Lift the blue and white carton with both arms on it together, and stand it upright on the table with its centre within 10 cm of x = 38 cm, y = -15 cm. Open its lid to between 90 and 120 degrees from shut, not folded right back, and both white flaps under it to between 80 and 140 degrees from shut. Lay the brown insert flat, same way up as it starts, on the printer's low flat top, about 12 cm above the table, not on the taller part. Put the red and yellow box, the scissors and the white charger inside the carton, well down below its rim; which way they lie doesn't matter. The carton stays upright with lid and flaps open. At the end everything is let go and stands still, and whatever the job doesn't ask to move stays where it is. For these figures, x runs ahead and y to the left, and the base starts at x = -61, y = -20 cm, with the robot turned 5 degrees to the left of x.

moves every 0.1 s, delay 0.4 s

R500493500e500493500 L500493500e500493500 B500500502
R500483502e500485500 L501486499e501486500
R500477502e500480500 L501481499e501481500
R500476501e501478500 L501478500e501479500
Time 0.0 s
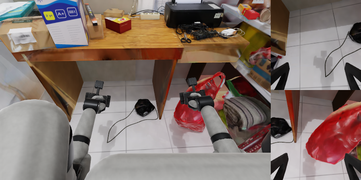C546 R587656385513564576598479501089e578605267 L449660381489567573598519498089e459605265

R500476501e501478500 L500478500e500478500
R500476501e500478501 L500478500e500478500
R500476501e500478501 L500478500e500478500
R500477502e500478501 L501478500e500478500
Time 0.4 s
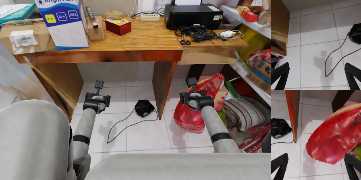C546 R580650387514564575598479500089e569599269 L442654385489567574598519497089e450599268

R500477502e500478501 L500478499e500479500
R500476501e500478500 L500478499e500479500
R500476501e500478500 L500479500e501478500
R500479502e500481501 L500482500e501482500
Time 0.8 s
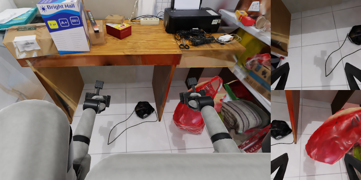C546 R584654389513564576598479501089e574604270 L446659385489567573598519498089e455604268

R500487501e501489500 L501489500e500489500
R500493501e500494500 L500495500e500494500
R500497501e499496501 L499499499e501496500
R500497501e499496501 Le501496500
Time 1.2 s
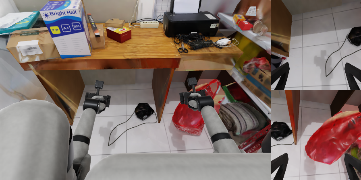C546 R585652387514564575598479500089e574602269 L447656384489567574598519497089e455602267

R500497501e499496501 Le501496500
R500497501
R500497501
R500497501
R500497501
R500498500
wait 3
R489488500499498508500 L507484501501501499500
R477477500499496516500 L516470501502503498500
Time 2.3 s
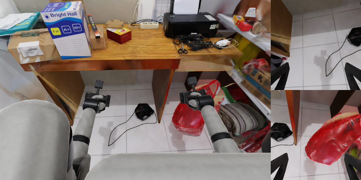C546 R584652387513564576598479500089e574602269 L447657384489567574598519497089e455603267

R468466502500495522495 L525454503505504497488
R465464500499494525495 L530450501505505496488
R461463499498494527493 L532449500504505495486
R459461500498494528500 L531448501504505496493e509501501
R458459501499494528495 L532446502505505496489e511501505
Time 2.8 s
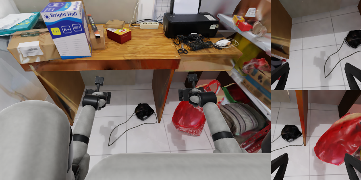C546 R578645388501566575600494503088e574602269 L450648385492565575598518496086e454603267

R459455504500494528500 L535444503505506495492
R458455504500493528495 L535445503505506495488
R459455503499493528500 L534441505506506494492
R459455503499494528494 L535440505506506494489
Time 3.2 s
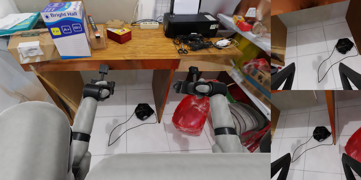C546 R563632386471564571594531511080e571603270 L462627385499561579599513491068e455603266

R459455503500494528500 L534441504506506495493
R458457502499494529495 L534440504506506495488
R459457501498494529500 L532439504506505495492
R459456502499494528495e470486517 L531441504506505496489
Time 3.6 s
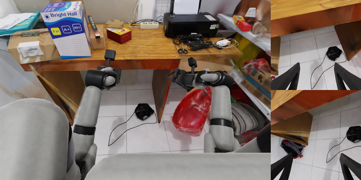C546 R547615387443548566574565517074e563601277 L475606386509556582598508484053e459602271

R459456502499494527500e472485515 L530443504506505496493
R472470502499495520500 L523456503504503496493
R480478502499497515500 L517468502503502497500
R490487501499499508500 L509484500
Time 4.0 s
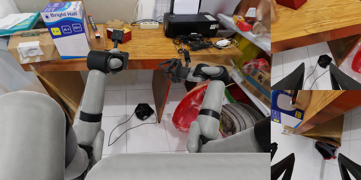C546 R531599387423522560541589521068e551597284 L487584387519550585597503477038e463598279

R495493501500499503500 L504492500
R499498501 L502497500
L502496500
L502496501
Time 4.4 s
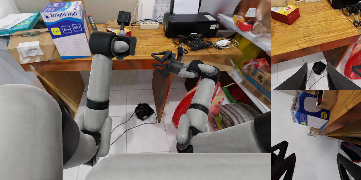C546 R520588387417501555516596521065e543594288 L495570388524545586596500473030e468594287

L502496500
L502497500
L502497500
L502497500
L502497501
L502497501
L501497500
L501496500
L501497501
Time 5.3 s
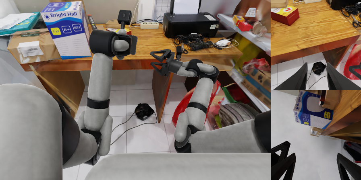C546 R519587387416500554514597521065e541593289 L496570388524545586596500473030e469594287

L501497501
L501497500
L501497500
L501497501
L501497501
L501497500
L501497500
L501497501
L501497500
L501497501
L501497501
L501497500 B505501501
L501497500 B509501501
L501497501 B514501502
L501497501 B518502502
L501497500 B519502502
L501497500 B519503502
L501497501 B519503501
L501497501 B519503501
L501497500 B519503502
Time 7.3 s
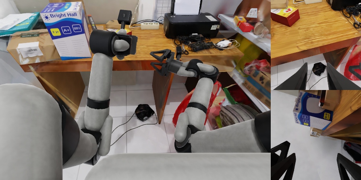C547 R515589386415500553514597522065e539595288 L492572387523545586597500474030e466596286

L501497500 B519503502
L501497501 B519503502
L501497501 B519503502
L501497500 B519502502
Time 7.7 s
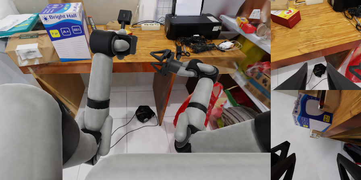C547 R518587387416500555514597521065e540594288 L494570387524545586596500473030e467594287

L501497500 B519502502
L501497501 B519502502
L501497501 B519503501
L501497500 B519503501
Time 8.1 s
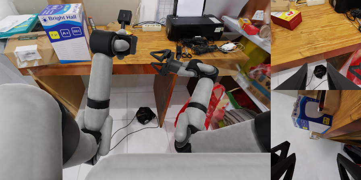C546 R518589387416500554514597522065e541595288 L494572387523545586597500474030e468596286

L501497500 B519503502
L501497501 B519503502
L501497501 B519503502
L501497500 B519503502
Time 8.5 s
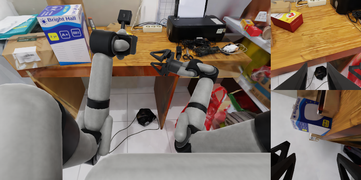C547 R516590386416500554514597522065e540596287 L493573386523545586597500474030e467597285

L501497500 B519503502
L501497501 B519503502
L501497501 B519503501
L501497500 B519503501
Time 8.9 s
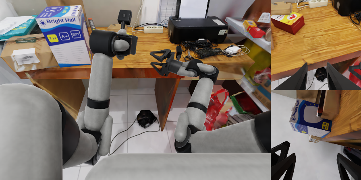C546 R518588389416500554514597521065e541594290 L495570389524545586596500473030e468595289

L501497500 B519502502
L501497501 B519502502
L501497501 B519502502
L501497501 B519503502
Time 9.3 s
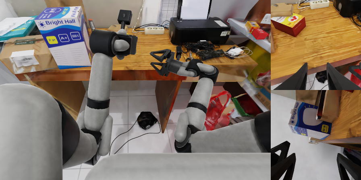C546 R518585389416500554514597521065e540591290 L495567390524545586596500473030e468592289

L501497500 B519503502
L501497500 B519503502
L501497500 B519503502
L501497500 B519503501
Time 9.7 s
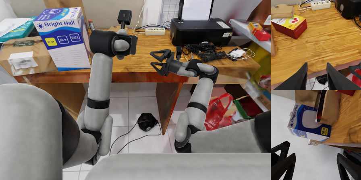C546 R516590387416500554514597521065e538596288 L492573387524545586596500473030e465597287

L501497500 B519503501
L501497501 B519503502
L501497500 B519503502
L501498500 B519503502
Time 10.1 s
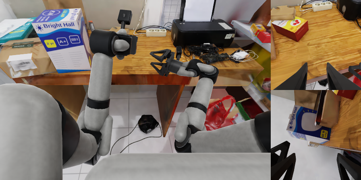C547 R516589387416500554514597521065e538595288 L492572387524545586596500473030e465596286

B519502502
B519502502
B519502502
B519503501
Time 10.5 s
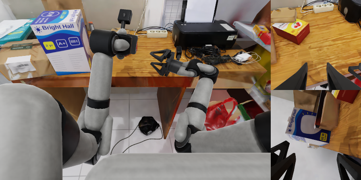C546 R519588386416500554514597521065e542594287 L496570386524545586596500473030e469595286

B519503501
B519503502
B519503502
B519503502
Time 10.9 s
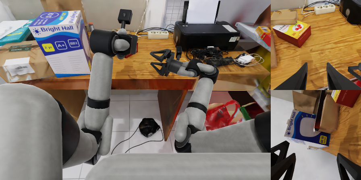C547 R518591387416500554514597521065e541597288 L495573388524545586596500473030e468598287

B519503502
B519503502
B519503501
B519503502
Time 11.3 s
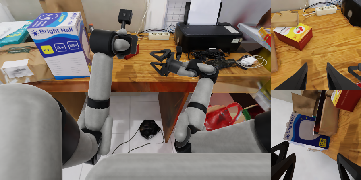C545 R514587394416500554514597521065e537593295 L491569394524545586596500473030e464594294

B519503502
B519502502
B519502502
B519502501
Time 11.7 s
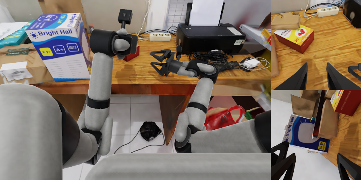C546 R517589387416500554514597522065e540595288 L493571387523545586597500474030e467596286

B519503501
B519503502
B519503502
B519503502
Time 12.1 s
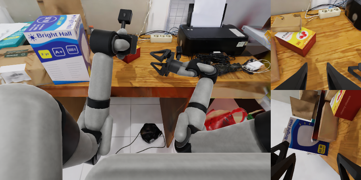C546 R521586386416500554514597521065e543592287 L497568386524545586596500473030e470593286

B519503502
B519503502
B519503502
B519503502
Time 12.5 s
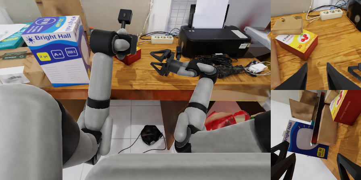C547 R517589386415500553513597522065e541595288 L494571387523545587597500474030e468595286

B519502501
B519502501
B519502502
B519503502
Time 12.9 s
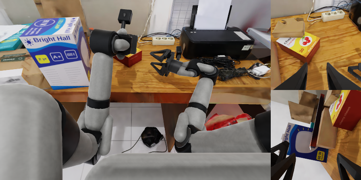C547 R520589384416500554514597521065e543595285 L497571384524545586596500474030e470596284

B519503502
B519503502
B519503502
B519503502
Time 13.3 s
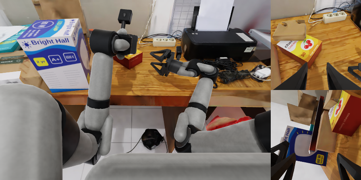C546 R521590387416500554514597521065e544596288 L498572387524545586596500473030e471597287

B519503501
B519503501
B519503502
B519503502
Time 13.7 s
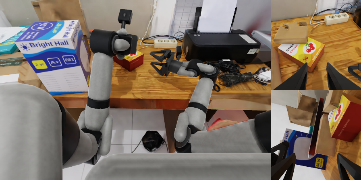C546 R519586387416500554514597521065e542592288 L496568387524545586596500473030e469593287

B519502502
B519502502
B519502502
B519503501
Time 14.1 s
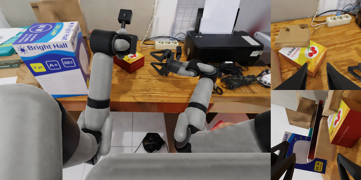C546 R517590387416500554514597521065e540596288 L494572387524545586596500473030e468597286

B519503501
B519503502
B519503502
B519503502
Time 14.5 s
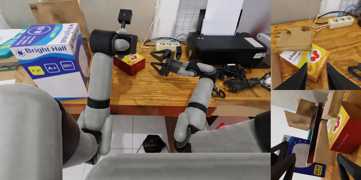C546 R520588389415500553513597522065e544594291 L497570390523545586597500474030e471595289

B519503502
B519503502
B519503502
B519502502
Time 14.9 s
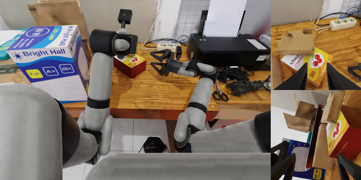C546 R516593386416500554514597521065e539599287 L493575387524545586596500473030e466599286

B519502501
B519502501
B519503502
B519503502
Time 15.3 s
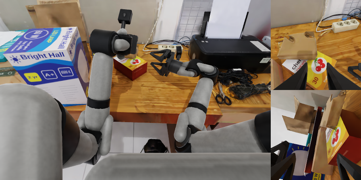C546 R519586390416500554514597521065e542592291 L496569390524545586596500473030e469593290

B519503502
B519503502
B519503502
B519503502
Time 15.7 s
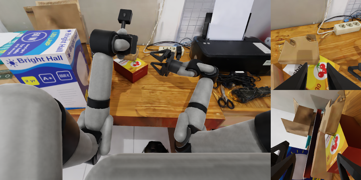C546 R519587388417500555514597521065e540593289 L496569389525545586596500472030e467594289

B519503501
B519502501
B519502502
B519502502
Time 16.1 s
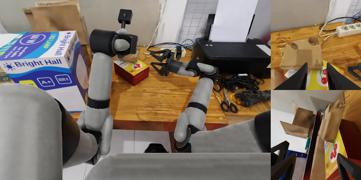C546 R519584383416500554514597522065e542590285 L496567384524545586596500474030e470591283

B519503502
B519503502
B519503501
B519503501
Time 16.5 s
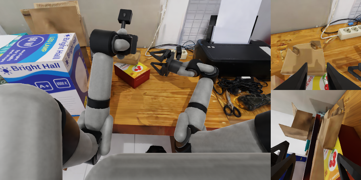C546 R519586389416500555514597521065e541592290 L496568389525545586596500472030e468593289

B519503502
B519503502
B519503502
B514502501
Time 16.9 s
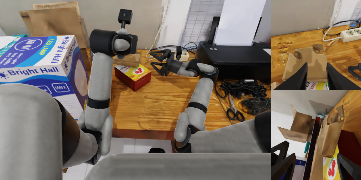C547 R519588382416500555514597521065e541594283 L496570383525545586596500472030e468595282

B509502501
hold
hold
hold
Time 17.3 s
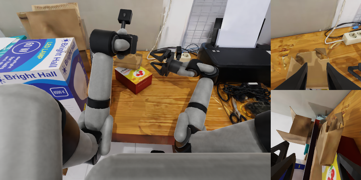C546 R518589386416500554514597521065e540595287 L495571386524545586596500473030e468596285

hold
R496509506495497503500
R491519511490493506500
R487520515488492507500
R485515516489492506500
R480505517493493504500e526474523
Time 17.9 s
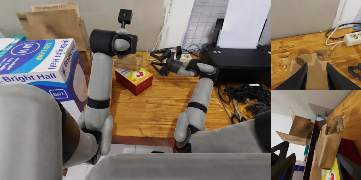C546 R519587389415500553513597520065e542591291 L496568389524545586596500473030e469593288

R479501517495494501500e527470522
R481499514497494500500
R484495513498496501500
R494496508499498500460
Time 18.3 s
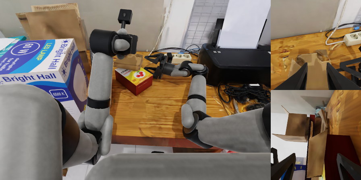C546 R512595394410499543502600504065e549583298 L496568389524545586596500473030e469593288

R499497503500499499460
R501498501501500499464
R501501501500501499484
R500501500500501500486
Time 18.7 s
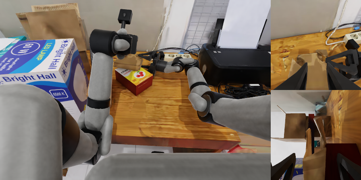C546 R504596399407499536499600499058e556572306 L496568389524545586596500473030e469593288

R499501500500500500488
R499502499500500500488
R499501500500500500488
hold
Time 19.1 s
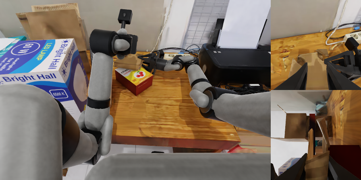C546 R504595399407500536500600500028e557570308 L496568389524545586596500473030e469593288

hold
hold
hold
hold
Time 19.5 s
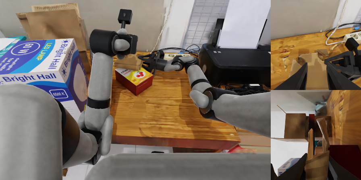C546 R504595399407500536499600499028e557570307 L496568389524545586596500473030e469593288

hold
R500492500e499493499 L500492500e499492500
R500485500e499486499 L500485500e499485500
R500479500e500481499 L500480500e499480500
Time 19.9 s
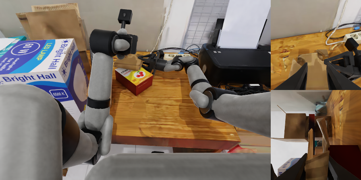C546 R504595399407500536499600499028e557569307 L496568389524545586596500473030e469592288

R500478499e500479499 L499478501e499478500
R500477500e500479499 L499478501e499478500
R500477500e500479499 L500478500e499478500
R500477500e500479499 L501478500e499478500
R500476500e499479499 L500477500e500478500
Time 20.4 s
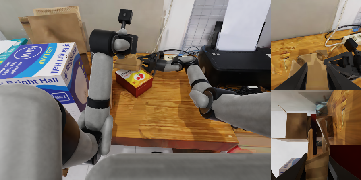C545 R505595400407501537501600499027e557570308 L497567389525545586596500473030e469592289

R500476500e499478499 L499477500e500477500
R500478499e500478499 L500478500e499478500
R500478499e500479499 L500478500e499478500
R500477500e500479499 L499479500e500478500
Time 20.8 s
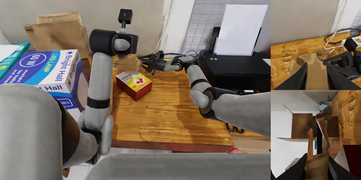C546 R505600400407501536500600499027e558574308 L497572389524544586596500473030e470597289

R500478500e500479500 L499479501e500478500
R500477500e500479499 L500478500e499478500
R500477500e499479499 L501478500e499478499
R500477500e499479499 L501478500e499478500
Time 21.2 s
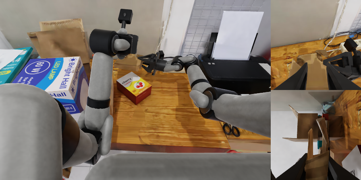C546 R503597397407501536500600499027e556571306 L495569387524544586596500473030e468594286

R500477499e500479499 L499478501e499478500
R500477499e500479499 L499478501e500478500
R500477500e500478500 L500478500e500478500
R500481500e500483500 L500482500e499482500
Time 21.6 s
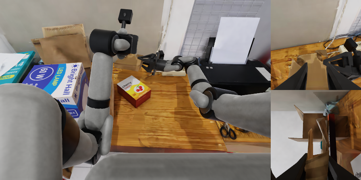C545 R507597397407501536500600499027e560571305 L500569386525544586596500473030e472594286

R500489500e500490499 L500490500e499489500
R500497499e499495500 L500496500e500495499
Re500496500 Le500497498
R500498499e500498499 Le500498498
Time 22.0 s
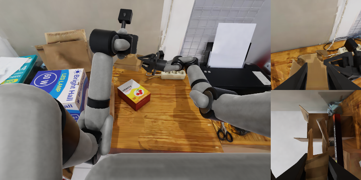C546 R503601397407500536500600499027e556576306 L495573387524544586596500474030e468598286

R500498500e500499499 Le500499499
R501498500 L500502500
L501502500
R500498500 L501502499
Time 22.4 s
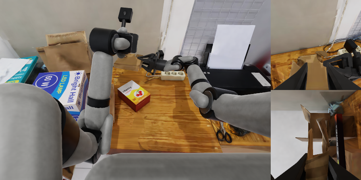C546 R501598396407501535501600500027e555573305 L494569386524544587597500474030e467595286

hold
L500502500
L500502500
L501502499
L501502499
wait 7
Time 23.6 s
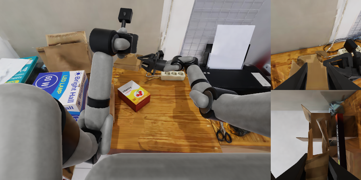C546 R501598396406500535500600499027e555573305 L494570386524544587596500474030e467595286

R515501493500505499490
R530503487501511499490
R544511477501516500490
R548519470499518500490
R553513471501519500490
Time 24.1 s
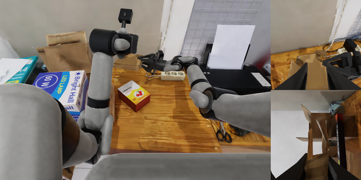C546 R503597397407501537501600500027e554575303 L494570386524544586596500473030e467595286

R552510472502519500490e483528463
R552507473502519499490e489523465
R557511473501521499490
R559511474500521500490
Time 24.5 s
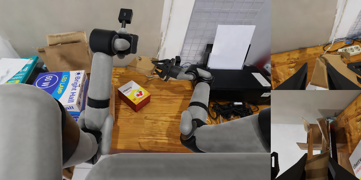C546 R523600389418502558504600502027e543593289 L494570386524544586596500473030e467595286

R558507475500521501490
R557504477500520501490
R557502477500520501490e499508481
R559503477500521502490e500507483 L498513506496499501500
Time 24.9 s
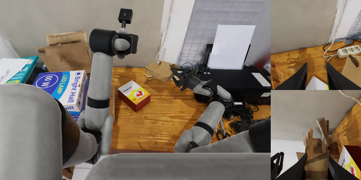C546 R545603378437501578507600505027e538602277 L494570386524544586596500473030e467595286

R559504477499520502490 L495527512491497502500
R561503477499521503490 L493543519486495503493
R559499479500520503490 L492547522484494503493
R558498479500520503490 L490549524483493503492
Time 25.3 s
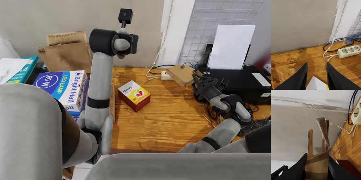C546 R569604370462499593506600504027e536605270 L494571386524545586596500473030e467595286

R559499479499521503490 L489549524483493504500
R553497486500518502490 L489547524484493504493
R548499490501516502490 L490545525485493504495e517473523
R536502502501511502490 L492540521489495503495e516475520
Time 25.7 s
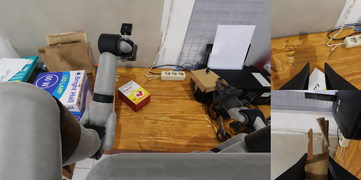C546 R594606360491500600504600500027e537605267 L492591393518563576598497479022e470592289

R528504510501508501490 L500535517492498501500
R519506524501504500490 L501533511495498501500
R514508532e516493516 L501532507
R507506533e514492516 L501525504
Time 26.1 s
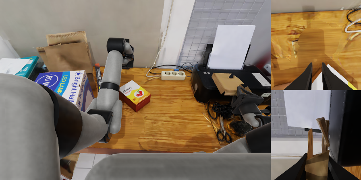C546 R615608354516502599500600498027e539605269 L486614401506580559599500490014e475585296

R507500527 L499521501
R505499514 L500509501
R501497506
R500497502
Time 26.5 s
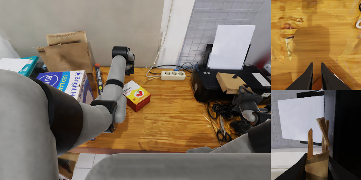C546 R623613362521503598498600498027e544604272 L486629405505584554600499492013e477580300

R501496502
R501497502
R501496502
R500496502
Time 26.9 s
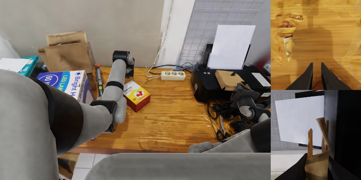C546 R624614367522502598498600498027e547603274 L486633405505584554600500492013e477580300

R500497502
R500497502
R500496502
R500496502
R500497502
R500497502
R500496502
R500496502
R500496502
R500497502
R500497502
R500497502
R500497502
R500497501
R500497501
R501498500
R501498500
R500498500
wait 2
R500505501 L499510499
R500511501 L499520498499499500500
R500515500 L502521494
R501514498 L506515492
R501510497499501499528 L514504490500501500500
R501506498499500499528 L519500486500502501500
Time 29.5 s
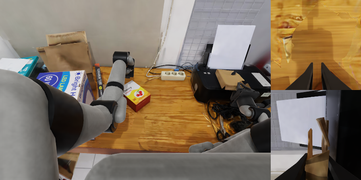C546 R624614368522500598499600500027e547603274 L485635406505583555600499492013e478580300

R500502499499500500520 L525501482
R500501498 L524504481499501500500
R497502486 L522504478499502500509
R494502474 L521505476498502500509e515517480
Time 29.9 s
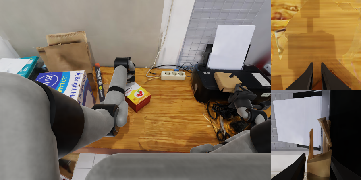C546 R624618368522500598500600500042e548604273 L488640403505584554600499492013e479583298

R492504471 L520505474498502500516e516517479
R495508472 L522505473498503499512
R493506485499500501490 L521505472498504499518
R492503495499500501490 L516504472498503500513
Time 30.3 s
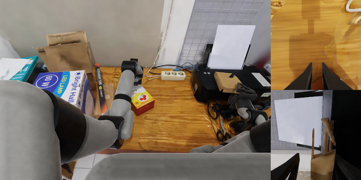C546 R624616366522499598501600501053e547604272 L498639397506583555599500489017e483590292

R490503499499500501476 L514504471499503500518
R489502499499500501482 L510505470498503501513
R487504500499500501475 L508507467498503501519e504514475
R488504500499500501485 L507506467498503501513e504513474
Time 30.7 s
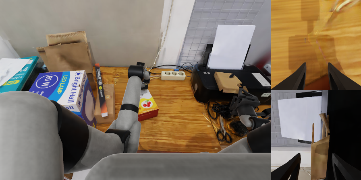C546 R622617359522500598501600500046e543606269 L506639388510583554599499485037e487596284

R491504500499500501483 L507508469497503500515
R494503499499500500492 L506507473497503500510
R497503498 L503507482497502500506
R498503498 L501507489
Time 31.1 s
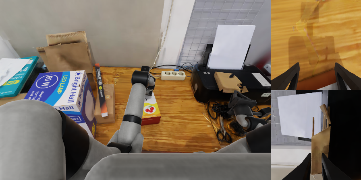C546 R618617359522500598500600500012e540605269 L511638378511583555598499480059e488601276

R499502498 L500507493
R499501498 L500507493
R499501498 L500507493
R499502498 L500507493
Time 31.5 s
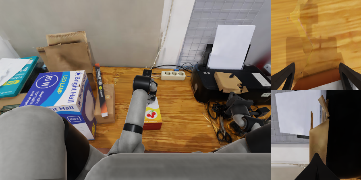C546 R616618359521501598500600499000e538605268 L513638372513583554598499478070e488604271

R499502498 L500507493
R499502498 L500507493
R499501498 L500506494
R500501498 L499506494
R500501499 L499506494
L500506494
R503501508 L505508485498505501500
R506501517 L511509475498509501500
R507500525 L513510469498511500494
R508495528 L511510467497510500494
R508496524 L509510465497509501494
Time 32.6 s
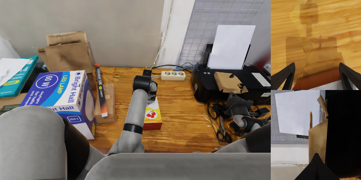C546 R616619359522501598500600499000e538605269 L513638371513583554597500477070e487604270

R507497520 L508510464497508501500
R503494501 L506510463496508500500
R497491484 L504510463496507500500
R495492478 L502510463497507500500
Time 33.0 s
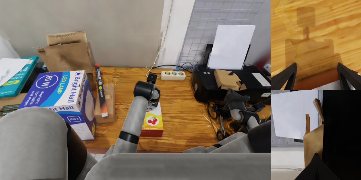C546 R618620368522501598499600499000e542604272 L518638362520582553594501465064e481607265

R495501479 L501510462497507501500
R498504486 L499510462496507501500
R499502494 L499510462496507501500
R499502498 L496510462496506501500
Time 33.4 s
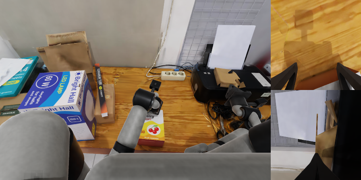C546 R618615369521498598502600501000e544604273 L520638351524582552590501456063e475609258

R499501498 L495510462496506501500
R499501498 L495510465496505501500
R499502498 L495510467496505501500
R499502498 L497510477496504501500
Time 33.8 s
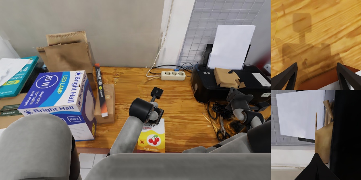C546 R618616365522499598501600500000e541604271 L520638340528582550586501449062e468610251

R499502498 L499510486497502501500
R499502498 L501509490497501501500
R499502498 L501509490497501501500
R499501498 L501510490496501501500
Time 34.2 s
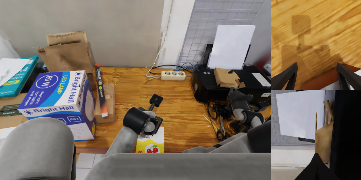C546 R618616365522499598501600500000e541604271 L518638331531582548583501445062e462610245

R500501498 L501510490496501501500
L501510490496501501500
L501509490496501501500
R499496496497495496500 L501509490496501501500
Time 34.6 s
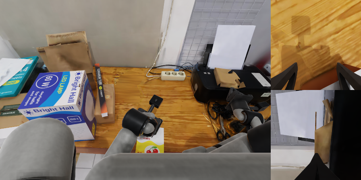C546 R617616365521500598501600500000e541604271 L518638330531582548583501444062e461610244

R498492493494489492500 L501510490496501501500
R501487490491484488500 L501510490496501501500
R502484489489482485500 L501510490496501501500
R501482490490480484500 L501510490496501501500
R499478492491479485500 L501509490496501501500
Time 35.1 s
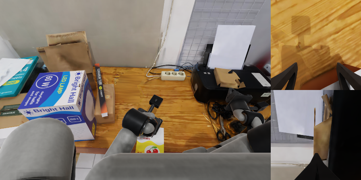C546 R616616364516502599503600498000e543605270 L518638330531582548583501444062e461610244

R494482487492479489500e534493504 L501509490496501501500
R487488484494479493500 L501510490496501501500
R475494478497478501500 L501510490496501501500
R467498472498477506500 L501510490496501501500e493488496
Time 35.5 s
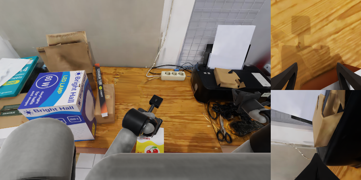C546 R614612359490516598523596487000e556606267 L518638330531582548583501444062e461610244

R461506467497476509500 L500510490496501501500e493488496
R459509463497476511500e542493436 L499508490497502502500
R462513460496477510500 L498508491497501502500
R457509461498476511500 L499509492497501501500
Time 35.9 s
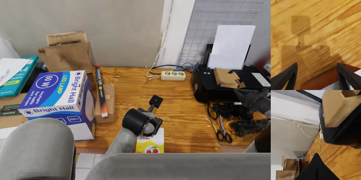C546 R607606351462521590532594491000e568605264 L518638330531582548583501444062e461610244

R453512461498477510500 L499509492497501501500
R455515458498480508500 L499509492497501501500
R455521455498482505500 L500508492497501501500
R455523455498483504500e513486461 L499509492497501501500
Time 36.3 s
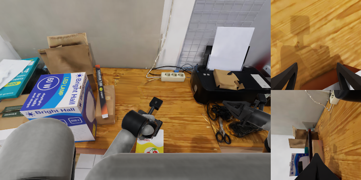C547 R590613336432515572519598498000e581607243 L519642329532582547582500443062e460611244

R457525454498486502500e514482459 L499509492497501501500
R460527455499489500500 L500508492497501501500
R460529454499490500500 L500508492497501501500
R460529454499490500500 L499509492497501501500
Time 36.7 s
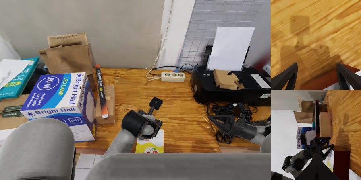C547 R572619320414506550507600501000e588603229 L519642329532582547582500443062e460611244

R461526456499491500500e506483475 L499509492497501501500
R463525459500491500500 L499509492497501501500
R466522470500493500500 L499508492497501501500
R469519481500495500500 L499508492497501501500
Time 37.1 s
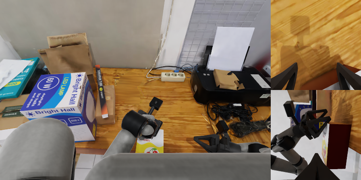C547 R555629302407506536507600501000e591598214 L519642329532582547582500443062e460611244

R471516495 L500509493497501501500
R471516503 L500508493497501501500
R475512508e486512506 L500509494497501501500
R479508509e487511505 L500509495497501502500
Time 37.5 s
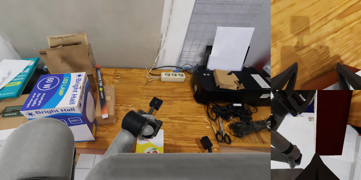C547 R540639288404506526506600501000e592594207 L519642329532582547582501443062e460611243

R479503506 L501508495497501501500
R479501504 L500508496497501501500
R480500505 L500508496497501501500
R478499506 L501507497497501501500
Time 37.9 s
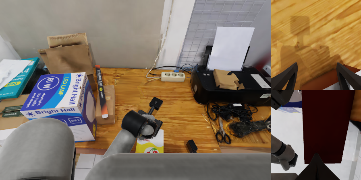C547 R528645287403505523505600501000e588597208 L519642329532582547582501443062e460611244

R480497507 L501507497497501501500
R481497509e498503507 L501506497
R489498507e502501507 L500505497
R497498505 L500505497
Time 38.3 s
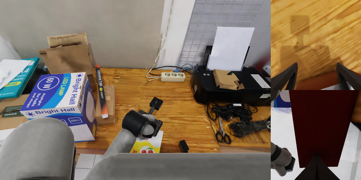C547 R520646288403506524506600500000e584600208 L519642329532582547582500443062e460611244

R501498503 L501504497
R501499503 L501503497
R501499503 L500503497
R501499503 L500503497
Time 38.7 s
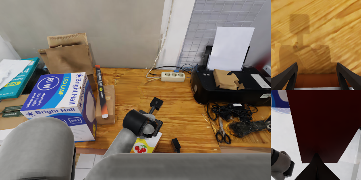C547 R513645289403505524505600501000e582601210 L520643329532583546582500442062e460611245

R501499502 L500503497
R501499502 L500503497
R501499502 L500503497
R501500502 L501503497
R501500502 L501503497
R501499502 L500504497
R501499502 L500503497
R501500502 L500503497
R501500502 L500503497
R501499502 L501503497
R501499502 L501503497
R501500502 L500503497
R501500502 L500503497
R501499502 L500503497
R501499502 L500504497
R501499502 L500503497
R501499502 L501503497
R501499502 L501503497
R501500502 L500503497
R512490500 L502495505500503499500
R523479497 L504487514502505498500
R530476501503499497500 L505477524505508497500
R528480504504498496500 L503467533507509496500
R535480522509498493500 L494462538507509496494
R540478534514497490500 L488462538506509497494
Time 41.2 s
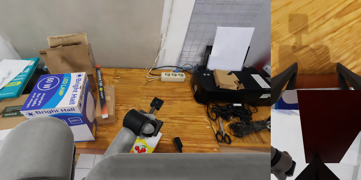C547 R517642291403504525505600502000e583601209 L521643330534583544580499440062e459610247

R540473545518495489514 L480462537506509499490e464471538
R538472548520495487506 L477462536505510499493e461465537
R529471550521494485507 L470464537505509501489
R522470552522494484500 L471464535504510501493
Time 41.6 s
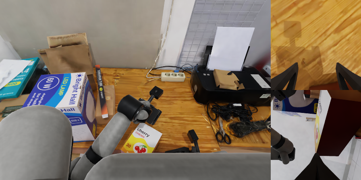C547 R531635295404511525514598511000e589597210 L520633340543580543572498431058e452606258

R511465552524492485511 L474464533504510501489
R503465550523491484509 L473463535504509501493
R495465548522490484515 L474463534504510500489
R493464549523491484511 L473462534504510500493e479454518
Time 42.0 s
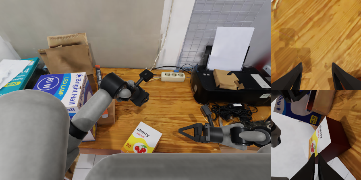C547 R544624314405523523530588538006e600594224 L510621353550577539563499422045e439594271

R491462549524491484516 L473463533503509501489e483455517
R492464549524491484511 L472462534504509501493
R493463550524492483516 L474460534504510500489
R492462550523492483512 L474461534504510501493
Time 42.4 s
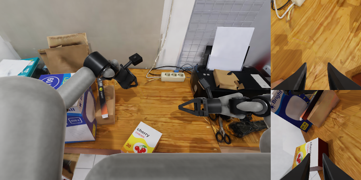C547 R544611333409535520539564566022e608587242 L499610366555577534552501414031e429579279

R490460550524491484517 L473461534504509501490
R490458549524490485511 L475460533504510500494
R489459547523491486515 L479463530504509500495
R488461545522491486511 L485466527504508500500
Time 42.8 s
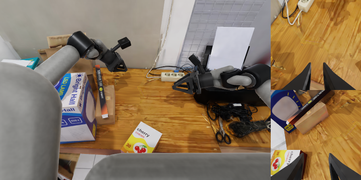C547 R540600352416549523541531586041e611577260 L487598378559576527540502408017e425564284

R489469534516492489510 L492473520504507500494
R492476524512494492505 L496478514503505500500
R496487512506497496500 L502486507502503500500
R498496503 L504489504502502500500
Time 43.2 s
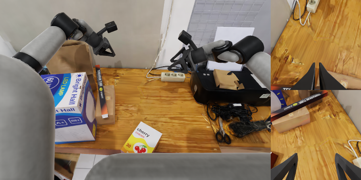C547 R537586371425559531534494594061e609567275 L474587390561576522530504405005e427554290

R499500499 L505492502
L504492502
L504492502
L505492502
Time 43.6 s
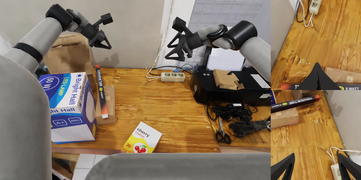C547 R534579380429561535527478594068e605563282 L471583394562576521526505404000e430551294

L505492501
L504492501
L504492502
L504492502
L504492501
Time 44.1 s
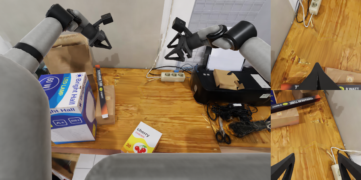C547 R534579379428561534527478594068e605563282 L471583394562576521526505403000e430551294

L504492501
L504492501
L504493502
L504493502
L503493501
L503494501
L503495501
L503495501
L503494501
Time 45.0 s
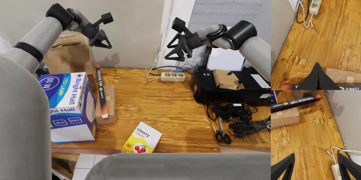C547 R534579379429561534526478594068e605563282 L472582394562576521525506403000e430551294

L502494501
L503495501
L503494501
L503495501
L502495501
L502495501 B497503505
L502495501 B493506511
L503495501 B490508516
L503494501 B487510518
L502495501 B486511519
L502495501 B486511519
L502495501 B486511519
L502495501 B486511519
L503495501 B487510519
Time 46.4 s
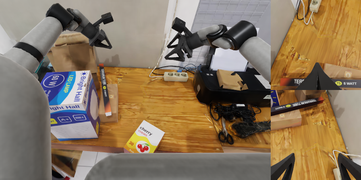C546 R530578379428561534526478594068e602562282 L468581393562576521526506404000e427550292

L503494501 B487510519
L502495501 B487510519
L502495501 B486511519
L502495501 B486511519
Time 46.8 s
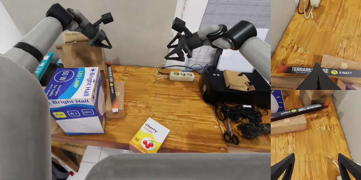C546 R532576381428561533525478594068e605560285 L469579395562576522527506404000e429548294

L502494501 B486511519
L502494501 B486511519
L503495501 B486511519
L503495501 B487511519
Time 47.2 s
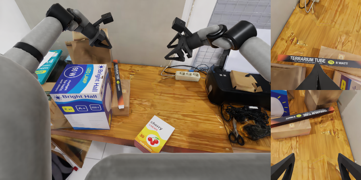C547 R529575376428561533525478594068e602559280 L467578390562576522526506404000e427547290

L502495501 B487511519
L502495501 B487511519
L502496501 B486511519
L502496501 B486511519
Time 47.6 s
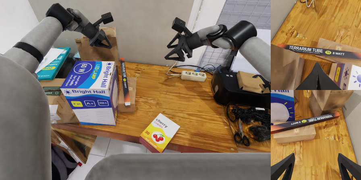C546 R537576379429561534526478594068e608560282 L474580394562576521525506403000e433548293

L502496501 B486511519
L502496501 B486510519
L502496501 B487510518
L502496501 B487510519
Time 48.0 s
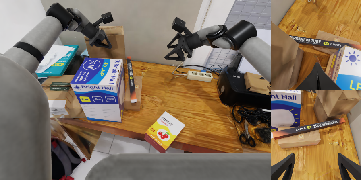C545 R531578382428561533524478594068e604561286 L468581396562576522527506404000e429549295

L503495501 B487511519
L503496500 B487511519
L501497500 B486511519
L501498500 B486511519
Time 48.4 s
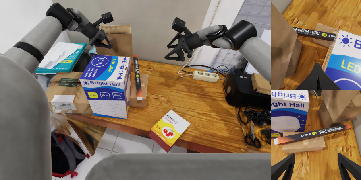C546 R533577381428561533525478594068e605561285 L470580396562576522526506404000e430549295

L501498500 B486511519
L501498500 B487511519
L501498500 B487511519
L501498500 B487511519
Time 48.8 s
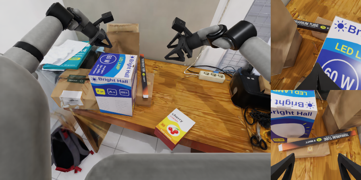C546 R535574379428561534525478594068e607558283 L473577394562575522526507404000e432546293

L501498500 B487511519
B487511519
B487511519
B487511519
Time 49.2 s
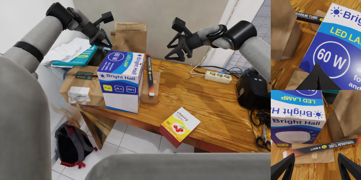C546 R533575381428561534526478594068e605559284 L471577395562575521525507403000e429547295

B486510519
B490508513
B494505507
hold
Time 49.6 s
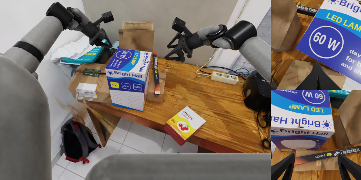C547 R535577380428561533525478594068e608561283 L473579394562575522526507404000e433549293

hold
hold
hold
R498515499 L500515500
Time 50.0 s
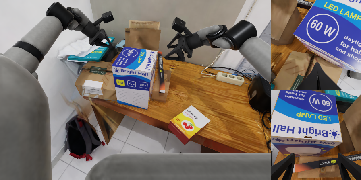C546 R534576381428561533525478594068e607560285 L472578396562575522526507404000e431548295

R495531498 L500530499501501499500
R493548497500502500500 L500546498
R492557497499503500500 L501554497500500500500
R489544499 L506542497
R486528503 L511529497
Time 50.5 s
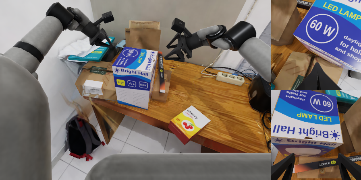C546 R533578381428561533524477594068e606561285 L473579396562575522524508403000e431549294

R484514506 L515518497
R483509507 L516513496
R490505505 L510509497
R497499504 L502507499
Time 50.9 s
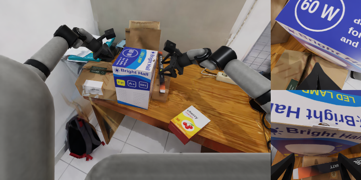C546 R530597380429562533525479594068e604569283 L474595395563574522524509403000e432556293

R502498503 L499504501
R502498503 L499504501
R502498503 L499503501
R502498503 L499503501
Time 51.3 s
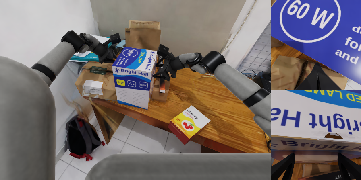C546 R524601380428562532525479595068e600572285 L479599394563574522523510403000e433559293

R502498503 L499503501
R501499502 L499503501
L499503500
L499502500
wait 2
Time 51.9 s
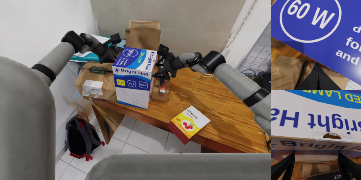C546 R524601381429562533525479594068e600572285 L479599394563574522523510403000e433559293

R498499501 L501501499
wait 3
R496499501 L507501498
R495499502 L508501497
R493499500 L509500496
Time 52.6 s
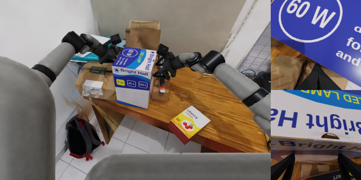C546 R524601381429562534526478594068e600572285 L479599394563574523524509403000e433559293

R493499498 L507500496
R493500497 L507500497
R493501496 L508500496
R493500496 L509500496
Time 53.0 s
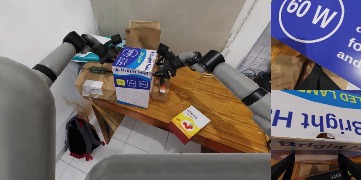C546 R525601383430562535527477594068e599572285 L479600394561575524525510404000e433559293

R493500496 L510500496
R493500496 L509500496499503498500
R493500496 L509500496500503498500
R493500496 L509500496
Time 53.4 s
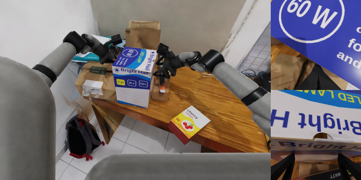C546 R525601383430562535527477594068e599572286 L479600394561575525526510404000e433559292

R493500496 L509500496
R493501496 L509501496
R493500496 L509501496
R493500496 L509501496
R493500496 L509500496
R493500496 L509500496
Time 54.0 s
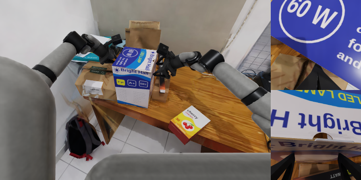C546 R525601383430562535527477594068e599572286 L479600394561575525526511404000e433559292

R493500496 L509500496
R493500496 L509500496
R493500496 L509501496
R493500496 L509500496
R493487495 L511487495
R493474494 L511473494
R492459494 L510457494
R492451495501498502500 L510447495500503498500
R493449494501498502500 L511443495501504498500
R492451493500497502500 L511444494501504498500
R492454492500497501500 L511447493500504498500
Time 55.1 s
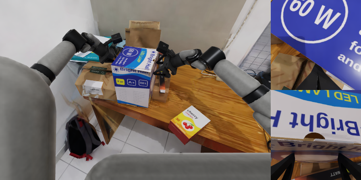C546 R525597382431564535528479594068e600570286 L479597393560576525527509404000e432558292

R493454492500497501500 L511448493500504498500
R493462492500497501500 L511456493500504498500
R492470492500496501500 L512464493500505498500
R493483493500497501500 L511479493500504499500
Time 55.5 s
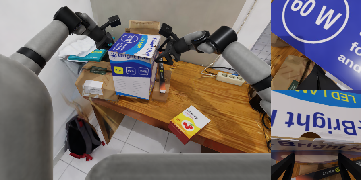C546 R525579382431562537530478593068e601563289 L479578393560576525528510405000e430550293

R493492493499497501500 L511489494500504498500
R493497493499497501500 L512493494499504498500
R494497494499497501500 L512493495499504498500
R494497494499497501500 L512494495499504498500
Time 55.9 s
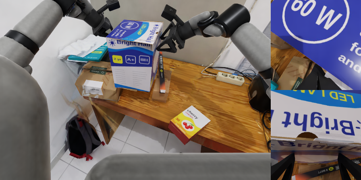C546 R525566382431562538530477593068e602558291 L479565392560575526528510405000e429544293

R493497494499497501500 L512494494500504498500
R493498494499497501500 L512494494500504498500
R493498494499497501500 L512493494500504498500
R494498494499497501500 L512493495500504498500
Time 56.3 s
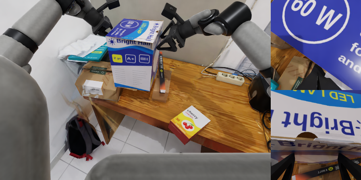C546 R525565382431562538530477593068e602558291 L479565392560576526528510405000e429543293

R493498494499497501500 L512493495500504498500
R493498494499497501500 L512494495499504498500
R493498494499497501500 L512494495499504498500
R493498494499497501500 L512494495499504498500 B499497497
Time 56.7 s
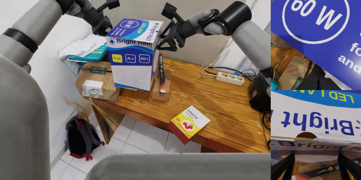C546 R525565382431562538530477593068e602557291 L479564392560576526528510405000e429543293

R493498494499497501500 L512494494500504498500 B498492494
R493498494499497501500 L512494494500504498500 B497487491
R493498494499497501500 L512494494500504498500 B496483490
R493498494499497501500 L512493495500504498500 B497481489
R493498494499497501500 L512493495500504498500 B497480489
R493498494499497501500 L512493495499504498500 B497480489
R493498494499497501500 L512494495499504498500 B497481489
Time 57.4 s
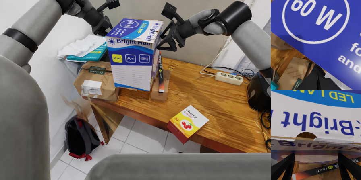C546 R524567385431562538530477592068e601559294 L479566395560576525527511404000e428545297

R493498494499497501500 L512494495499504498500 B497481489
R493498494499497501500 L512494495500504498500 B497481489
R493498494499497501500 L512494494500504498500 B497481489
R494498494499497501500 L512494494500504498500 B497480489
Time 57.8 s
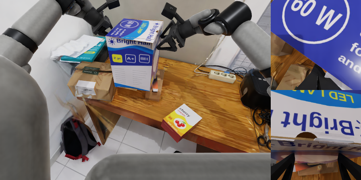C546 R527566385432562539531477592068e603558293 L482565395560576525527510404000e431544297

R493498494499497501500 L512493495500504498500 B497480489
R493498494499497501500 L512493495500504498500 B498480489
R494498494499497501500 L512494495499504498500 B498480489
R493498494499497501500 L512494495499504498500 B498480489
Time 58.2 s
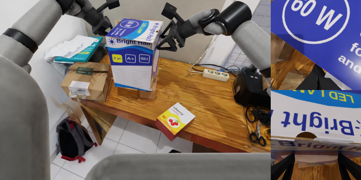C546 R527566382432562539531477592068e602559290 L481566393561576525526510404000e430544295

R493498494499497501500 L512494495499504498500 B497481489
R493498494499497501500 L512494495500504498500 B497481489
R493498493499497501500 L512494494500504498500 B497481489
R494498494499497501500 L512494494500504498500 B497480489
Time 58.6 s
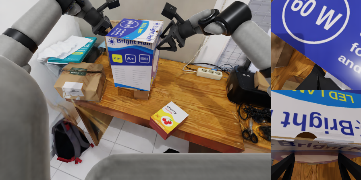C546 R527566381431562538530477592068e604558290 L482565391560576525527510404000e431544293

R493498494499497501500 L512493495500504498500 B497480489
R493498494499497501500 L512493495500504498500 B497480489
R493498494499497501500 L512494495499504498500 B497480489
R493498494499497501500 L512494495499504498500 B498481489
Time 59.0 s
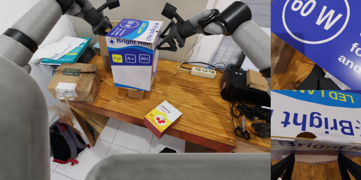C546 R527569381431562538530477592068e604561290 L482568391560576525527510404000e431547292

R493498494499497501500 L512494495499504498500 B498481489
R493498494499497501500 L512494495500504498500 B498481489
R493498494499497501500 L512494495500504498500 B497480489
R493498494499497501500 L512494495500504498500 B497480489
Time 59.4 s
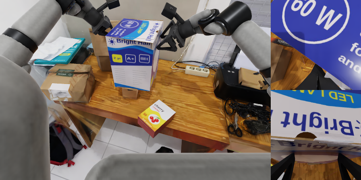C546 R522568386431562538530477592068e598560295 L476567396560576525527510404000e426546298

R493498494499497501500 L512494494500504498500 B497480489
R493498494499497501500 L512494495500504498500 B497480489
R493498494499497501500 L512493495500504498500 B497481489
R493498494499497501500 L512493495500504498500 B497481489
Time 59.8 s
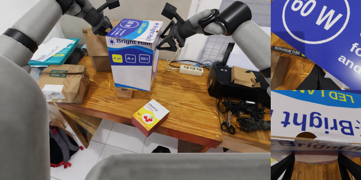C546 R527566381432562539531477592068e603558289 L481565391560576525527510404000e431544293

R493498494499497501500 L512494495499504498500 B498481489
R493498494499497501500 L512494495499504498500 B498480489
R493498494499497501500 L512494495499504498500 B498480489
R493498494499497501500 L512494495500504498500 B497480489
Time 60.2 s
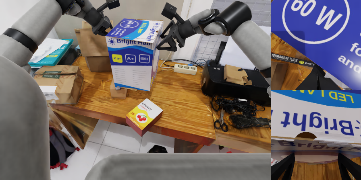C546 R525564383432562538531477592068e601556291 L480563393560576525527510404000e429542295

R493498494499497501500 L512494494500504498500 B497480489
R493498494499497501500 L512494494500504498500 B497481489
R493498494499497501500 L512493495500504498500 B497481489
R493498494499497501500 L512493495500504498500 B499486492
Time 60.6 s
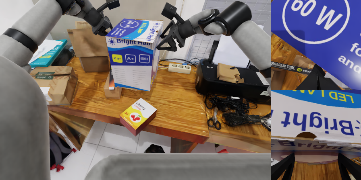C547 R525568381432562539532477592068e600560289 L479567392561576524526510404000e427546295

R493498494499497501500 L512493495500504498500 B499490495
R493498494499497501500 L512494495499504498500 B500495498
R493498494499497501500 L512494495499504498500
R493498494499497501500 L512494495499504498500
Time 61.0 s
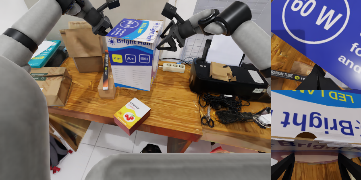C546 R526566383432562539531477592068e601559291 L480566393560576525526510404000e428544295

R493498494499497501500 L512494495500504498500
R493498494499497501500 L512494494500504498500
R507502491499499501500 L526498494500506498500
R521507489499501501500 L541502494500508498500
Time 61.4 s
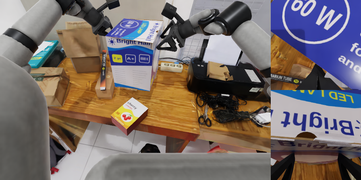C547 R526567381431562538530477592068e603560290 L481566391560576525527510404000e431545293

R518509490 L541503494500508498500
R518512491499501501500 L542502494500508498500
R520509489500501502500 L543502495500507498500
R525510487500501502500 L550504495500508498500
R514509490 L537499494500507498500
R513510490499500501500 L536499494501507498500
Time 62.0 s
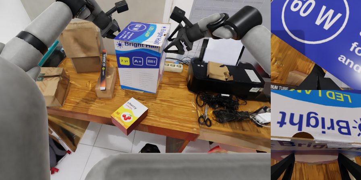C547 R535570380433563540534478591068e607561285 L489570391562576522523510403000e434547295

R518508490500501502500 L541501495501508498500
R525512488500502501500 L550505494501509498500
R513511491 L537500493500508498500
R509515492499500501500 L534504493501507498500
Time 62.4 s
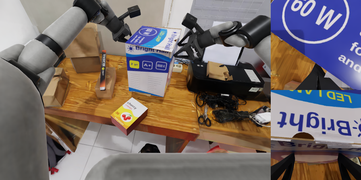C547 R546574377435563543538478590068e612563278 L501574390563576519518509402000e439549299

R511518493500500502500 L535512494501507499500
R510521491 L536513492500507498500
R503526492 L528520492499506497500
R497528494500498502500e501506491 L520523493500505497500
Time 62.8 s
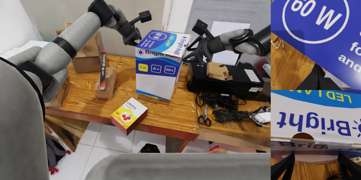C547 R555578376438563546542478588068e615564271 L511578391564576516514509401000e444551301

R495526495e501505493 L518523492500505498500
R494524494 L516519491499505498500
R494518495 L516513493500504498500
R494514496 L516509494501504498500
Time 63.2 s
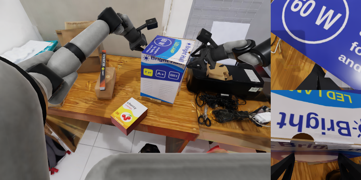C547 R561586375438562548544477587068e616567267 L517586391564576515511510401000e448554303

R493512496 L515508493500504497500
R491508496 L514504493500504497500
R491506496 L514503494500504498500
R491506497 L515502494500504498500
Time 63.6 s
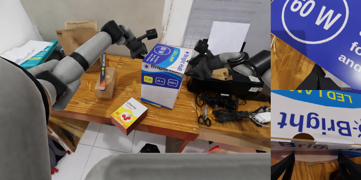C547 R562596374439563548544478587068e616569265 L518595390563576514510510401000e449558302

R491506497 L515502494500504498500
R491506496 L514502493500504498500
R491506496 L515502493500504498500
R491504496 L515500493500503497500
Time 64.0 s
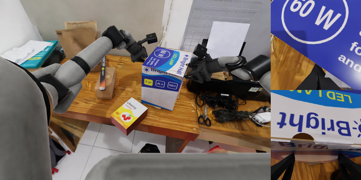C547 R563600374439563548545478587068e616570264 L519599390564576514510510401000e449560302

R490501496 L515498493500503497500
R490500495500497502500 L514498493500504498500
R490500495500497502500 L514497492499504498500
R490500495500497502500 L514497492499504498500
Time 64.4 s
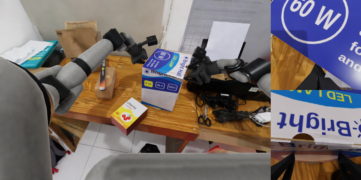C547 R563602374439563548545477587068e616571264 L519601390563576514510510401000e450561301

R490500495500497502500 L514497492499504498500
R490500495500497502500 L514497492499504498500
R490499495500497502500 L514497492499504498500
R490500495500497502500 L514497492499504498500
R490500495500497502500 L514497492499504498500
R490500495500497502500 L514497492499504498500
R491500495500498502500 L514497492499504498500
R491500495500498502500 L514497492499504498500
R495499493500497502500 L501495497499504498500
R500500491499497502500 L488492502499504498500
R504500488 L480492499503504498514
R509501488 L477495495507504499506
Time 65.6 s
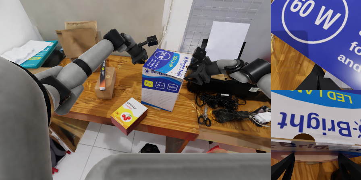C547 R563602374439563548545477586068e616572264 L519601391563576515510511401000e450561301

R511500489498500500500 L475499484515504500507
R508500488497500501500 L475505475521505501500
R505497489495500502500 L474507468524507501506
R505495490494501502500 L472510467525506501506
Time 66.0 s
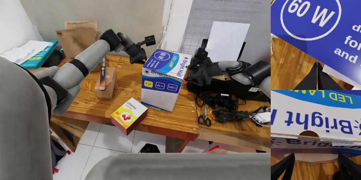C547 R564602372437561548544477587068e616572262 L517600389566574513504513401004e446562299

R502490490493502503505 L475510466525506501509
R501487490492503504505 L479509465525506501506
R501484489490504505506 L490502467525505500507
R501480489489505505500 L501498466525506499505
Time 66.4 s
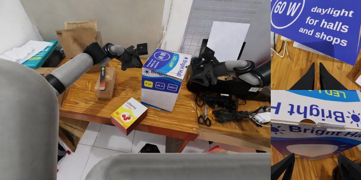C547 R568600370437561548546480586068e618570259 L509599380568567530496544410008e431565286

R501478489490505506506 L517493466524506497505
R500475491490505506500 L529490466523505495500
R500475491490505505505 L540485466524505493500
R500474491491505506500 L547483464524506491500
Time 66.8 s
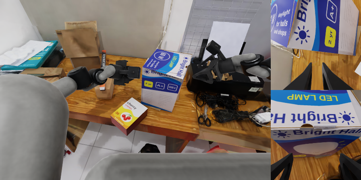C547 R569594367436562546553493584074e619568259 L504601367571553547489574433017e419566271

R501475493492505505505 L549481467524505491500
R499478493492504505500e501489507 L549479468524505491500
R499481494494503505500 L541482478518504492500e521523503
R503484496495503503500 L534486487513503494500e519516508
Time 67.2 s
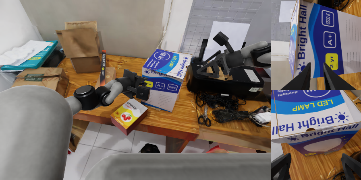C547 R571585364435564542561509579080e620565261 L517596353578529556490593465020e419571264

R502489497495503502500 L525491503508500498500
R500491497496502502500 L522493510503500499500
R499494498 L512495509
R500498499 L504499504
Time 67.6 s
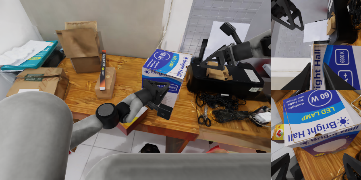C547 R570577361433563539563521574084e620562263 L536591341584504555500600493020e427584262

hold
hold
R499500498
hold
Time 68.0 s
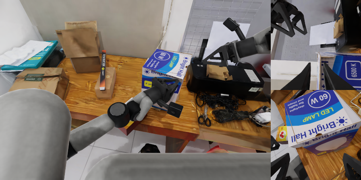C547 R571574361433564539565524572084e620561264 L543588343583498555503600499020e433588265

R499501498
R499501498
R499501498
R499501498
R499501498
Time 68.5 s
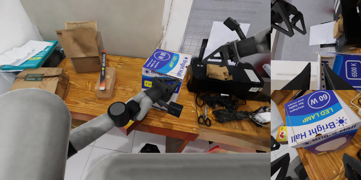C547 R571574361433564539565524572084e620561264 L543588344583499555503600499020e433588265

hold
hold
L503500507
L505501514500499501500
L507499518
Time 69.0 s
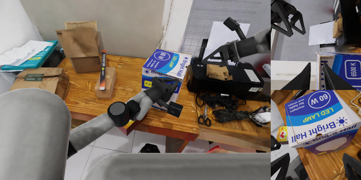C547 R571574361433563539565525572084e620561264 L543588344583499555502600499020e433588266

L508495518501499500500
L507496519
L507497519501499500500
L506497518
L506496516501499499500
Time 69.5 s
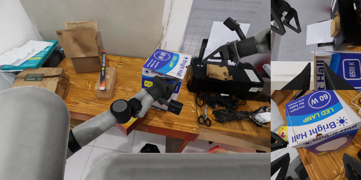C547 R571574361433563539565525572084e620561264 L544590349583502556499600498020e435588268

L504496509501499499480
Re502495498 L502495503500499499480
Re502495498 L501496501500500499492
R502499502 L501497500
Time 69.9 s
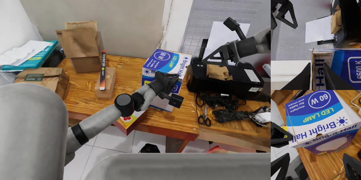C547 R571574361433563539565525572084e620561264 L546591356582502557498600499020e439589272

R502499502 L501496500
R502499502 L500497501
R502499502 L500497500
R501499502 L500497500
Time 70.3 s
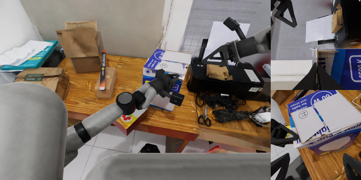C547 R570573360432563538564526572084e620560264 L547591357582502557498600499002e441590274

R501499502 L500486501496500492498
R502499502 L499476501493500485498
R502499502 L496468502490499479498
R501499502 L495465501488500475498
R501499502 L490464504487500473498
R502499502 L487464505487499473498
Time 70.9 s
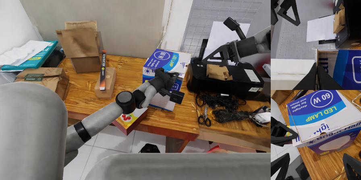C547 R570573360433563538565526572084e620560264 L546588358582499558503600496002e441590273

R502499502 L483467507487499474498
R501499502 L481470508487499474498
R501499502 L478472511487499474498
R502499502 L476474512487499473498
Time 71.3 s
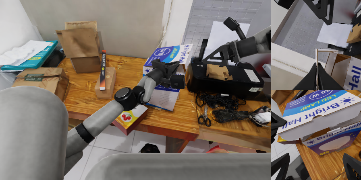C547 R570573360433563538565526572084e620560264 L544574360579483559535591480002e444594271

R497499506504498494500 L473477513486499473498
R492500510506496488500 L471480513486499473498
R488498514509493481500e503465511 L470485515486499474498
R486492517511491477500e501460515 L469489516486499474498
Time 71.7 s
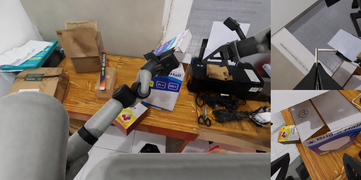C547 R570573360433563538565526572084e620559265 L536562363570467563564569465002e448598269

R487490518512491476500 L467493517486499474498
R485488519513490477500 L466496517486499474498
R482489518512490478500 L466500517486498475498
R478490517511489479500 L467503516486498475498
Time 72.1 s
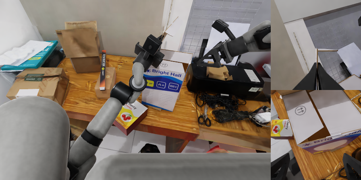C547 R566577363442572537562511577084e620553268 L525553369556456570583534455002e455603266

R479489517510489480500 L474505512489499481498
R481489517510490481500 L481505509492499486498
R487490514508493485500 L490504505495499493498
R489492509506495490500 L495503502498499497498
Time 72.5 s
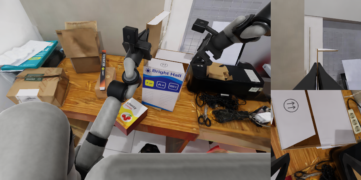C547 R562577370464583542550479584084e618543275 L512551376540453579588496453002e462606264

R494494506503497495500 L497502501e507502497
R497497503 L497501500e506501497
R499498501 L498501500
R499498501
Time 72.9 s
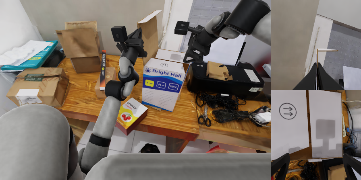C547 R555575375479585548533460585084e613538281 L507552379533454582586479454002e466608263

R499498501
R499498501
R499498501
R499498501
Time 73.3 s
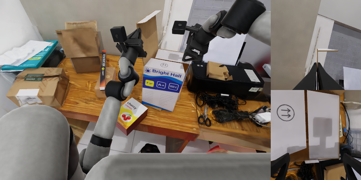C547 R555575376481585549531458585084e612537282 L506552379532454583586477454002e467608262

R499499500
R499499500
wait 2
R493505506506499498500
R486511512511498496500
R485517514510498497500
R488521512506498499500
R497519514504500499500
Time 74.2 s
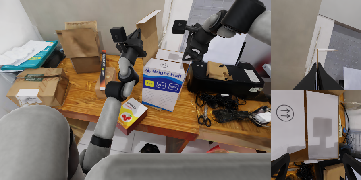C547 R555574376481584550530456585084e611538283 L506552379531454583586477455002e467608262

R504521513
R504517514
R505512517
R505507517
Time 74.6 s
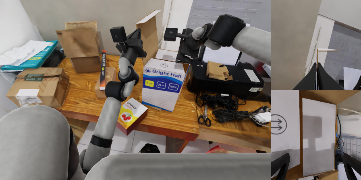C547 R550580382483579559526446580084e609543285 L506552379531454583586477455002e467608262

R504505515
R502489511
R501475506499500501500
R502463510
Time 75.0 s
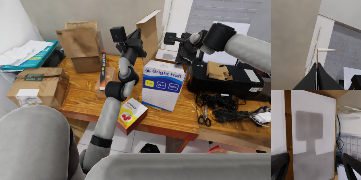C547 R552586388484578560526445579084e607546287 L506552379531454583586477455002e467608262

R505458516500500501500
R507463521
R506467523
R507473527500500501500
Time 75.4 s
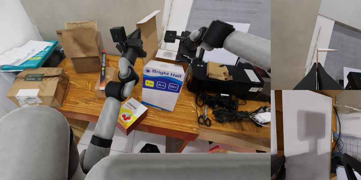C547 R553584391484580558526446580084e605545289 L506552379531454583586477455002e467608262

R508476530
R509483533499500501500
R508490534
R506496530
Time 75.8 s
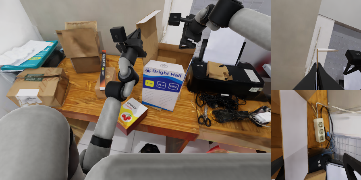C547 R556571399483580557526448581084e602539293 L506552379531454583586477455002e467608262

R503500525500500501500
R499500513
R497497504
R498496501
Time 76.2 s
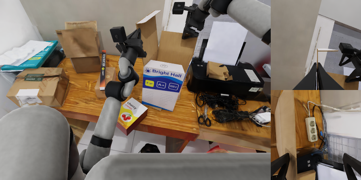C547 R561567412483581556527449582084e594536299 L506552379531454583586477455002e467608262

R498496501
R498496501
R499496500
R499496500
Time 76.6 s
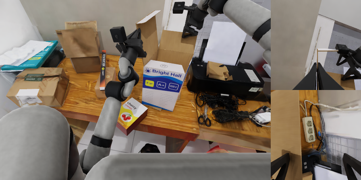C547 R563568417483582555528450582084e589536302 L506552379531454583586477455002e467608262

R500497500
R501497500
R501497500
R501498500
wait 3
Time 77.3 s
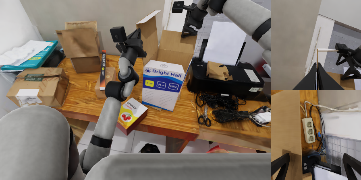C547 R562568417483581556527450582084e589536302 L506552379531454583586477455002e467608262

R492493485494496502500
R484487469487491503500
R481480458484489503500
R480479454482489504500
R483492462483496509500
R488501473485504512500
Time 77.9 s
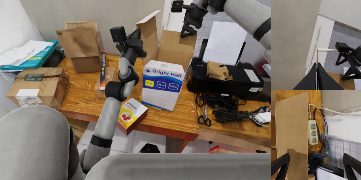C547 R558566413478584550525456586084e590535302 L506552379531454583586477455002e467608262

R490510479484509515500
R489515481483512518500
R488516482483513519500
R486516482484512519500e505512499
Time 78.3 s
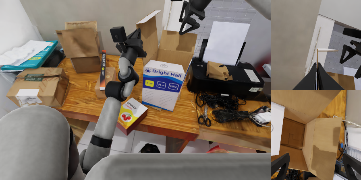C547 R550559397465590527518478596084e593529299 L506552379531454583586477455002e467608262

R487516482484513519500e506515498
R490515484484514518500
R492518486483513517500
R490523487482512515500
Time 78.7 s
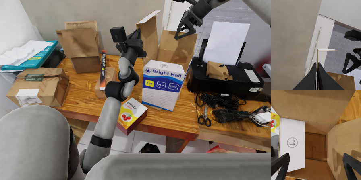C547 R544563389445583513534508594084e594533299 L506552379531454583586477455002e467608262

R488531495479509510500
R482535501478505507500
R482534505479502504500
R481528507481501502500
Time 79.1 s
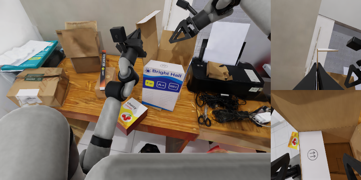C547 R540568382427568507544539581084e595540299 L506552379531454583586477455002e467608262

R484523502488500501500
R484520495494499500500
R489521489e504507498
R494524484e514513493
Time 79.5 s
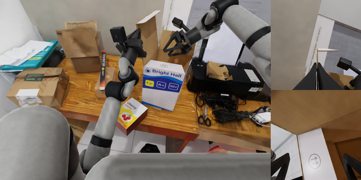C547 R536582383421561494546565560084e586542304 L506552379531454583586477455002e467608262

R496517481
R501510480
R501505481
R500505482
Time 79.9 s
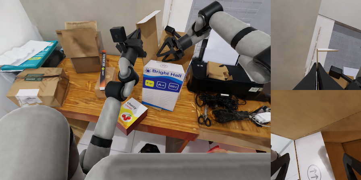C547 R529589381420559488544570556084e580541307 L506552379531454583586477455002e467608262

R502493490499500500500
R504481498e502478500
R508471498502495498500e503464499
R511464496507490496500
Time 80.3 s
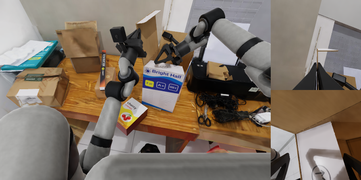C547 R527591374421560488545569556084e587546303 L506552379531454583586477455002e468608262

R512467488508488495500
R512471482508488494500
R511478477508487494500
R512481475508487493500
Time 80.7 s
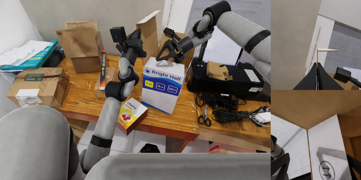C547 R528583371422560485542569559084e590541302 L506552379531454583586477455002e468608262

R511487471508486492500
R510491469509486492500
R510499467509486491500
R511505467509487490500e516479476
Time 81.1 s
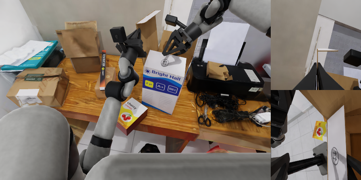C547 R531572363430567478534559574084e595531297 L506552379531454583586477455002e468608262

R510508475508490491500e511483480
R508505482507493493500
R505504492504497496500
R504503499
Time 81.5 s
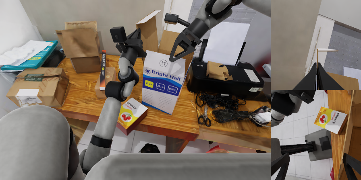C547 R533569350443578473522546586084e602524290 L506552379531454583586477455002e467608262

R503502502
R503502502
R503502502
R503502502
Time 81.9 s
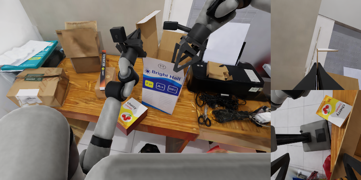C547 R535571342451583473516539591084e605520285 L506552379531454583586477455002e468608262

R503502502
R503502502
R502500501
hold
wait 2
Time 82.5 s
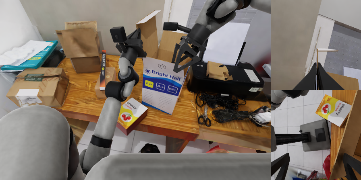C547 R535571342451583474516538591084e605520285 L506552379531454583586477455002e467608262

hold
R506486502 L500499500500500500522
R512471504 L500499500500500500522
R513467502500500501500 L494499490506498497523
R510472497500500502500 L488499479512496493510
R501486485499501506500 L486502475514496492510
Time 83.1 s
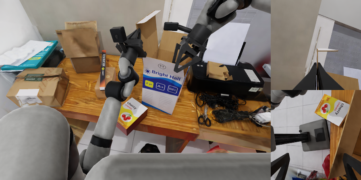C547 R536571343452584474517538591084e605519284 L506552379531454583586477455004e468608262

R495496475499502509500 L488505478512497493507
R488512459498504513500 L485501489508498496505
R486523449496505516500 L482500499504499498500
R486532451494509517500 L467499513
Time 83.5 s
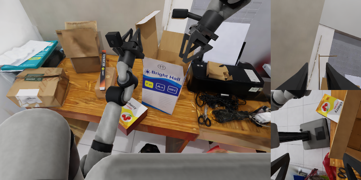C547 R540561342450583475517538591084e606515280 L501551374525443579587477456029e469609258

R486534460492514518500 L454498523
R487541470489517518500 L453495535
R487542479488518517500 L460491541
R486542489487519516500 L464491543501501500505
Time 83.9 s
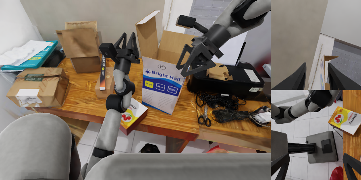C547 R534565326434571477514542590084e614516269 L495552371520435573587476456034e470610255

R485542492486519515500 L465488541502501500505
R486542497486519515500 L476489531
R486543498485520515500 L482490521
R486544500485520515500 L493492509
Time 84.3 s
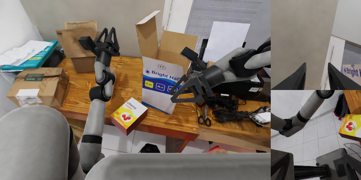C547 R528581316414550487521557579084e619520259 L475553385519435574587476457035e466607264

R484542498485519515500e498540510 L499494503
R484542499486519515500e496543509 L500496500
R484541499487519515500 L500496499
R483542499486519516500 L500496499
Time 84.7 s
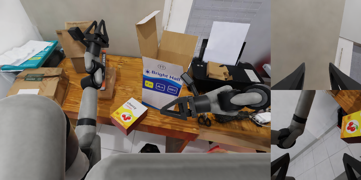C547 R524598316405530506528575560084e620531261 L465551396519435573587477456038e464602275

R483544497485519516500 L500496499
R482543497485519516500 L500497499
R482541497486519516500 L500497500
R482538498487519516505 L500497500
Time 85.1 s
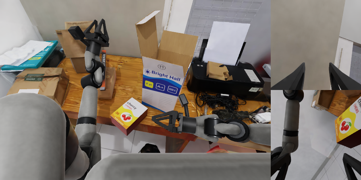C547 R519614317405514529524589538084e618548263 L465550397520435573587477456038e464602276

R484536501488518515505 L500497500
R483528508492514512500 L500497500
R482523514495510509500e476537490 L500497499
R483513519498505506500e479527496 L500498500
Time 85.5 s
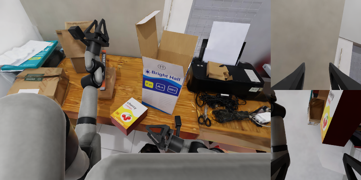C547 R514633316415505552514598512085e613569261 L465550397520435573587477456038e464602276

R484508519499502503500 L500498500
R489503510
R495499506
R498499501
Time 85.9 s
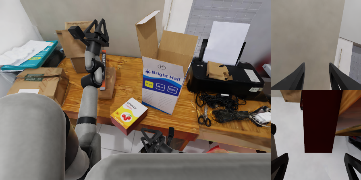C547 R509645320425501566503600501088e605585257 L465550397520435573587477456038e464602276

hold
hold
R499499501
hold
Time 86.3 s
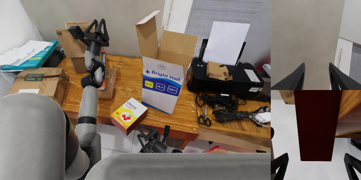C547 R505647323425500567501600501088e601589258 L466550397520435573587477456038e464602276

hold
hold
hold
R493499506
R486499512
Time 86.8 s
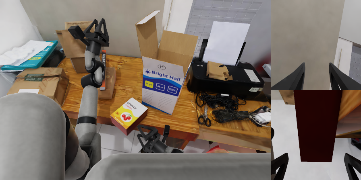C547 R505647324426500567500600501088e601589258 L466550397520434573586477456038e464602276

R481497517
R479496517500499501500
R483495517
R486495516
R492497510501500500466
R497497504501500500466
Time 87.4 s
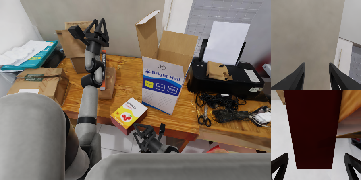C547 R500648327426501567500600499088e597592260 L466550397520434573586477456038e464602276

R500498501501500500479
R501498501501500500492
R501498501501500500492
R501497502501500500492
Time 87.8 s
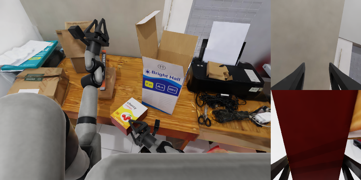C547 R495647331425500567499600499069e593594262 L466550397520434573586477456038e464602276

R500497502
R500497501
R498480504
R495463507
R496447508504497498490
R500446505506494495490
R509458499509489490490e526470508
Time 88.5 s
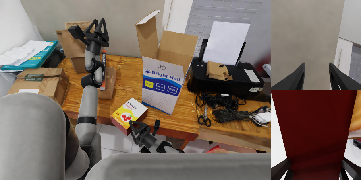C547 R495647331425501567499600498063e593594262 L466550397520434573586477456038e464602276

R515466496513486487490e527466508
R518472491513483485490
R519471492515482484490
R518468492516481484490
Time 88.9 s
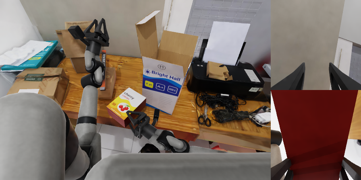C547 R493629333421500562502600503063e599587265 L466550397520434573586477456038e464602276

R518471488514481484490
R519471489514481483490
R519471490515482484504
R518469491515482484500
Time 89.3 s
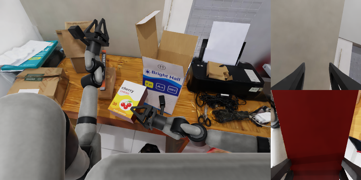C547 R499618330410507542519595524062e609571269 L466550397520434573586477456038e464602276

R519470490515481484490
R520463493515481485490
R522461495514482484504
R526451504515484483500
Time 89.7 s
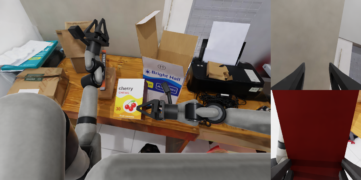C547 R506608326405524521531583547062e615553271 L466550397520434573586477456038e464602276

R529445507514485482500
R531441514512490484490
R530441519509494486490
R529443522506499488504
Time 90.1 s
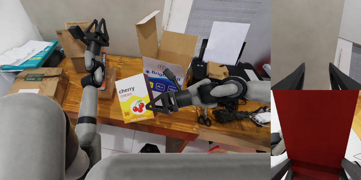C547 R514595322410543501533566568062e617535270 L466550397520434573586477456038e464602276

R529443526505501489500
R527443526504501490500
R526442526504501491500
R524443525505501491490
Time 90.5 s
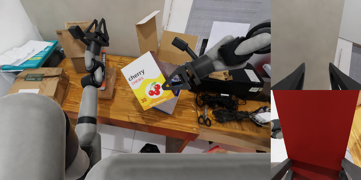C547 R526574328422562497536548580061e616519266 L466550397520434573586477456038e464602276

R525444525505501490490
R521454524504500489504
R516463524503500489500
R510482524501498488500
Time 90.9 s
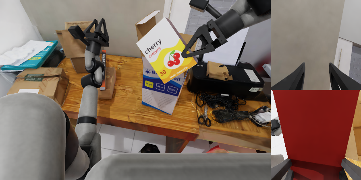C547 R539552339432573503545539581061e613511267 L466550397520434573586477456038e464602276

R506494524501496487490
R501514524499495484490
R500524528499494481504
R496529529500493481500
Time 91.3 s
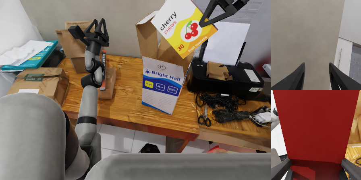C547 R550536350445583508552527581061e607506273 L466550397520434573586477456038e464602276

R495530529500492481500
R496532528499492481500e461496525
R496533528498493481490e457499525
R495523524500494484490
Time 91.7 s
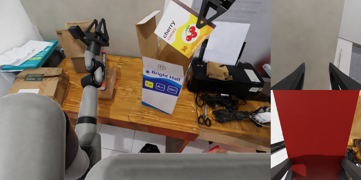C547 R553544361466594505554516583061e596503282 L466550397520434573586477456038e464602276

R494516519500495488504
R496508508499497494500
R500503502
hold
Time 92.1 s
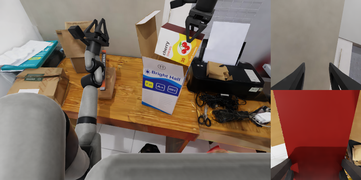C547 R554560373492600500550504586061e583504292 L466550397520434573586477456038e464602276

R501498499
R501499499
R502499499
R502499499
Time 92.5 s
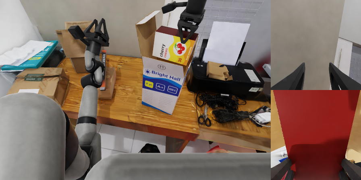C547 R551562377498600501548500588061e576505296 L466550397520434573586477456038e464602276

R502498499
R502498500
R502499500
hold
R502499499
R502498499
R502498499
R502499499
R502499499
R502499500
R502499500
R502498499
R502498499
R502499499
R502499500
R502499500
R502499499
R502498499
R502506498
R501514496500498498500
R502532497
R503545498
R505554498
R504555498
R503554498
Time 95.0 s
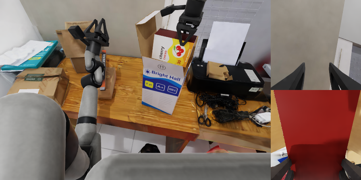C547 R550565376499600501545499589061e577507296 L466550397520434573586477455038e464602276

R501552499
R500553499
R500554499
R498554499
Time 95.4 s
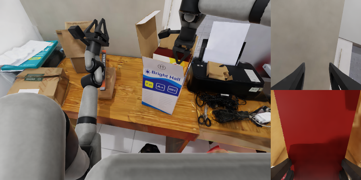C547 R551587376501600500546500589061e581518300 L466550397520434573586477455038e464602276

R499553500
R499544501
R498536501
R498526502
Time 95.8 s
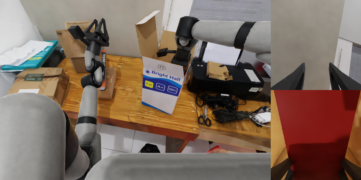C547 R552609375501600499547501588061e582530303 L466550397520434573586477455038e464602276

R499519502
R499515503
R499513504
R499508502501499500514
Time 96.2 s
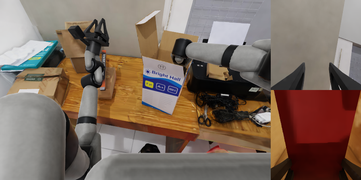C547 R552627374500600498547502588061e581541304 L466550397520434573586477455038e464602276

R498502502501499500511
R499500501501499500506
R499499502
R500499502
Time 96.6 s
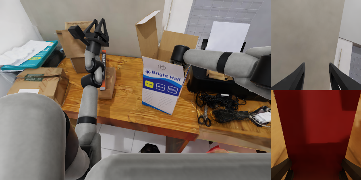C547 R552633374500600499547501588063e579545305 L466550397520434573586477455038e464602276

hold
R499499501501499500510
R500499501501499500510
R501499501500499500506
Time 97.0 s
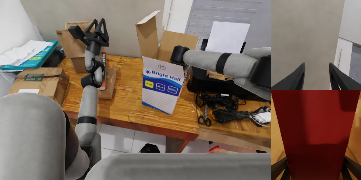C547 R552633374500600499547501588071e579546305 L466550397520434573586477455038e464602276

hold
R500498501
R500498501
R500498501
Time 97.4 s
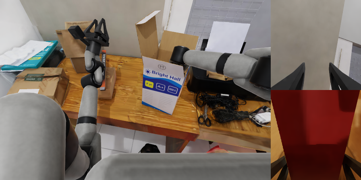C547 R552633375501600499547500588080e579546305 L466550397520434573586477455038e464602276

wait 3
R501486501
R501472500
R500452501
R504441500
R505434500
R504431500
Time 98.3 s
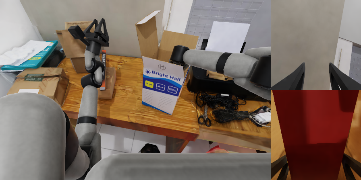C547 R551631375500600500546500589080e580544305 L466550397520434573586477455038e464602276

R504429499502501501500
R505430497502501503500
R512441494505501509500
R516450493508501515500
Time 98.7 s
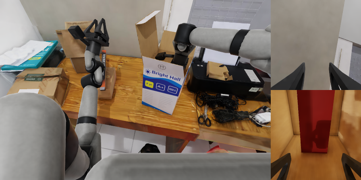C547 R551608376500600500545500589080e583531303 L466550397520434573586477455038e464602276

R525470490506497513495
R531487487502493507495
R536506480497485501485
R537517474494479496488
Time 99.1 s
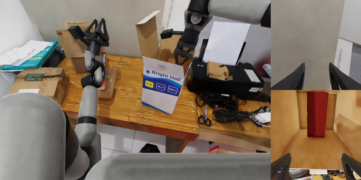C547 R552583374490599505544500590080e588517296 L465550397520434573587477456038e464602276

R541524474494476493484
R540524476494475494490
R536529478495475495489
R533533481496475496494
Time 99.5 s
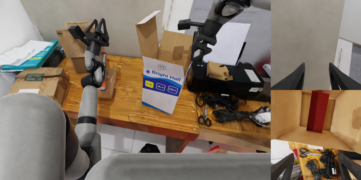C547 R563578369481598506528500596067e601514285 L465550397520434573586477455038e464602276

R530536484497474498493
R529537486497474499500
R525539489498475501500
R522540492499475502500
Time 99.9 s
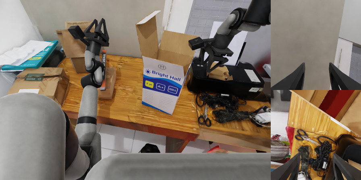C547 R576587362489599496489503599049e606515279 L465550397520434573586477455038e464602276

R519538495501474503500
R517538496501474503500
R512540495500473504500
R511541495500473504500e496537516
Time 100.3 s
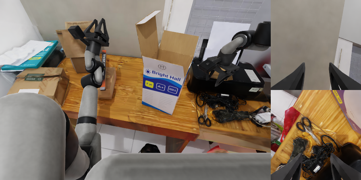C547 R587603356494599489452507587044e609522279 L465550397520434573586477455038e464602276

R510543495500476504500e494539516
R508547493499479504500
R502548492498486503500
R495547493499493503500
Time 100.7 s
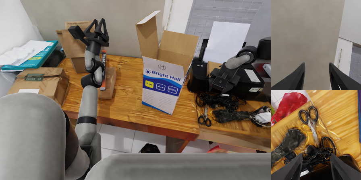C547 R596617355496599489422504562044e609533283 L465550397520434573586477455038e464602276

R493538495499497502500
R494531495
R496516498
R496505500
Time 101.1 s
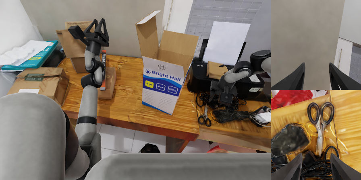C547 R601634353496599488409501540044e606547289 L465550397520434573586477455038e464602276

R497500501
R498499501
R498499501
hold
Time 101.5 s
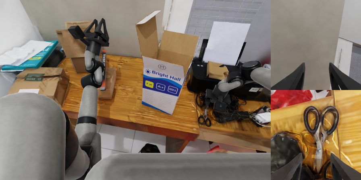C547 R599644351496599487408501538044e603554290 L465550397520434573586477455038e464602276

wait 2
R499502501
R498505501
R496507500
R496507499
R497507499
R498507501
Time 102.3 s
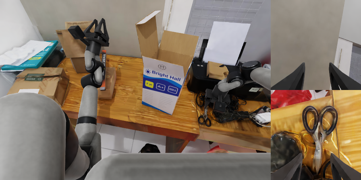C547 R599644352495599487408501538044e603555290 L465550397520434573586477455038e464602276

R498508501
R497507499
R496507499500501501500
R497508500
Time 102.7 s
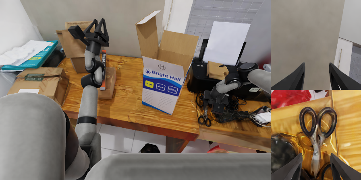C547 R598647352495599487407501538044e602556290 L465550397520434573586477455038e464602276

R497508501
R497507500
R498507500
R499507500
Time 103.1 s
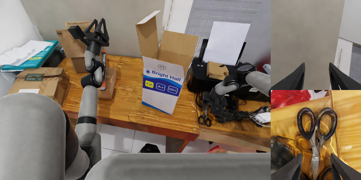C547 R597649351495599487408500538044e602558290 L465550397520434573586477455038e464602276

R498506500
R498507500
R499508500
R499507499
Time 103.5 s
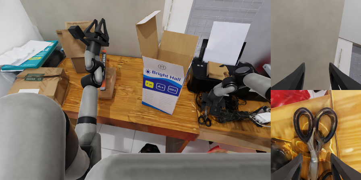C547 R597652352495599487408500539044e601560291 L465550397520434573586477455038e464602276

R499508498
R500508498
R499506497
R500500500
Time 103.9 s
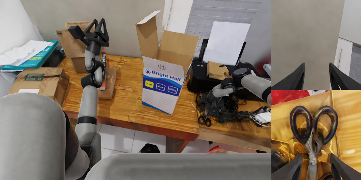C547 R597654352495599488408500539044e599561291 L465550397520434573586477455038e464602276

R500500500500500500500
hold
hold
R500501500500500500460
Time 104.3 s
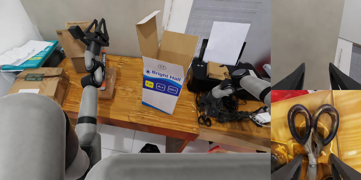C547 R597655352494599488408499539044e599562292 L465550397520434573586477455038e464602276

R500501500500500500460
R499501499500500500470
R498501499500500500482
R500501499500501500482
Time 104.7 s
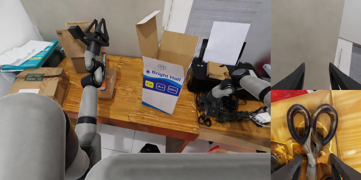C547 R597655353494599488408500539037e598562292 L465550397520434573586477455038e464602276

R499501499500500500482
hold
hold
hold
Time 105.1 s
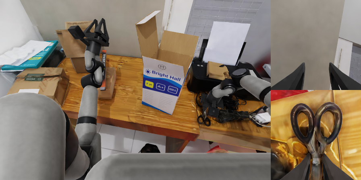C547 R597655353494599489408499539019e598562292 L465550397520434573586477455038e464602276

hold
hold
hold
hold
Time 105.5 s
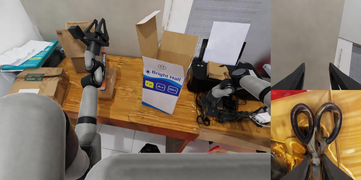C547 R596655353494599489408499539019e599562291 L465550397520434573586477455038e464602276

R500492496
R498483493
R500471492
R504461496
R506460500
R505465501
R503479501
R503488503
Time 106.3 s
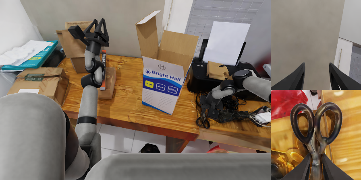C547 R593651348492599487408498539019e604558287 L465550397520434573586477455038e464602276

R502493504
R501493504
R500493505
R500493504
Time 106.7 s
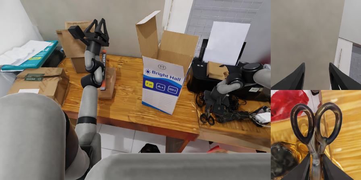C547 R594642347493599488408498539019e609550284 L465550397520434573586477455038e464602276

R500493505
R501493505
R501493505
R500493505
R501493505
R501493505
R501493505
R501493505
R501493505
R501493505
R500494504
R500497502
R500498501
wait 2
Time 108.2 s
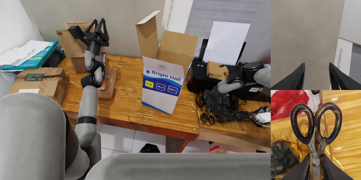C547 R594641347494599488408499539019e609550284 L465550397520434573586477455038e464602276

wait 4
R495482502499505502490
R491465505498510503490
R491445510499515503490
R490436511499518504490
R489433510498519505490
R490434510498519504490
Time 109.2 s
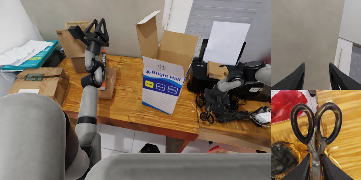C547 R592637347491599487410497543019e610547283 L465550397520434573586477455038e464602276

R487435510498518504490
R485436510498518504490
R479440515497519504490
R474444519497520503490
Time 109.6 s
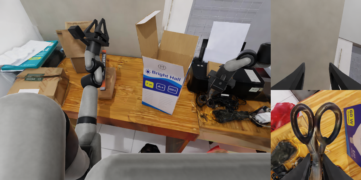C547 R586612352480597487424493565019e612533280 L465550397520434573586477455038e464602276

R464454525497518501490
R455462529498516500490
R447474533498514499490
R447480535497513497490
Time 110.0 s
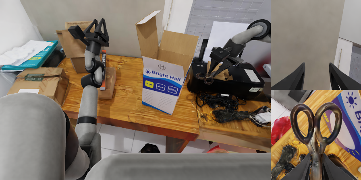C547 R580587357471595490446492584019e611522277 L465550397520434573586477455038e464602276

R454491531498510496490
R461497526500507496490
R471512519500503495490
R479524515501500493490
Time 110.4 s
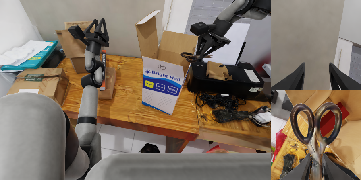C547 R563575368470595493468497595019e605518284 L465550397520434573586477455038e464602276

R483537510502497492490
R487547507502495492490e482512514
R492558503500497495490e487518512
R495558502
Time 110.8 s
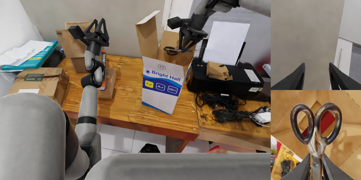C547 R550575378476597495476499597019e594520294 L465550397520434573586477455038e464602276

R497558501
R498558500
R498553498
R497546497
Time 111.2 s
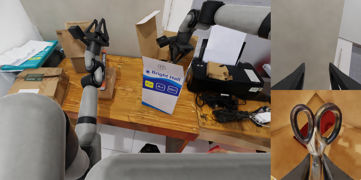C547 R546594380486599496472500596019e588525299 L466550397520434573586477455038e464602276

R497533499
R497525500
R497520501
R497520500
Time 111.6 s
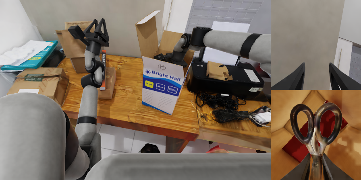C547 R546614381485599496473500596019e586535302 L466550397520434573586477455038e464602276

R498513499500499500530
R498506499501499500530
R498501501501499500525
R499501501501500500506
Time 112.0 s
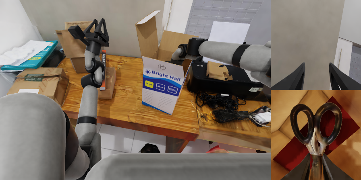C547 R546624380486599495473501596019e584540303 L466550397520434573586477455038e464602276

hold
hold
hold
hold
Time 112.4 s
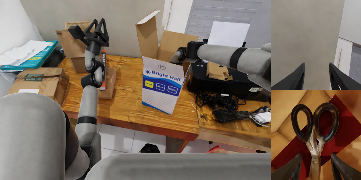C547 R546626380486599495472501596046e583542303 L466550397520434573586477455038e464602276

hold
hold
hold
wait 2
R500486500
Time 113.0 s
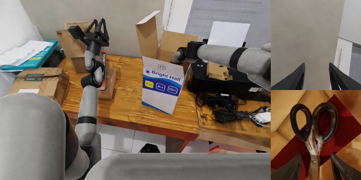C547 R546626380486599496472500596047e584542303 L466550397520434573586477455038e464602276

R500473500
R501453501
R507441502
R507433501
R505430500
R509432497499501502500
R513433495498501506500
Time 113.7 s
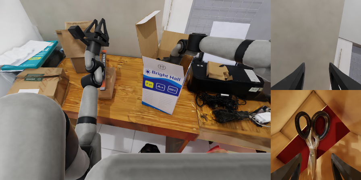C547 R543614381485599497471499596047e585536302 L466550397520434573586477455038e464602276

R522447491498501506500
R526461488498501504500
R534476478498502499500
R543484471499502495500
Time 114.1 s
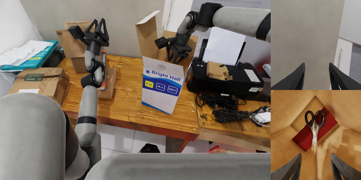C547 R545589380483598495471500596047e589524298 L465550397520434573586477455038e464602276

R554489465500503491506
R560492463501505490506
R561492462502505489507
R561491464502504489500
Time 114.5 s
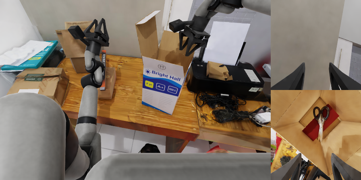C547 R555575374480598495472500596047e596517290 L465550397520434573586477455038e464602276

R561490464502504489505
R560491462502504489500
R560495463503504489505
R560498464503503489500
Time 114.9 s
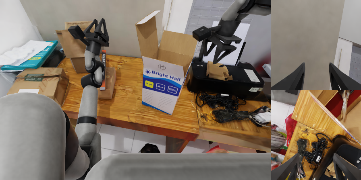C547 R577574359494600495476503597054e606509274 L465550397520434573586477455038e464602276

R559508466502503490500
R558516468502503492500
R555527473502502493500
R553534476502501494500
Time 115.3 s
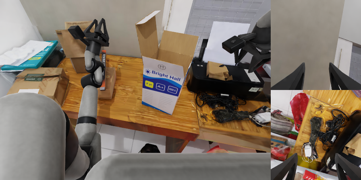C547 R601573345510599498481504598060e611504257 L465550397520434573586477455038e464602276

R550544478500501496500
R549548480500502497500
R549549481500501496500
R547549480500500496500
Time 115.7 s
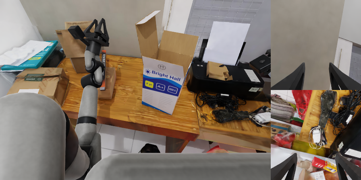C547 R623580334523597503483501598060e613504246 L465550397520434573586477455038e464602276

R546549480500501497500
R546550481500501497500
R539549484499500497500
R531548487499499498500
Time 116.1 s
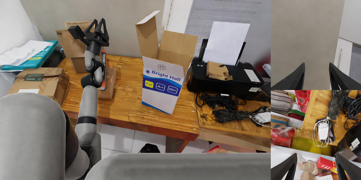C547 R643598328528596505483500599060e614508247 L465550397520434573586477455038e464602276

R521545493
R516543496
R508535502
R505530501
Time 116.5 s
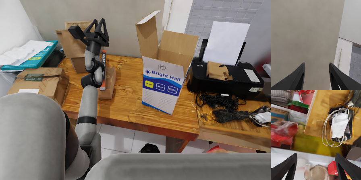C547 R661617322533594506484499599060e616515254 L465550397520434573586477455038e464602276

R502517500
R500506500
hold
R501498501
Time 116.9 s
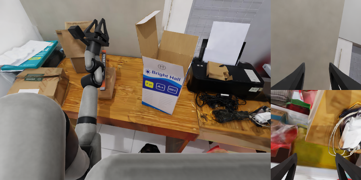C547 R668633320534594506484500599060e617524262 L465550397520434573586477455038e464602276

R501498501
R501498502
R501498502
R501498501
R500498501
R501498501
R501498501
hold
R500498501
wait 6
B504495502
B507492505
B510488507
B512486509
B513486509
B513486509
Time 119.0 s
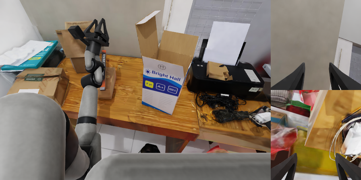C547 R668636320533594505484501599060e617527265 L465550397520434573587477456038e464602276

B513486509
B513486509
B512486509
B512486509
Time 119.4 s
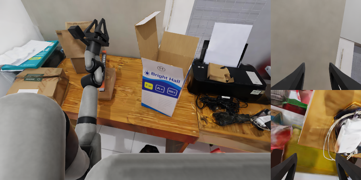C546 R664637321533594505484501599060e613528265 L462550399520434573586477455038e460602278

B512486509
B512486509
B513486509
B513485509
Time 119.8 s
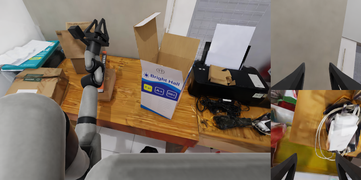C547 R670641321533594505482501598060e620532265 L467554396519434573587477457038e467606275

B513485509
B513485509
B509489506
B506493504
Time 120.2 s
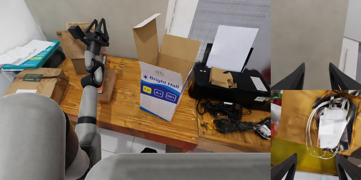C546 R667640324533594505484501599060e616531268 L465553402520434573586477455038e463605281

hold
hold
hold
hold
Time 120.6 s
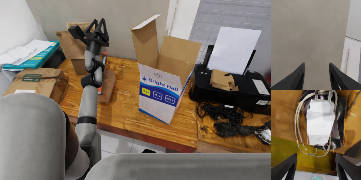C546 R665636316533594505485500599060e613527260 L463550395521434573586477454038e460602274

R504511501500502499500
R508521502500503499500
R506529501500503500500
R504531500499503501500
R503524501
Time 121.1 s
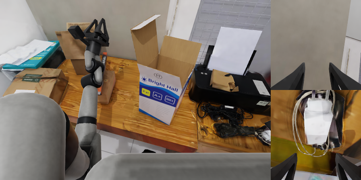C546 R667634323534594505484500599060e615526268 L464547400520434573586477455038e462599279

R501519501
R501516501
R503514500
R500509500
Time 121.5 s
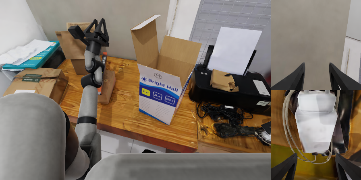C546 R671643324535594503489501599060e614534273 L464547400520434573586477455038e462599279

R498505499
R498502500500500500469
R499501500501500500469
R499501500500500500481
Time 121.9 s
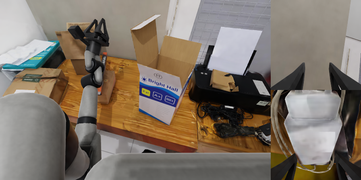C546 R672648324534594503490501599060e613539276 L464547400520434573586477455038e462599279

R500501499500499500485
R500501499500500500485
R499501500500500500485
hold
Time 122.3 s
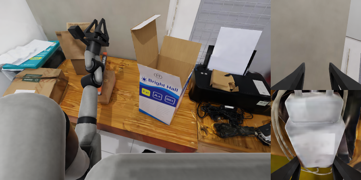C546 R672648324534594503489501599046e613539276 L464547400520434573586477455038e462599279

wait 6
R498490499
R498479499
R494458501
R496438501
R490428504501503500490
R481429506501503502490
R471435508500503505490
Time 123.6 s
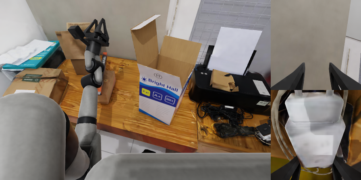C546 R668646325532595504487501599046e614536274 L464547400520434573586477455038e462599279

R466439509500503507490
R465441509500503508490
R463441508499503508490
R462442508498503508490
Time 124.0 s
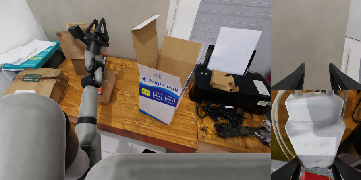C546 R659622326529596502488501599046e615518263 L464547400520434573586477455038e462599279

R462442509499503508490
R461442512500503508490
R460443512500503507490
R455450514500502507490
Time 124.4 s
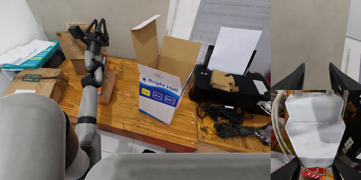C546 R643601329517598498492504600046e613508254 L464547400520434573586477455038e462599279

R450456516500501507490
R445465520500499506490
R439471523501497506490
R437480524501496505490e499500521
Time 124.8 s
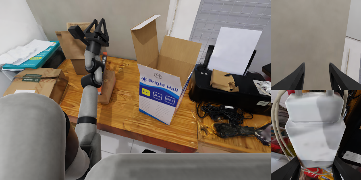C546 R626581333506600495495505600046e612503250 L464547400520434573586477455038e462599279

R438485525501496503490e498502526
R438493524500495503490
R437500521498495504490
R436498523499495504490
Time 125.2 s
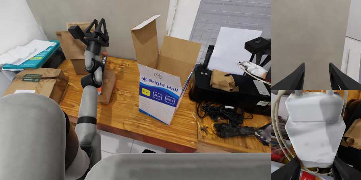C546 R604569342497600496494504600046e610501254 L464547400520434573586477455038e462599279

R436493525501496503490
R436493525501496503490
R438494526500496504490
R446498522500496503490
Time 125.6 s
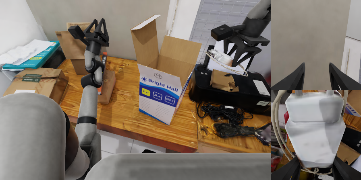C546 R579566352493600497488502599046e607502267 L464547400520434573586477455038e462599279

R454503517500496501490
R470515512500497499490
R481522511501498497490
R491537507501498496490
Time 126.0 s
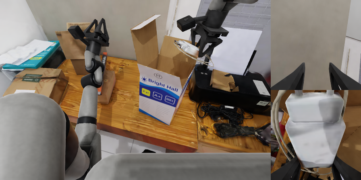C546 R554564363488599498481500598046e600505282 L464547400520434573586477455038e462599279

R495546505502498496490
R499557500500500497490e495519512
R501557500e497522511
R502555501
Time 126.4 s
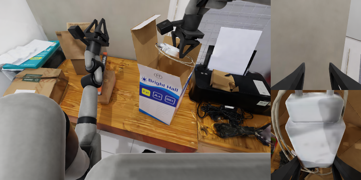C546 R541570367489599498476499597046e594509291 L464547400520434573586477455038e462599279

R503556500
R503550499
R502544499
R501530501
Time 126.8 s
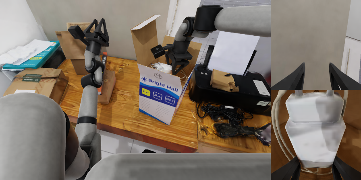C546 R540592368492600499475499597046e592517296 L464547400520434573586477455038e462599279

R501522500
R501517500
R502517501
R502510500500499499519
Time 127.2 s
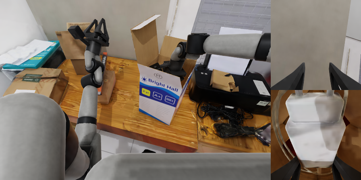C546 R540611368492600499477500597046e591527299 L464547400520434573586477455038e462599279

R501503500500499500519
R501499501500499500514
R502498501
R503499501
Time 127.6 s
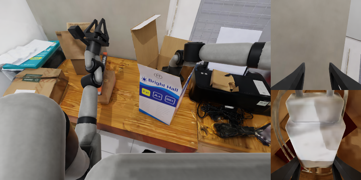C546 R540618368492600499477500597047e590531301 L464547400520434573586477455038e462599279

R502499501
R502499501
R502499500
R503499500
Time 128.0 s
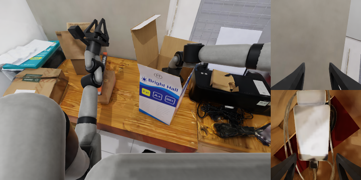C546 R540619368492600498476500597062e590531301 L464547400520434573586477455038e462599279

R502499500
R502498500
R502498500
R502498500
R503498501
R503499501
R502498501
R502498500
R503499501
R503498501
R502498501
R503498501
R502498501
R502499501
R502499501
R503498500
R502498500
R502498501
R502498501
R502498501
R502498501
R502498501
R502499501
R502499501
R502499501
R504487502
R505475503
R504461502
R504452501
R503441501
R503436501
R507435498500501504500
R510436495499501508500
R518446489498502512500
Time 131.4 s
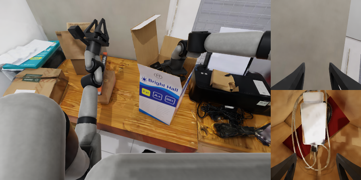C546 R541606368493600498475501597062e591524298 L464547400520434573586477455038e462599279

R520454484497503514500
R525462471496506515500
R528464463497509516500
R529466461499510515500
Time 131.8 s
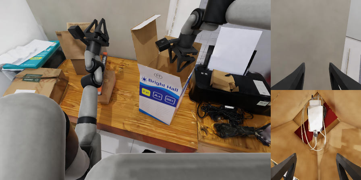C546 R543581367485599497475499597062e596513291 L464547400520434573586477455038e462599279

R529468464500511513500
R521476472500508510500
R516482480500506507500
R508492490500503503500
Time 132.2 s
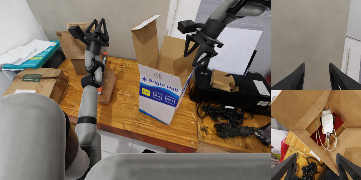C546 R551567354463593492483501599062e606507276 L464547400520434573586477455038e462599279

R501497496
R499498499
R499498499
R499499499
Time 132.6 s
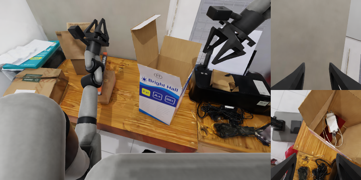C546 R559558345451587497493500600062e611503260 L464547400520434573586477455038e462599279

R499498499
R499498499
R498499499
R498499499
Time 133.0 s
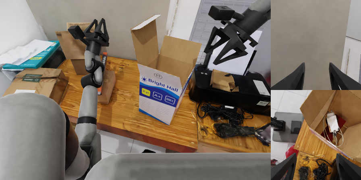C546 R559557345451587497494500600062e611503259 L464547400520434573586477455038e462599279

R499498499
R499498499
R499499499
R499499499
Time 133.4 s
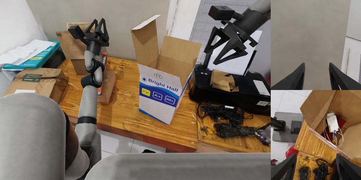C546 R559557345451587497493500600062e611503259 L464547400520434573586477455038e462599279

R498499499
R498499499
R499498499
R499498499
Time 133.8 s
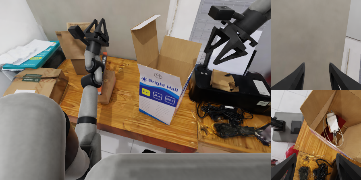C546 R559557345451587497493500600062e611502259 L464547400520434573586477455038e462599279

hold
R499499499
hold
hold
R499499500
hold
R499498500
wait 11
done
